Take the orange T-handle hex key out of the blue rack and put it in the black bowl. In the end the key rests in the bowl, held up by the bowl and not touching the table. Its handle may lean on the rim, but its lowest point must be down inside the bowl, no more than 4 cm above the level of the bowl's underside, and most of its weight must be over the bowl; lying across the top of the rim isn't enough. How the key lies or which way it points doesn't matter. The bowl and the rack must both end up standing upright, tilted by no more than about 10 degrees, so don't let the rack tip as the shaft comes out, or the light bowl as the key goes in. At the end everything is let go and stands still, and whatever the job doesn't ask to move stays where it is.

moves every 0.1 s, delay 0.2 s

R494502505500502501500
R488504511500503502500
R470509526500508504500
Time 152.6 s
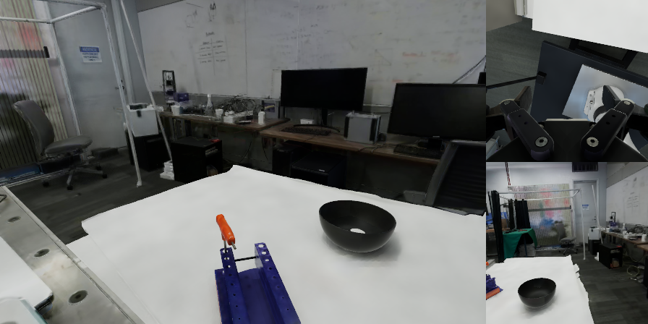C520 R572522286508596472552520583088e675450255

R454514540499512506500
R439519553498517507500
R429521559496519508500
R423523562496520508500
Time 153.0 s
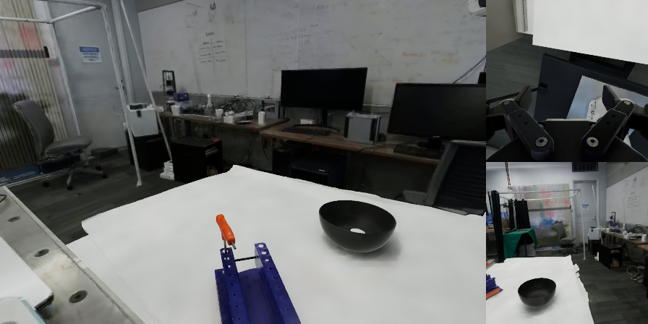C520 R565525292501596473556521580088e670448258

R420524563496521508500
R418525562496521509500
R417526561496522509500
R417528560496522510500
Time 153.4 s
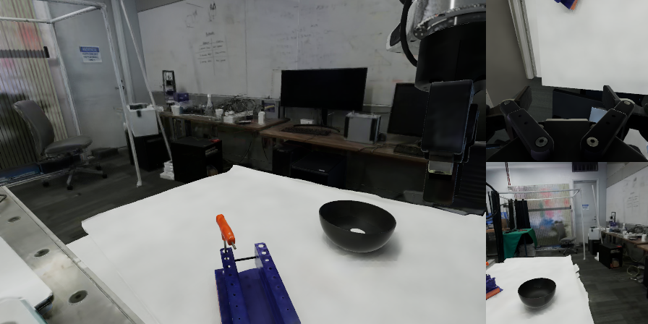C520 R542534313485595474569529566088e653445269

R418529559496523510500
R419530558497523510500
R420531557497523511500
R428528550497520510500
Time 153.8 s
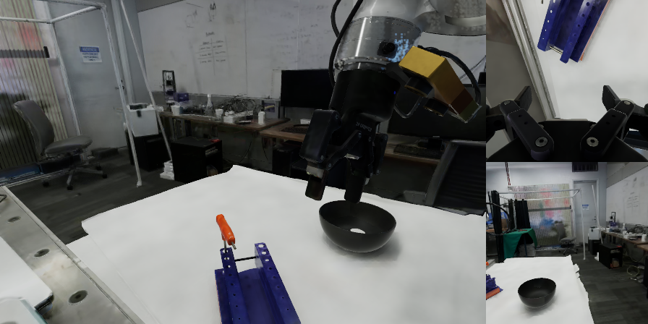C520 R523542327471593476577537551088e639446281

R436526543497518509500
R450518531497513507500
R461511521498510505500
R473503512498506503500
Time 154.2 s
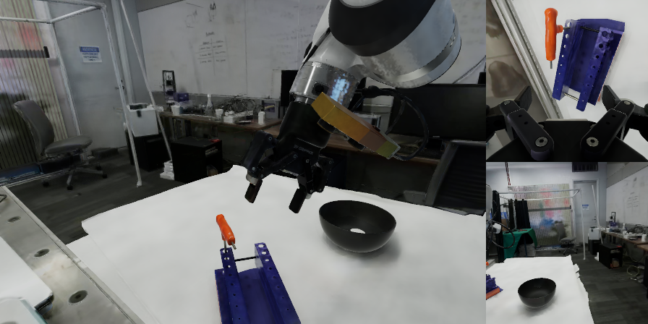C520 R503552343458589482582546534088e624452292

R481497505499504503500
R487495502499503502500
R490495501499503502500
R492496501
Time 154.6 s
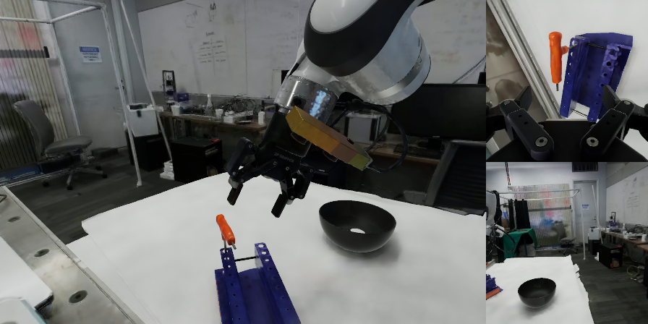C520 R499554345456588483583547531088e620455295

R493497501
R493497501
R493497501
R493497501
R493497501
R493497501
R494498500
R495499500
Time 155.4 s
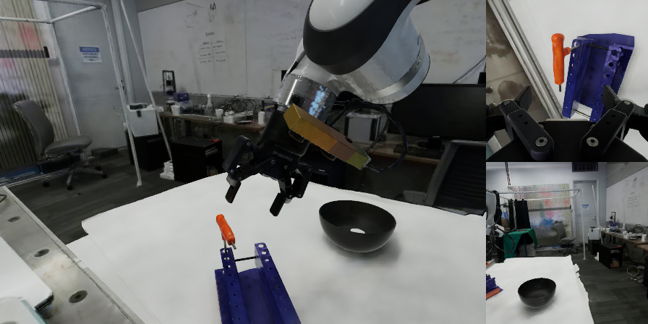C520 R498554346455588484583548529088e620455295

R497500500
hold
hold
hold
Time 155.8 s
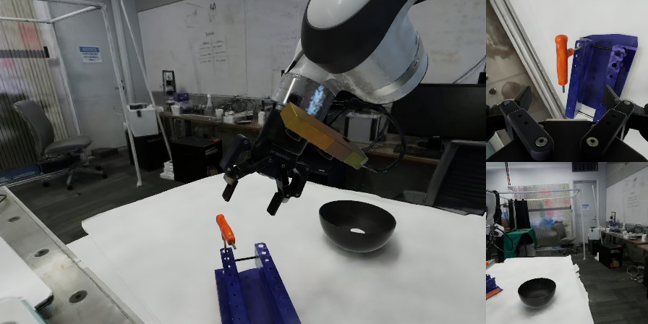C520 R497553345454587484583549528088e619455296

R493504498
R488508496500499501500
R481520494500499502460
R477530493500499502460
R478534494500499501463
R480533495500499501474
R485524498501498501484
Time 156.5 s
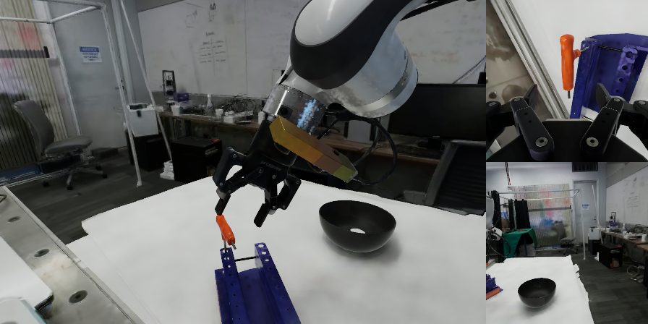C520 R492558343453587484582550527069e616457297

R489515499501498501494
R494506501501498501460
R497500501501498501460
R499498501501498501460
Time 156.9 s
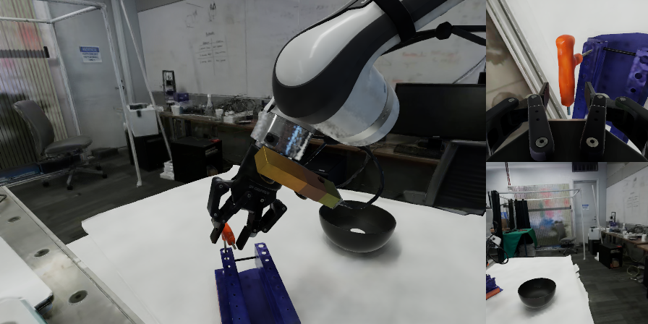C520 R487567342453587484582550527045e611461299

R499498501501498501465
R500499500501498501475
R500499500501498501482
R500499500501498501482
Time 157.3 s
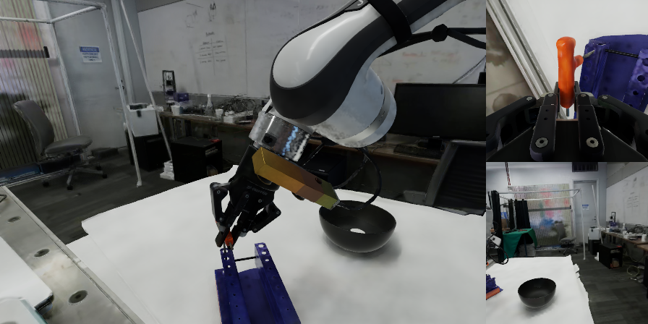C520 R487567342453587484582550527018e610461300

R500499500501498501482
hold
hold
hold
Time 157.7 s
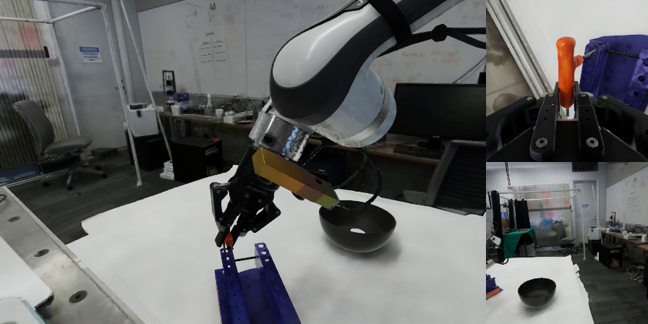C520 R487566342452586484582550527018e610461300

hold
R501496500
R501493500
R502482499
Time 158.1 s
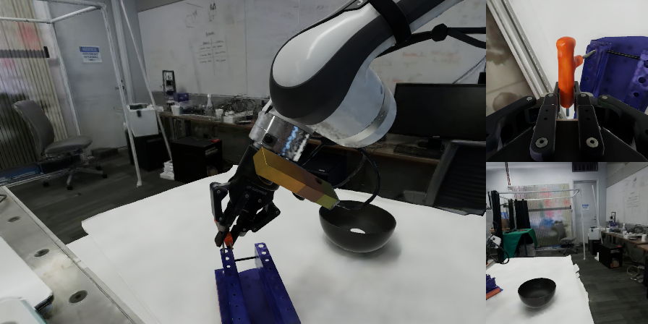C520 R487566342452586484581551528018e610461300

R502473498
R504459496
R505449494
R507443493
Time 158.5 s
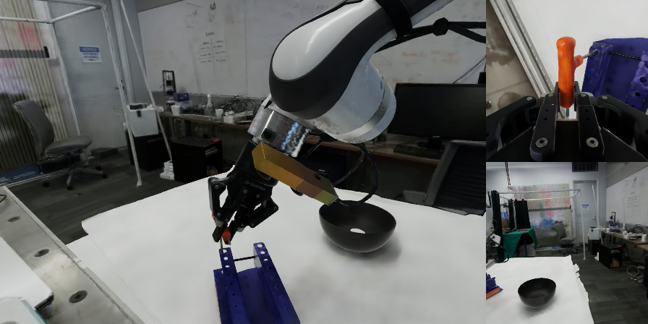C520 R486563343451586484581552529018e611461299

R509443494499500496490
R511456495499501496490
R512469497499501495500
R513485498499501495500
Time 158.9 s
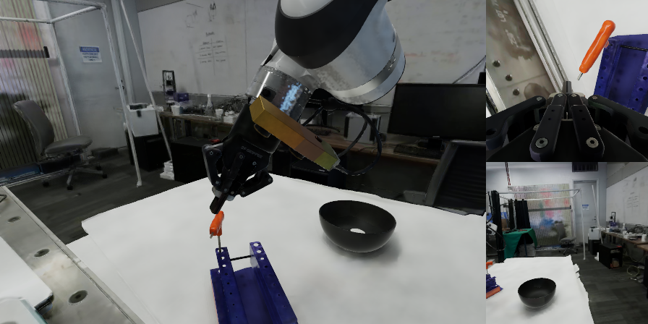C520 R484547341449584483579554530000e615457296

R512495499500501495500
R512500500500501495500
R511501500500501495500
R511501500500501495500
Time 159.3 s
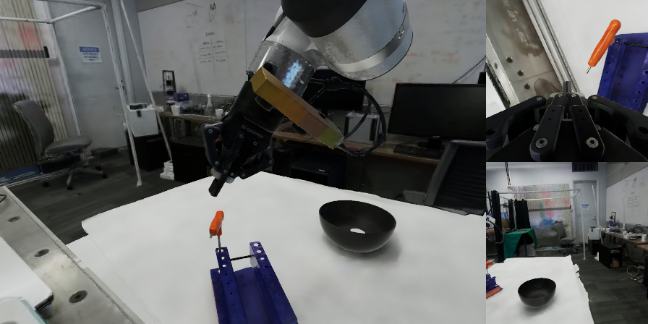C520 R484541340448584483579554530000e617456295

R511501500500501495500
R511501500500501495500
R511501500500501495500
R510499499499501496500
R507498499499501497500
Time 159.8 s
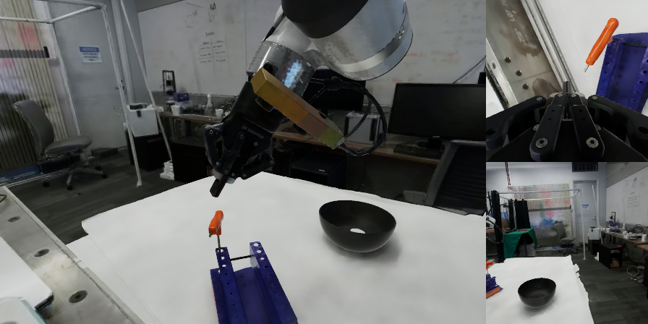C520 R485542341450585483580552530000e617456295

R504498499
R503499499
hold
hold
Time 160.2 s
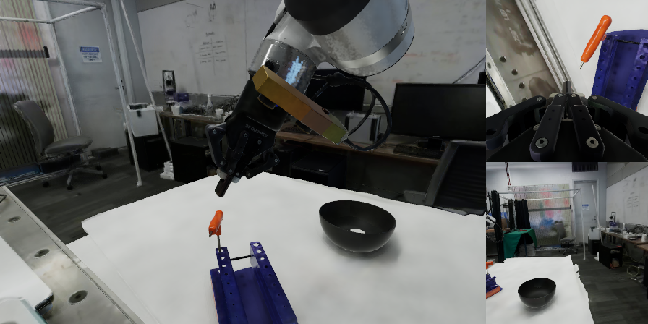C520 R487542341452586483581551529000e618455294

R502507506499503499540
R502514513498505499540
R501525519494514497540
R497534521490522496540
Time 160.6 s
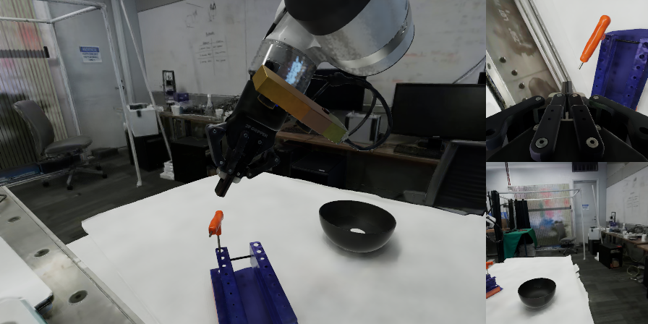C520 R487542341452586483582551527007e618456295

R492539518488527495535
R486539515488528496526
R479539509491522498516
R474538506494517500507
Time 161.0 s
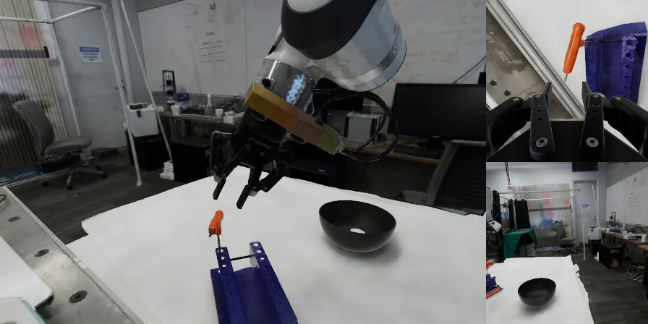C520 R489550346454588484588547506045e615457297

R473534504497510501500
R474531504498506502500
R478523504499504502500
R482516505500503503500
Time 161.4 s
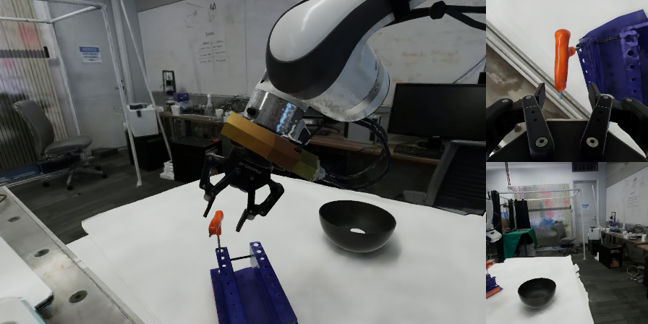C520 R485560346455588486589544490057e610461298

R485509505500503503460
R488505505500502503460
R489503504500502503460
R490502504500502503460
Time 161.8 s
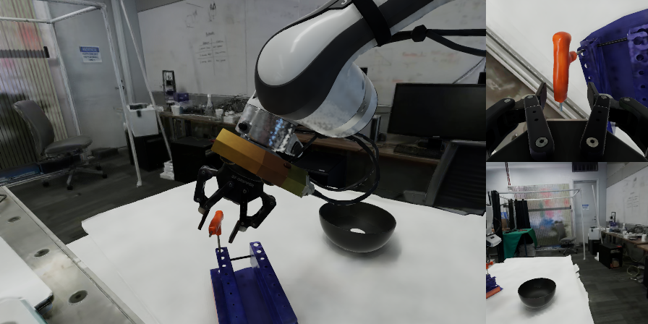C520 R483565346455588486589543489049e607464300

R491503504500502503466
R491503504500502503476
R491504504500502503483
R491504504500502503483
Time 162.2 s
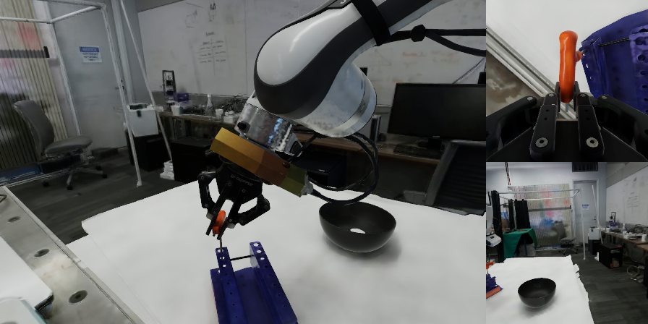C520 R482564347455588486589544489017e607464300

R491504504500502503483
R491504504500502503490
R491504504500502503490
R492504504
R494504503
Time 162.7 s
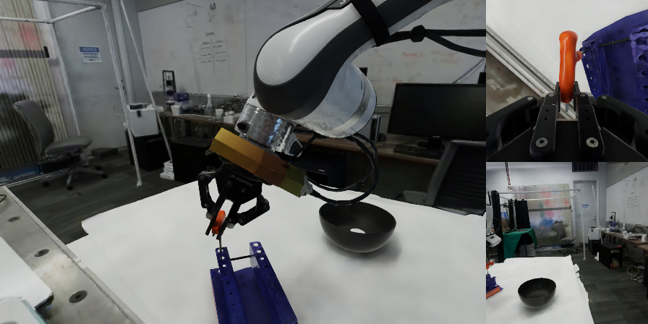C520 R482564347454588487589544488017e606464300

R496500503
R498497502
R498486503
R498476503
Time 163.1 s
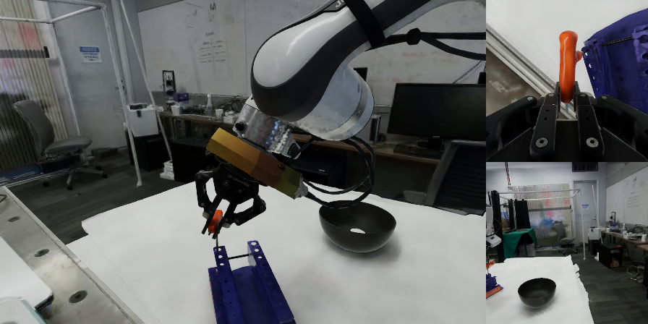C520 R480564347453587488588546486017e606465300

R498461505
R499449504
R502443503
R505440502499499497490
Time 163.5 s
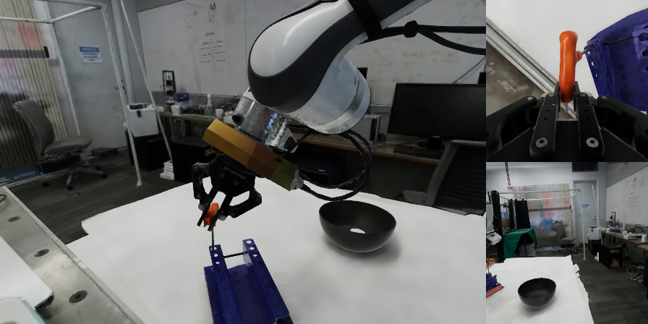C520 R478558349451586488587548486017e606464300

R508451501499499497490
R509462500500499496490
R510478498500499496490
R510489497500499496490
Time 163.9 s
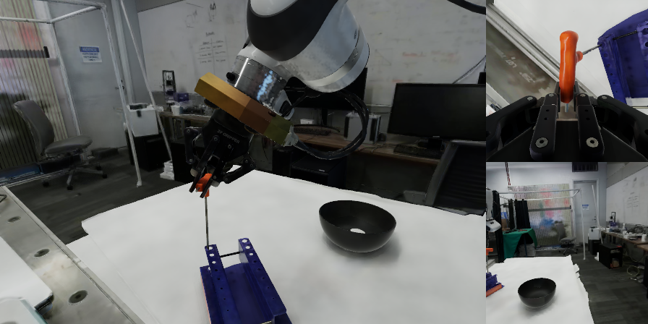C520 R476544351450586487586549486017e608463299

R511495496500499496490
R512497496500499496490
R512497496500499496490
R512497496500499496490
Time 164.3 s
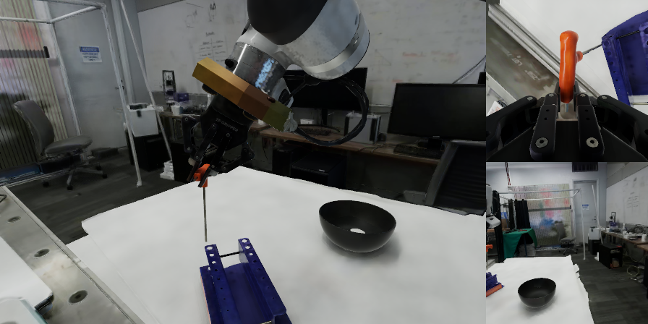C520 R476541351450585487586549487017e609462299

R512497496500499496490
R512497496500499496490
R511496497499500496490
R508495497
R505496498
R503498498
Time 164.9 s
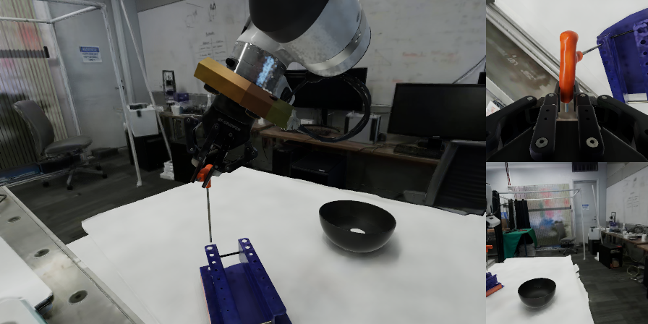C520 R478541351452587487588546487017e609462299

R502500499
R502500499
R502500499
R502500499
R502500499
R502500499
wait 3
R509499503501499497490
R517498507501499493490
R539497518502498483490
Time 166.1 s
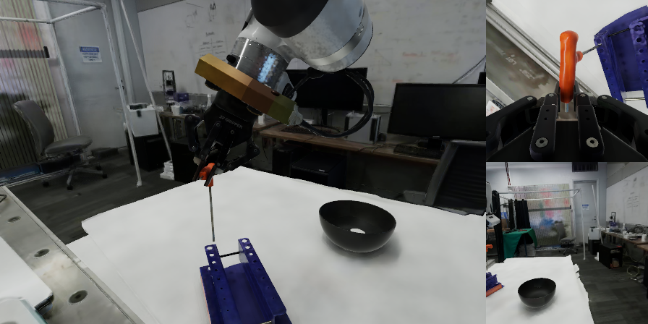C520 R479540350453587487588545487017e610461298

R556495527503498475490
R571498536504497467490
R578502541505497463490
R579514542505496461490
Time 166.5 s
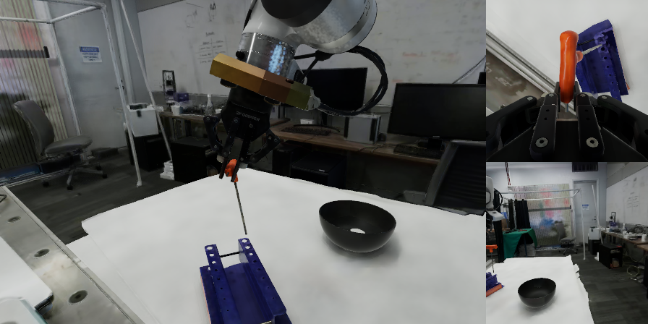C520 R493541355472595488596527490017e611461299

R576526543505496461490
R568542542505496462490
R563552541504496464490
R550553535503496469490
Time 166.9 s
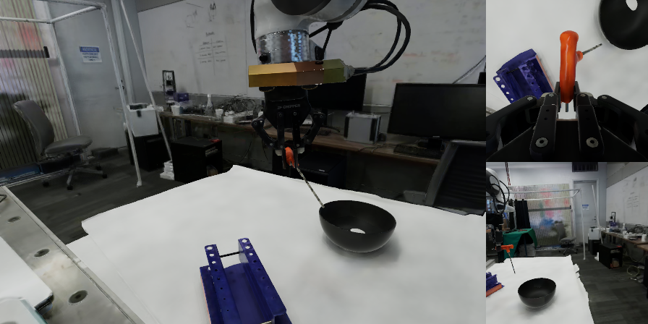C520 R522542367513599493599486493017e609463301

R540550529502495474490
R524538521501495482490
R513528515500495488490
R502516508499496494490
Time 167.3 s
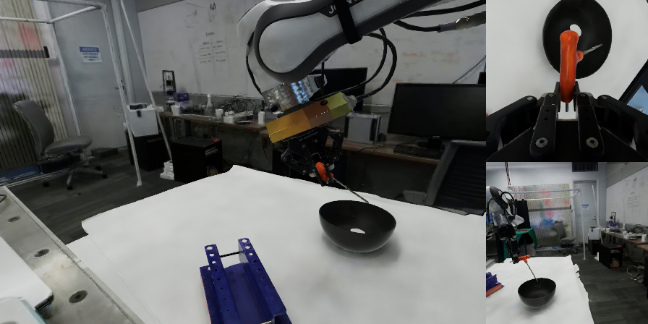C520 R542556377545589497589455492017e602470305

R496508505498496498490
R492505503498496500490
R492504502498496501490
R492505502498496500490
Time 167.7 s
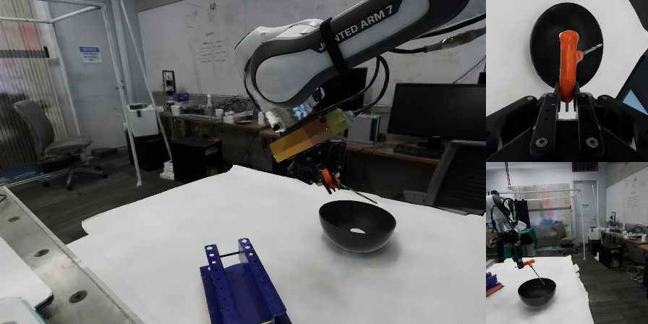C520 R546560379552585499585448492017e599474307

R492506501498496500490
R492506501498496500490
R492507501497496501490
R493507501497496501490
R493507501497497501490
R493507501497497501490
R493507501497496501490
R492507501497496501490
R492507501497496501490
R494515501497496501490
R496522501497496501490
R500536500497496501490
R502549501497496501490
R502552502498496502490
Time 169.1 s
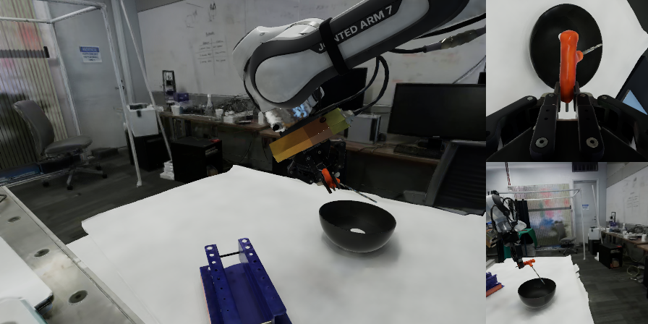C520 R546561380553585499585448492017e599474307

R502551502498497502490
R500540501499497502490
R497530501499498503490
R495520501499498503490
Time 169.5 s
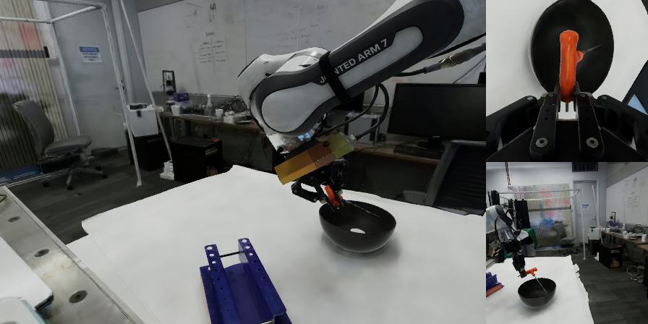C520 R549572379554584499584446494017e598475307

R493514502499498503490
R492512502499498503523
R492512502499498504523
R492512502499498504523
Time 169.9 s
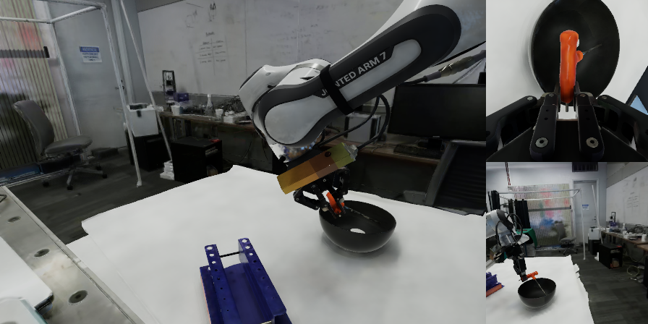C520 R550576379554584499584446494017e598476308

R492512502499498503514
R493512501499498503500
R493512501499498503500
R493512501499498503500
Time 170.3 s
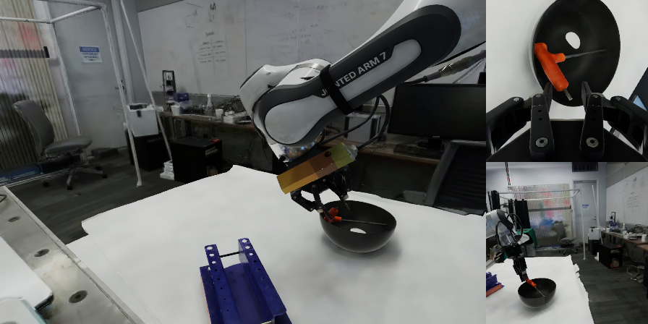C520 R550576379554584499584446494040e598476308

R493512501498497503500
R493512501498497503500
R494511500498498503500
R494510500498498503500
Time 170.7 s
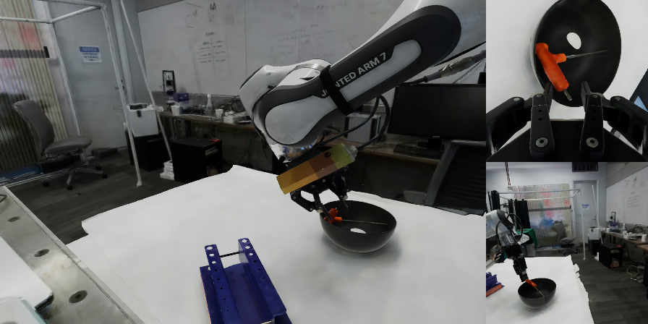C520 R549576380554584499584447493039e598476308

R494510500498498503500
R491504500498498502500
R488498500498498502500
R482481500498498502540
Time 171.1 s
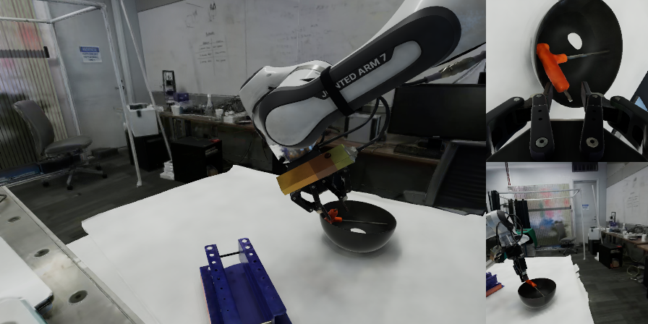C520 R549576380553585499584447494039e598476308

R477465500498498502540
R477452498497498502540
R478445497497497501536
R483455497496497501526
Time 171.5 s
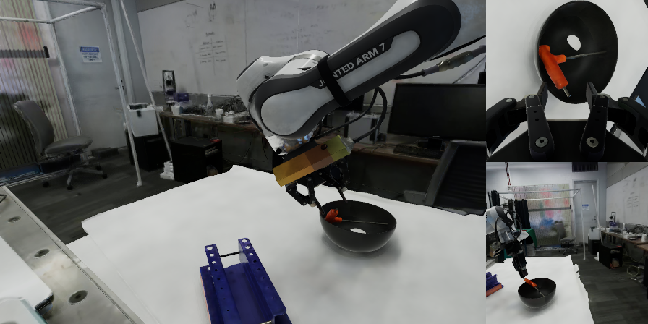C520 R547570381553585500585448493056e598476307

R487466497496497501517
R491483497496497501507
R493495497496497501500
R494502497496497501500
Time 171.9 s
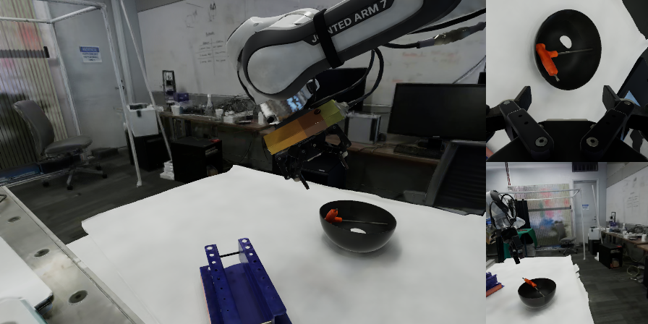C520 R543556381552585501585448492088e598475307

R495503496496497500500
R495503496496497500500
R495503497496497501500
R494504497496497501500
R494504497496497501500
R494504497496497501500
R494504497496497501500
R494504497496497501500
R494504497496498501500
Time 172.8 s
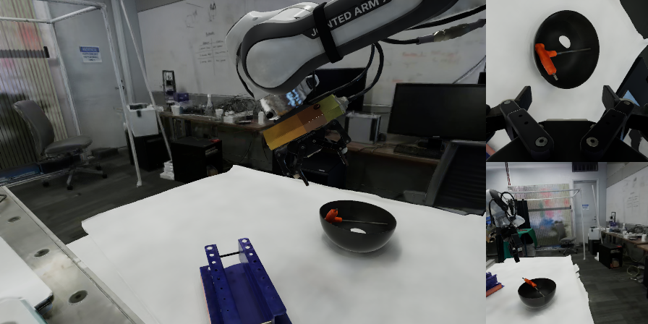C520 R543554381552585501585448492088e598475307

R495503498497499501500
R496503499
R497503499
R498502499
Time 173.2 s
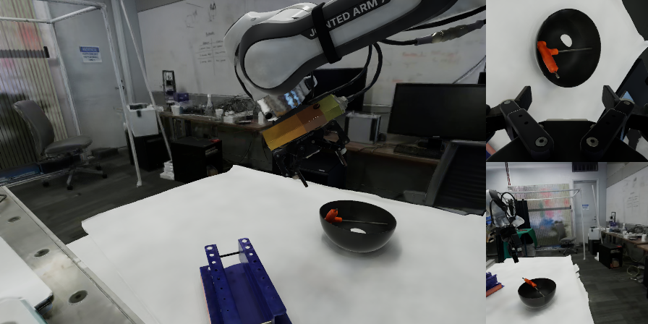C520 R542555380552585501585448495088e598476307

R498502499
R498502499
R498502499
R498502499
R498502500
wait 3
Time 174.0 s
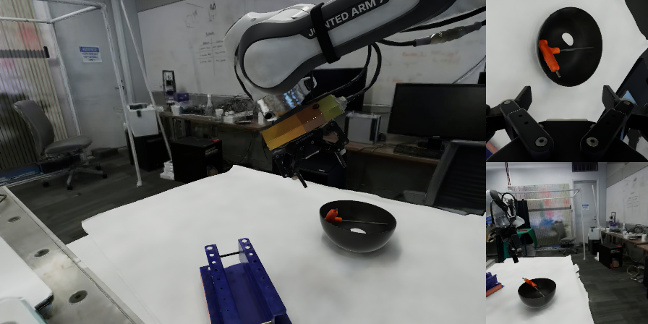C520 R542555380551586499586449496088e597476307

hold
hold
hold
hold
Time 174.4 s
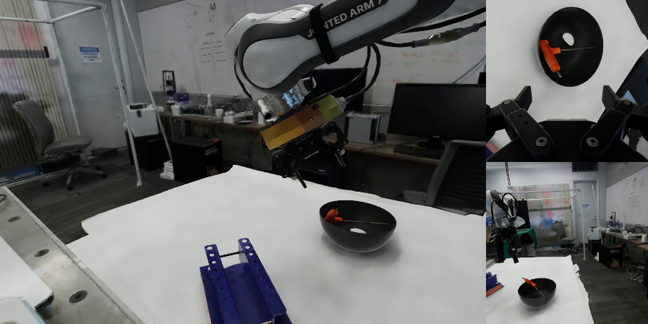C520 R541555380551586499586449496088e597477308

hold
R501501500498501502460
R502501500497502505460
R505504502494505512460
R507505503492507518469
R510506504489509524480
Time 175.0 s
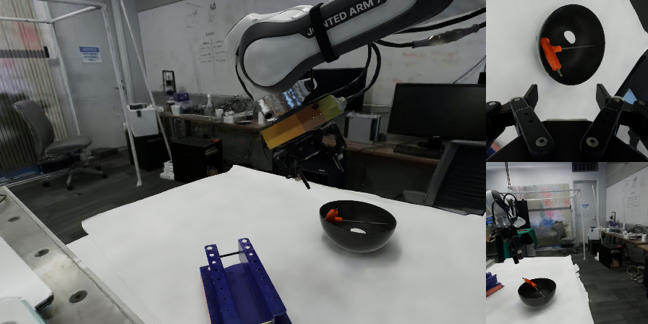C520 R541556380549587496587450496069e598476309

R515506502488510528490
R517507500487511530500
R517509496487512530500
R517511494487513530500
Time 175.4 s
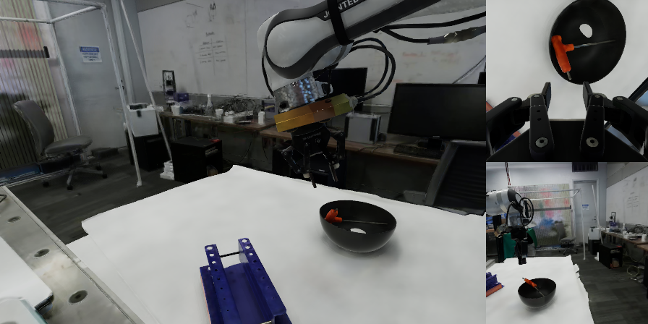C520 R542559383528594481595470492043e605473312

R517513492487513529500
R516514492487513529500
R516515493488513528500
R515514493490512526500
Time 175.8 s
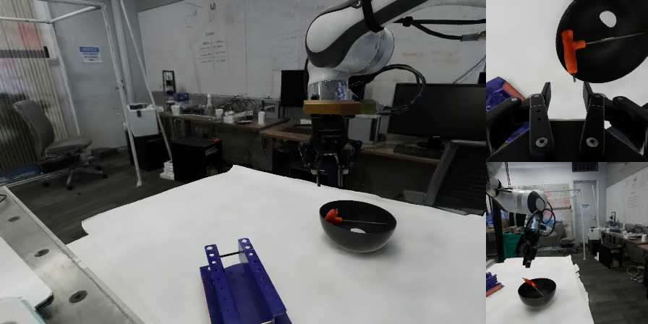C520 R545562385495593464598498482044e616467315

R515514493491511523500
R513512493493510518500
R510510493494509514500
R508508493497507510500
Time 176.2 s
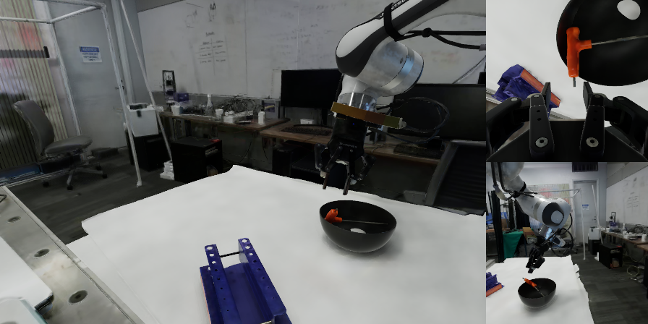C520 R548566386466582453593522470044e623465319

R506507493498506506500
R505506493500504503500
R504505493501503500500
R504504494502503499500
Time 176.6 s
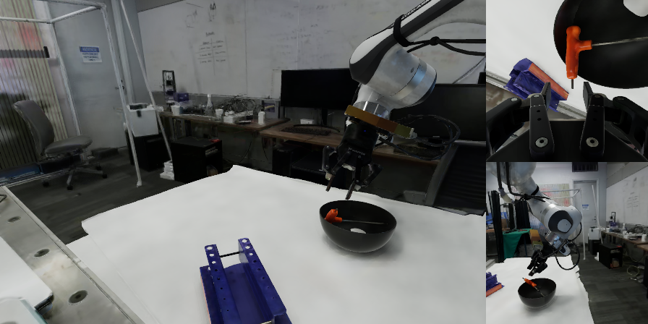C520 R550567385454574451588531464044e626465320

R504504495502503499500
R505504495502503499500
R506504495502503498500
R507504495502503498500
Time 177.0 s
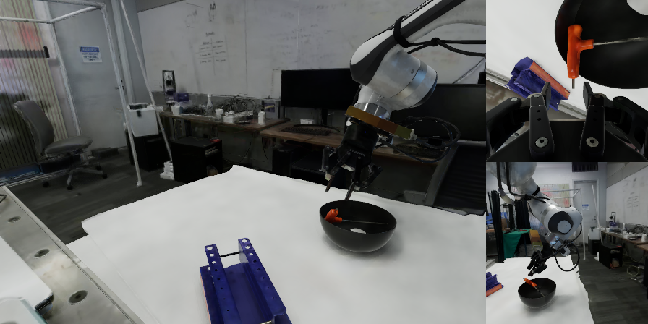C520 R549567385453573451588532464044e626465320

R507504495501503498500
R507504495501503498500
R507504495501503498500
R507504495501503498500
R507504495501503498500
R506503495501503498500
R505501495
R503500496
R502500497
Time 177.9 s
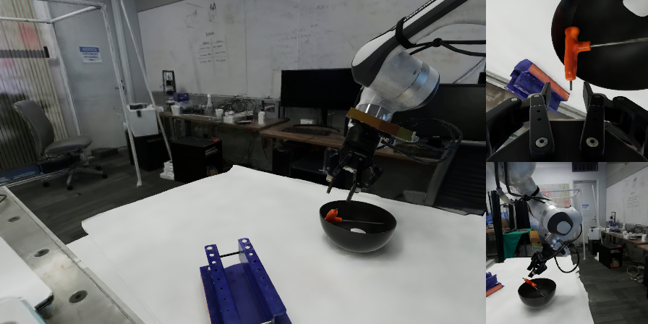C520 R550568385453574452587532463044e626465320

R501501498
R501501498
hold
hold
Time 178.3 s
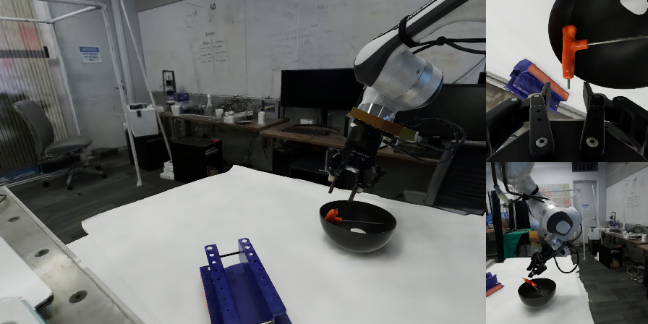C520 R551568384453574453587532463044e627464319

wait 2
R497504497
R495507495
R491512492
R489517489
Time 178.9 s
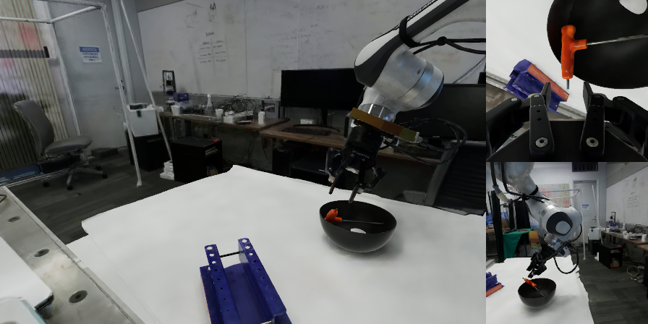C520 R551569384453574453587531462044e627464319

R487519488
R487520489
R488518491
R489517494
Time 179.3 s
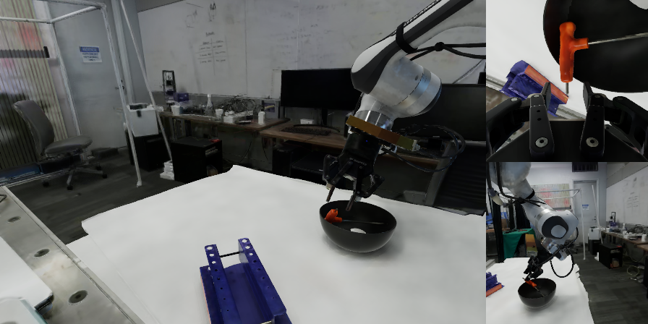C520 R548572380453575453587531462044e626464318

R492514497
R493512500
R495509502500499501460
R496507503500499501460
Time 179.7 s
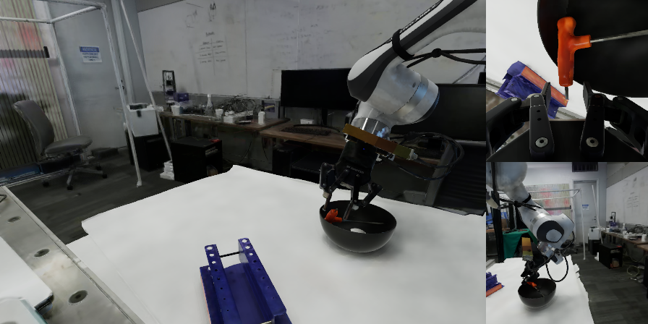C520 R546576377453575453587530462044e625464318

R496506503500499501460
R496506503500499501469
R496506503500499501479
R496506503500499501484
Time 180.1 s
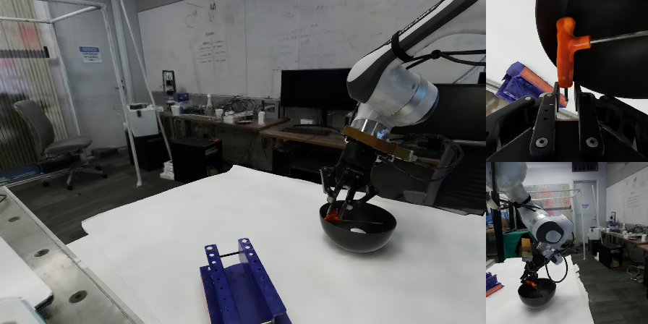C520 R546576377453575453587530462018e625464318

R496506503500499501484
R496506503500499501484
R497506503
R498505503
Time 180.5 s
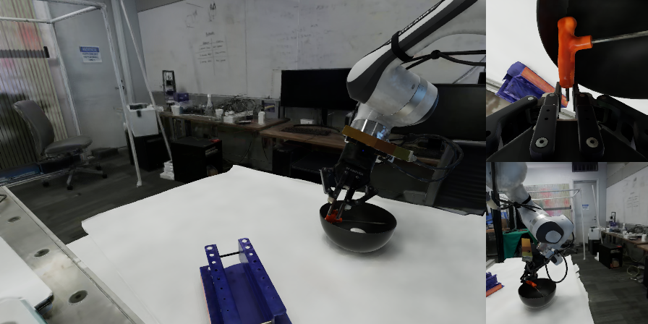C520 R545576377453575453587531461016e624464318

R500505502
R501504502
R502501502
R503497502501500499490
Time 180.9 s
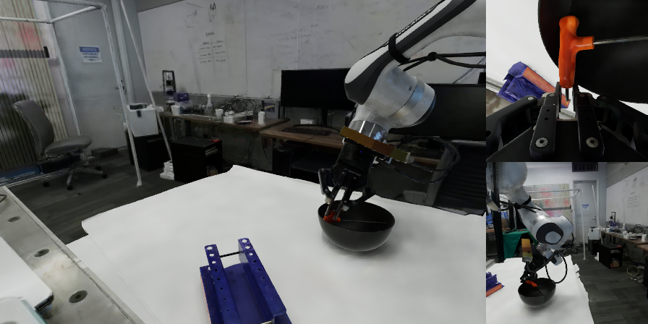C520 R544577378452574453587531462016e624465318

R505491502504498495490
R507486502507497490490
R511484503511495484490
R514482502513495479490
R517482501514495477490
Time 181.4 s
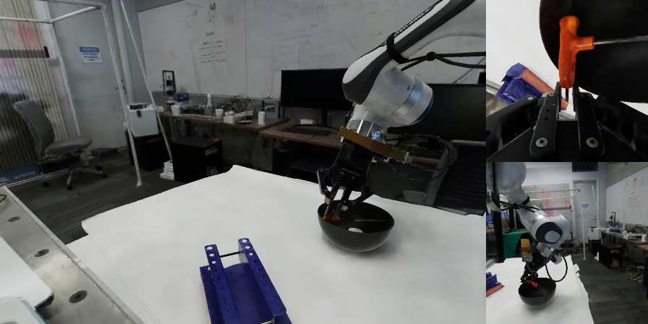C520 R544577378456577454589530465016e623465318

R519484501515496476490
R522489502516496477490
R525494503516496477490
R527500503515497478490
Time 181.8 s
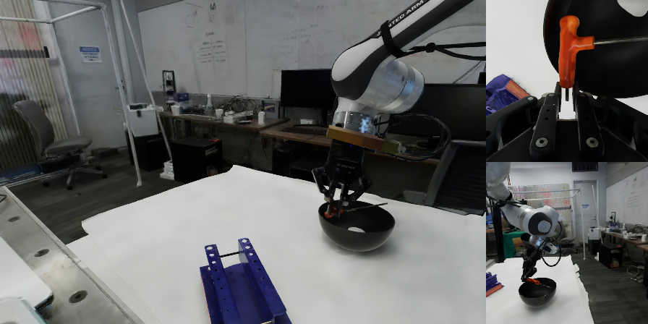C520 R546576379477590463596515475016e620463313

R529504503514498479490
R528505503512499484490
R527506503509500488490
R523503502506501493490
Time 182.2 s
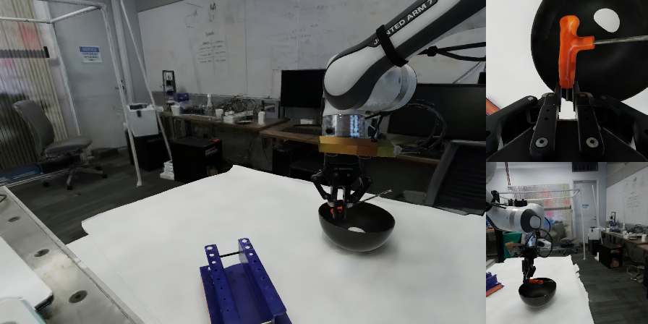C520 R551579380498597475598498482016e617462310

R521501503504502495490
R517497503503502496490
R514494502503502497490
R511492501503502497490
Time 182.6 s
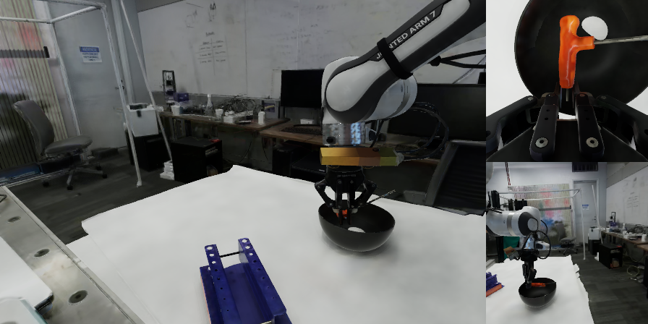C520 R554583380504598479598493483016e616462309

R510492501503502497490
R511492501503502497490
R511492501503502498490
R511492501503502498490
R511492501502502498490
R511491500502502497490
R511491500502502497490
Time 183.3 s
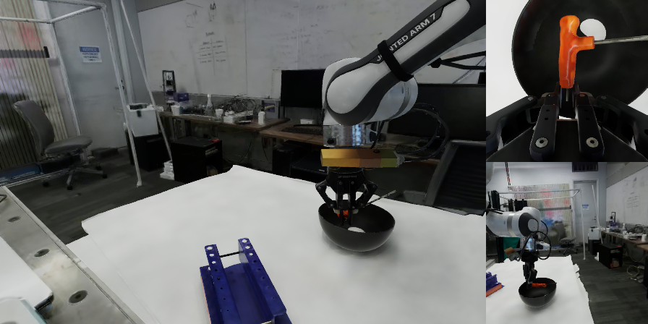C520 R554583380504598480598492483016e616462309

R511491500502502497490
R511491500502502497490
R511491500502502497490
R509491499
R507491497
R505492496
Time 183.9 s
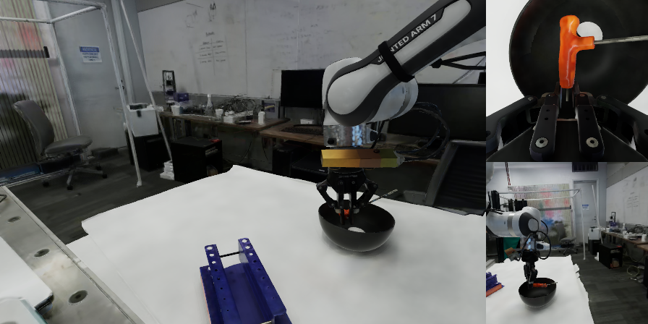C520 R556583381506598481598491482016e617462309

R505494496
R504496496
R504496496
R504496496
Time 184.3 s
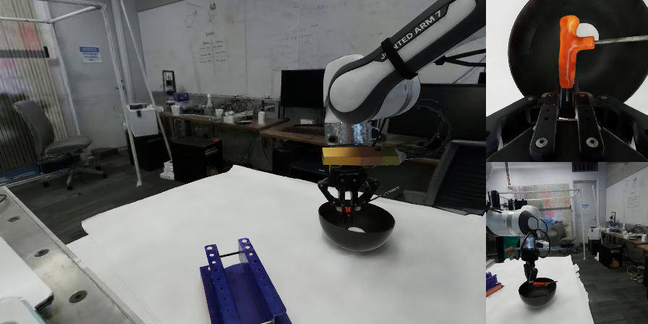C520 R556582381506598482598490481016e617462308

R504496496
R504496497
R504496497
R503496497
R503496497
R503496497
R503496497
R503496497
R503499497
R502502497
R501509498
R500514500
R499519502
R497522504
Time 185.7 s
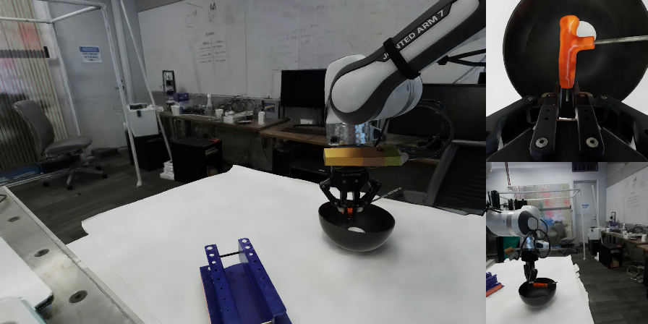C520 R557582380507598481598490481016e617461308

R495523505
R494523506
R494519505
R494515505
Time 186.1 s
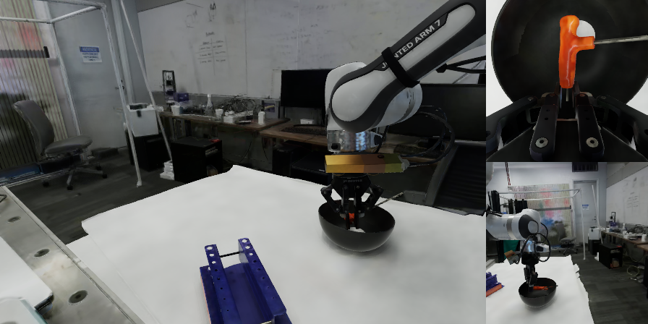C520 R558586380508598481598489481016e617462309

R493511505
R493509504
R493508504501499502516
R493508504500499502516
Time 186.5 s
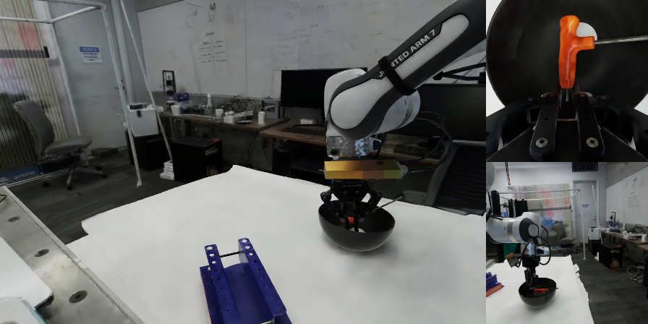C520 R558588380508598481598488481016e616463310

R493508504500499502516
R494508504500500502509
R494508504
R494508504
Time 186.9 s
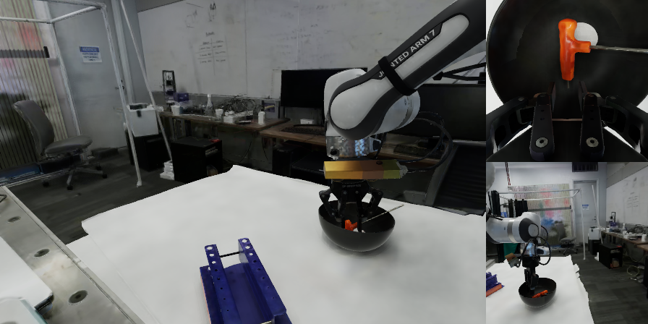C520 R558588380508598481598489481032e616463310

R494508504
R494508504
R494507503
R495505502
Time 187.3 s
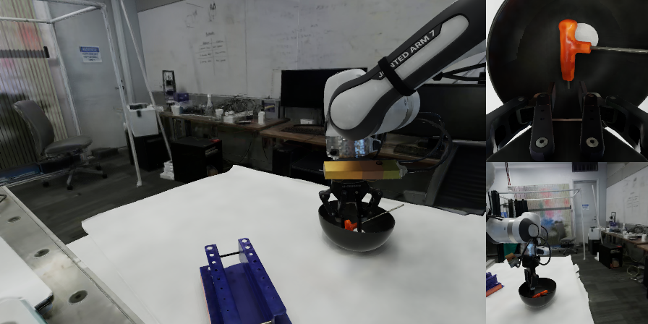C520 R558589380508598482598489481032e615463310

R495502502
R496495502
R496489502
R496474501
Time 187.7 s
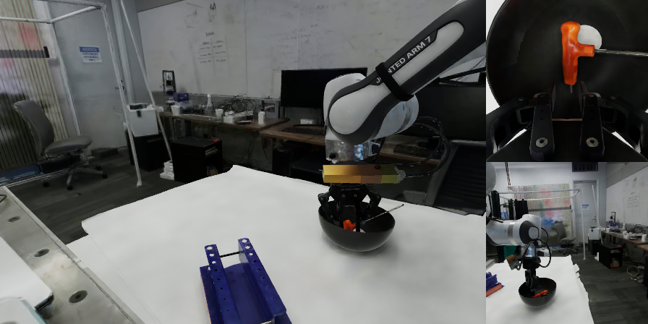C520 R558591381507598482598489481032e615464310

R497460500
R498443496499499501511
R499431493498499500511
R499430489498499499509
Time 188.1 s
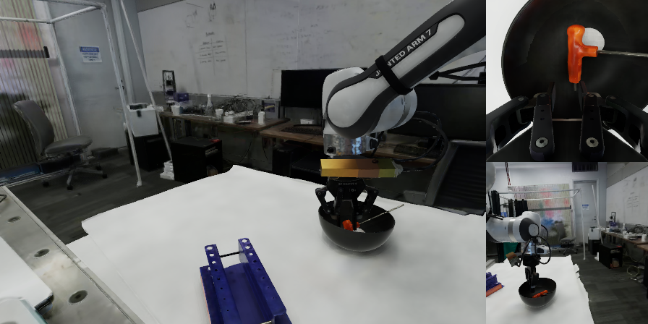C520 R556586382506598483598491481033e616463310

R497435486
R498451486
R499466487500500497500
R502480490500500496500
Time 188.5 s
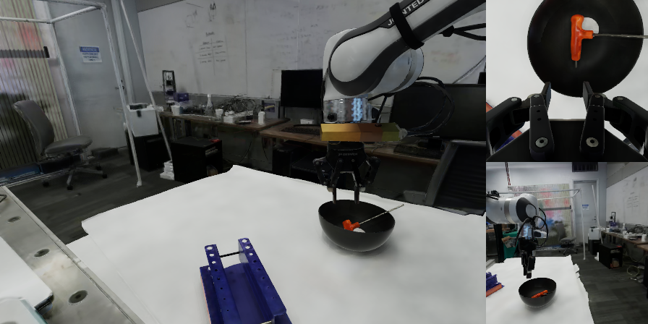C520 R553568380503598481598493482044e620459306

R505489493500500496500
R507493495500500496500
R508493497500501496500
R508493497500501496500
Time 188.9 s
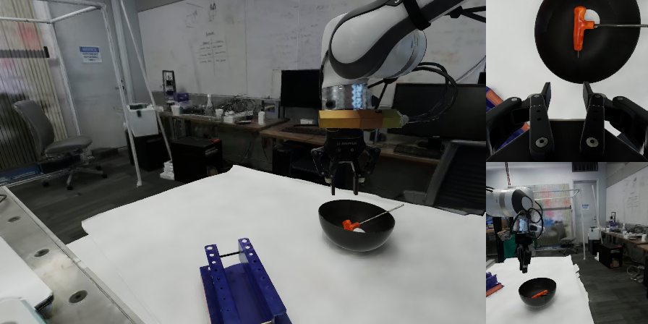C520 R551563378503598482598494482044e621457304

R508493497500501496500
R507493497500500497500
R507493497500500497500
R507493497500500497500
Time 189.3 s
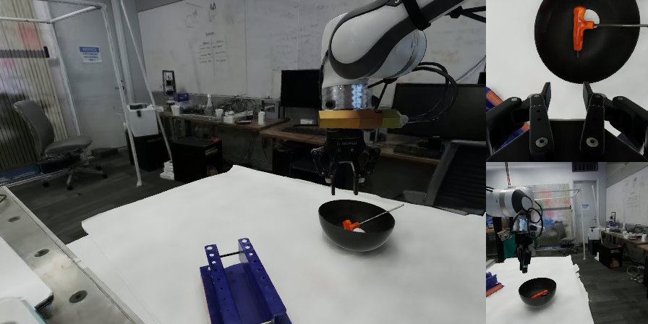C520 R551563379503598482598493482044e621457303

R507493496500500497500
R507493496500500497500
R507493496500500497500
R507493497500500497500
R502493492500499497500
R495492488500498498500
R479492477502495498500
R466492468503492499500
R452493459505489500500
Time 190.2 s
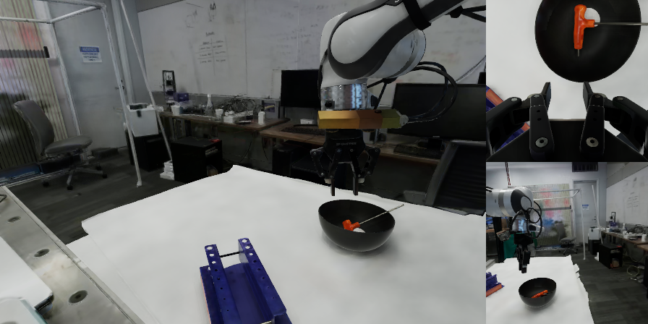C520 R549563376504598482598493484044e620457302

R444495456506487501500
R441498456507485502500
R440501458507485503500
R440506461508484503500
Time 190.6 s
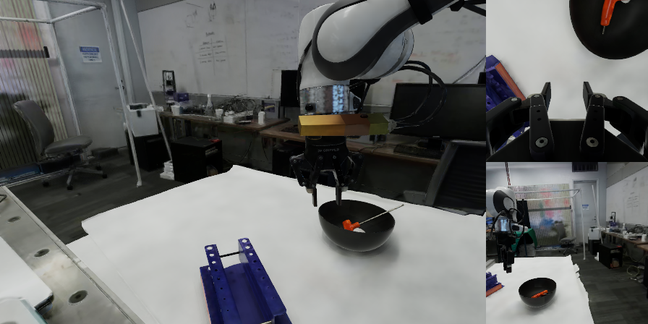C520 R535562364505599485600494495044e618457300

R440511464508484503500
R444515469508484503500
R448518473507485503500
R457517481506487502500
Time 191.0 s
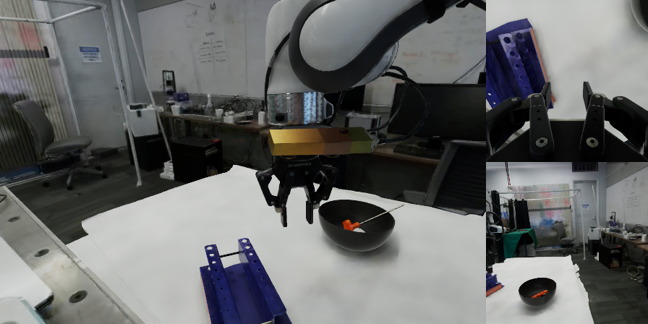C520 R518563349503600492599498512044e613458296

R464515486506489502500
R474511494505491501500
R481508498504493501500
R488504502502496501500
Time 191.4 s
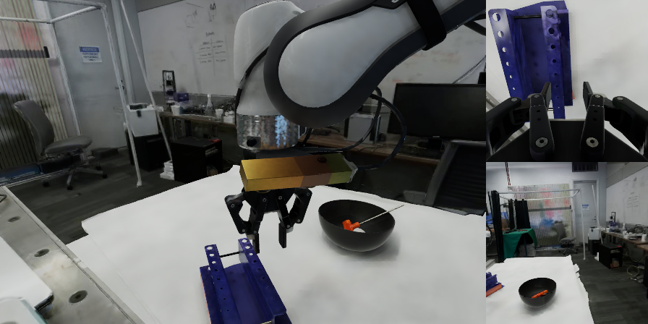C520 R506568340501600497597499524044e608461294

R492501505502497501500
R494500506502497501500
R495500506
R496500505
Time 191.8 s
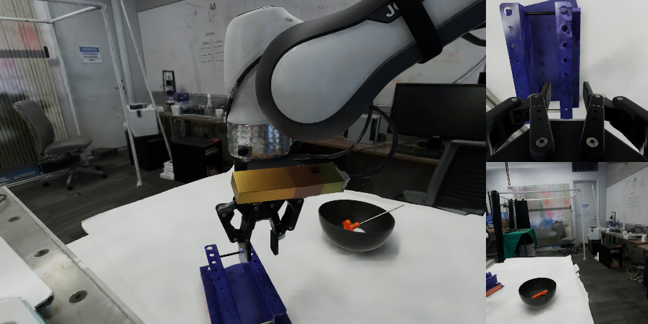C520 R503570339501600499596500527044e606462294

R496500505
R496500505
R496500505
R496500505
R496500505
R497501504
R498501503
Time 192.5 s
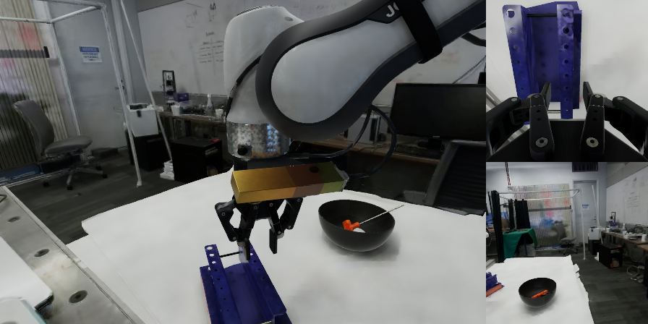C520 R502570340500600500596500528044e606463294

R499501501
hold
hold
hold
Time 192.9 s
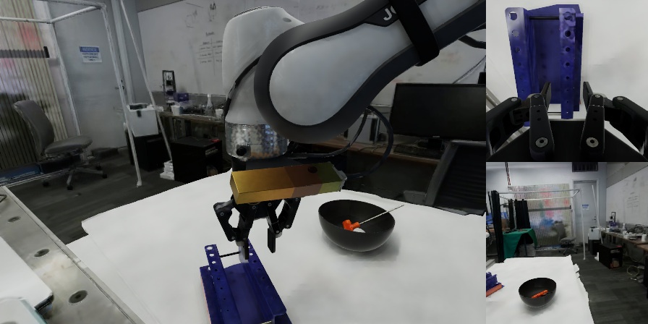C520 R502570340500600500596500529044e605463294

R499504501
R499509501
R499517500
R500523500
R501526500
R502526499
R503522499
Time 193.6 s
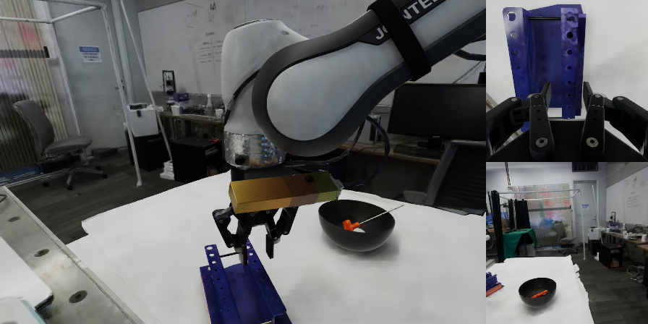C520 R501575341500600501596500529044e603465295

R503518499
R504512499
R504508499
R504505499500501500460
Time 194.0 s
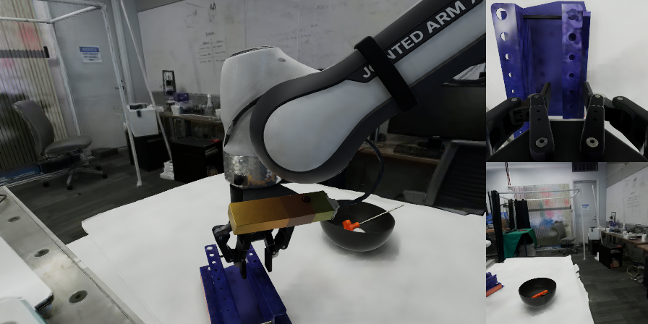C520 R501581341500600501596500529044e601467296

R505502498500501500460
R505501498500501500460
R505501498499501500469
R504501498499501500477
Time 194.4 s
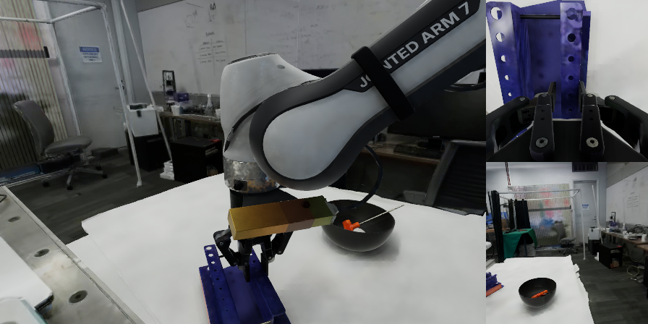C520 R500582341500600501596500530026e601467296

R504501498499501500477
R504501498499501500477
R504501498
R504501498
R504501498
R504501498
R506500497
R507500496499502500490
R511500493499504500490
R514499490499505500490
R517499487499507500490
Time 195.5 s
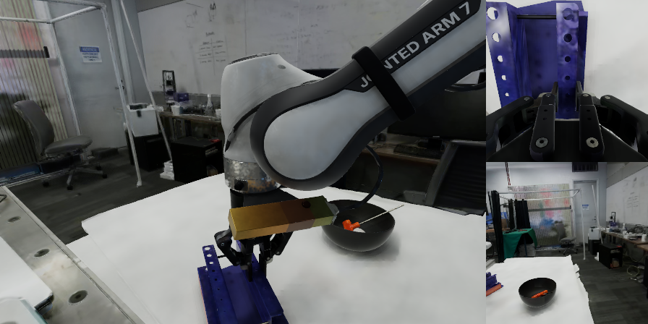C520 R501582341500600501596500529023e601467296

R519499485499508499490
R519499484499507499490
R517500484499506499490
R514500485499505499490
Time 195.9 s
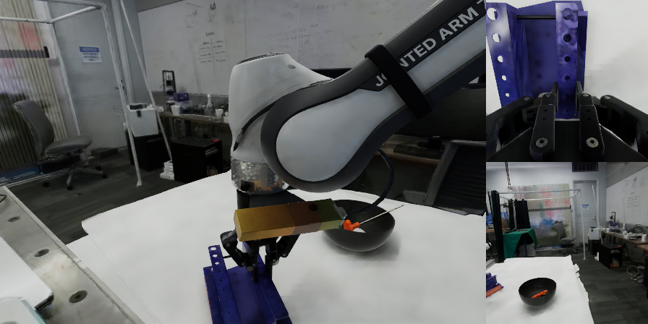C520 R504582339500600501597500524023e603465295

R511500487500504499490
R509500489500503499490
R507500490
R506500492500502500521
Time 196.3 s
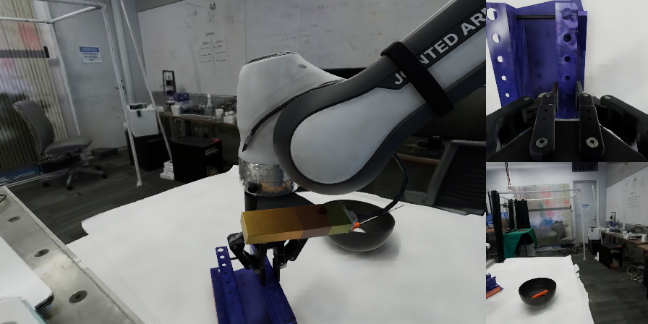C520 R506582338500600500598500521023e605463295

R505500492500502499521
R505500493500502499521
R502498494500502500514
R500495496
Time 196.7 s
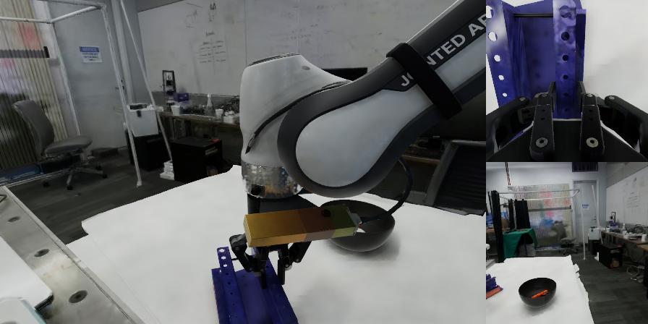C520 R507583337500600500598500521035e605463294

R499494496
R499494496
R499494496
R499493496
R498493497
R499494497
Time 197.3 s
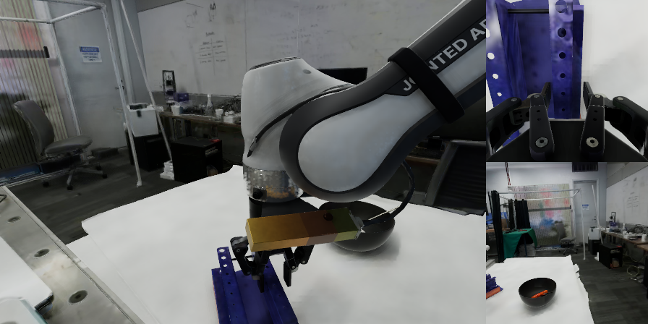C520 R508584336501600500598499520044e605463294

R500495498
R500491498
R500486498
R500473498500501500540
R501461498500501500540
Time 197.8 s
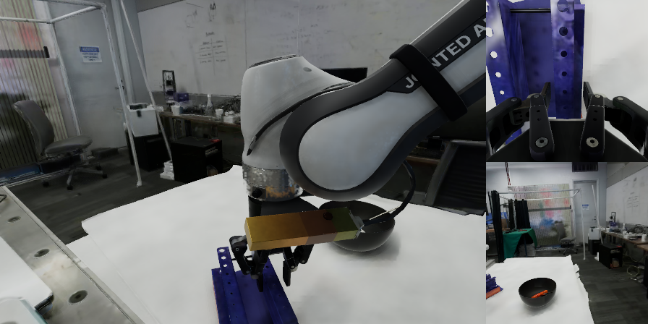C520 R508583336500600500598500520044e606463294

R502447497499501499540
R503438497499501499532
R502437497499501499522
R502441496499501498512
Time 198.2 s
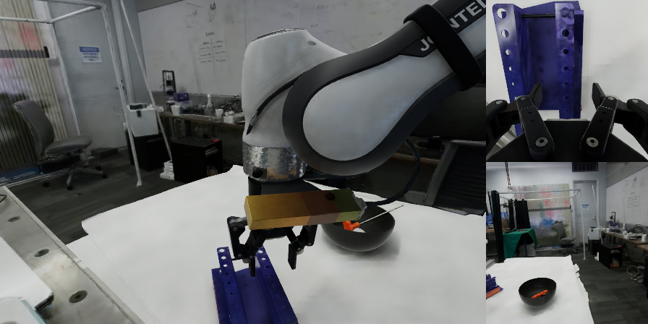C520 R507574336499600501598501520070e609460293

R502455496
R501468496
R500482497
R500491497
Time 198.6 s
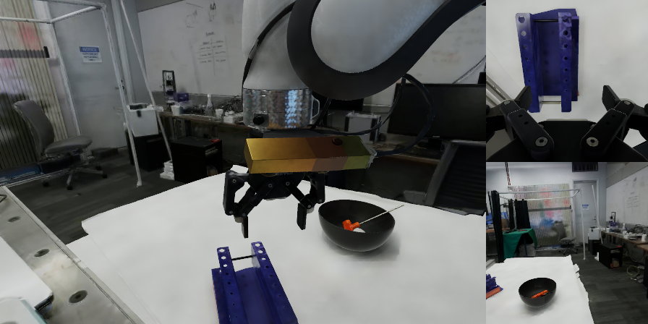C520 R508558336499600501598501520088e614456290

R500495498
R500495498
R500495498
R500495498
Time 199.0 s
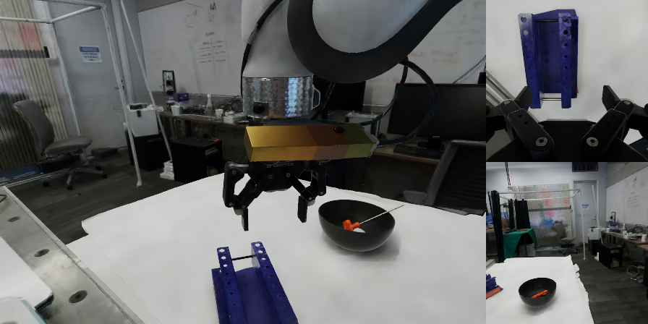C520 R508556336499600501598501520088e615456290

R499495498
R499495498
R499496498
R499497499
R499497499
R499497499
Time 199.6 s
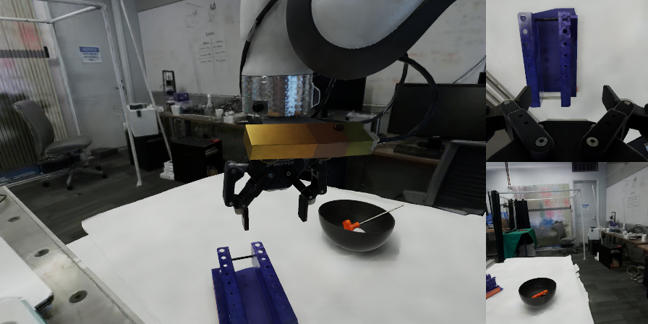C520 R508555336500600501598500520088e615456290

R499497499
R499497499
R499497499
R498498500
R498499501
R498501501
R498502501
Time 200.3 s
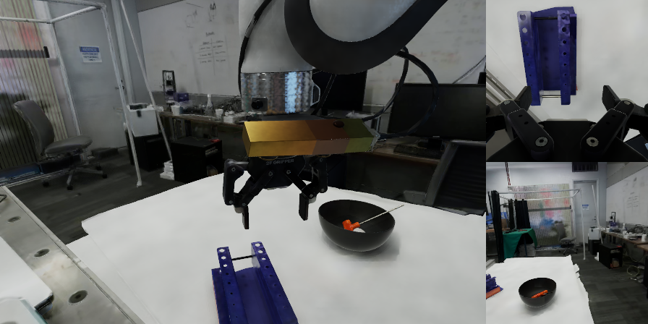C520 R508554335500600500598500519088e614456290

R499502501
R498502501
R499502501
hold
hold
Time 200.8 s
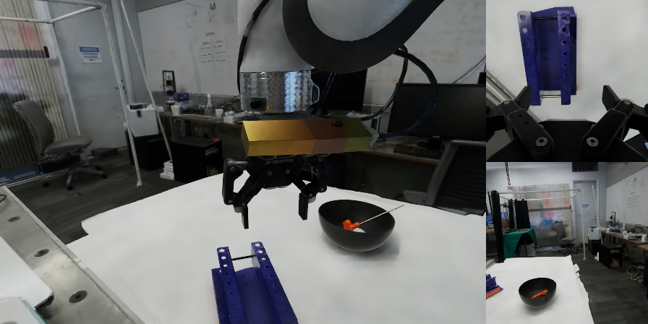C520 R508554335501600500598499519088e614456290

hold
hold
hold
hold
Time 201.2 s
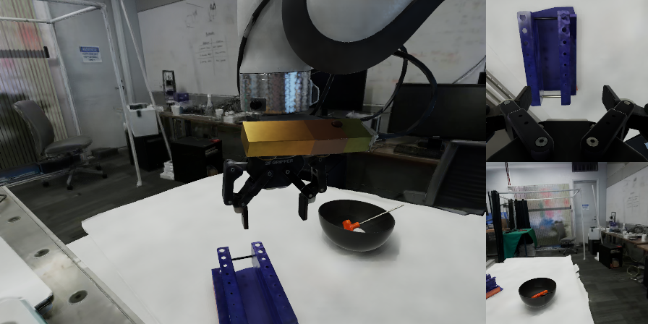C520 R508554335501600500598499519088e614456290

hold
hold
hold
hold
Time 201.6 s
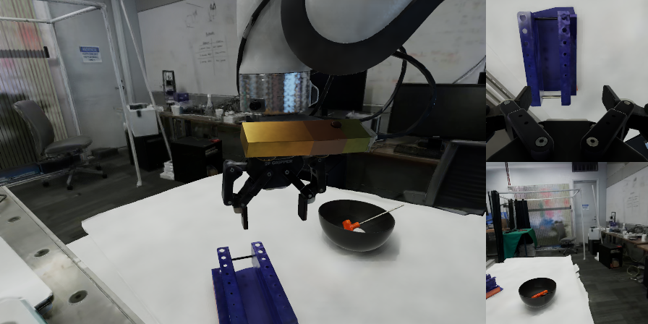C520 R508555335501600500598499519088e614456290

hold
hold
hold
hold
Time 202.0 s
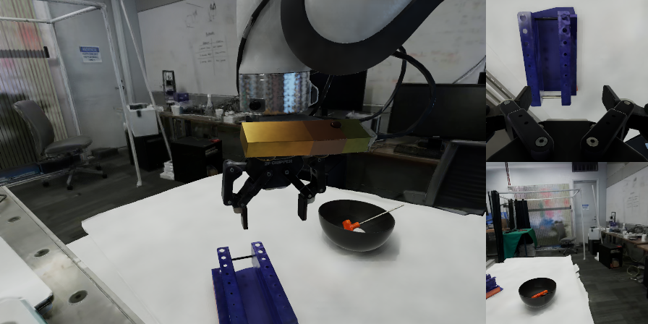C520 R508555335501600500598499519088e614456290

done
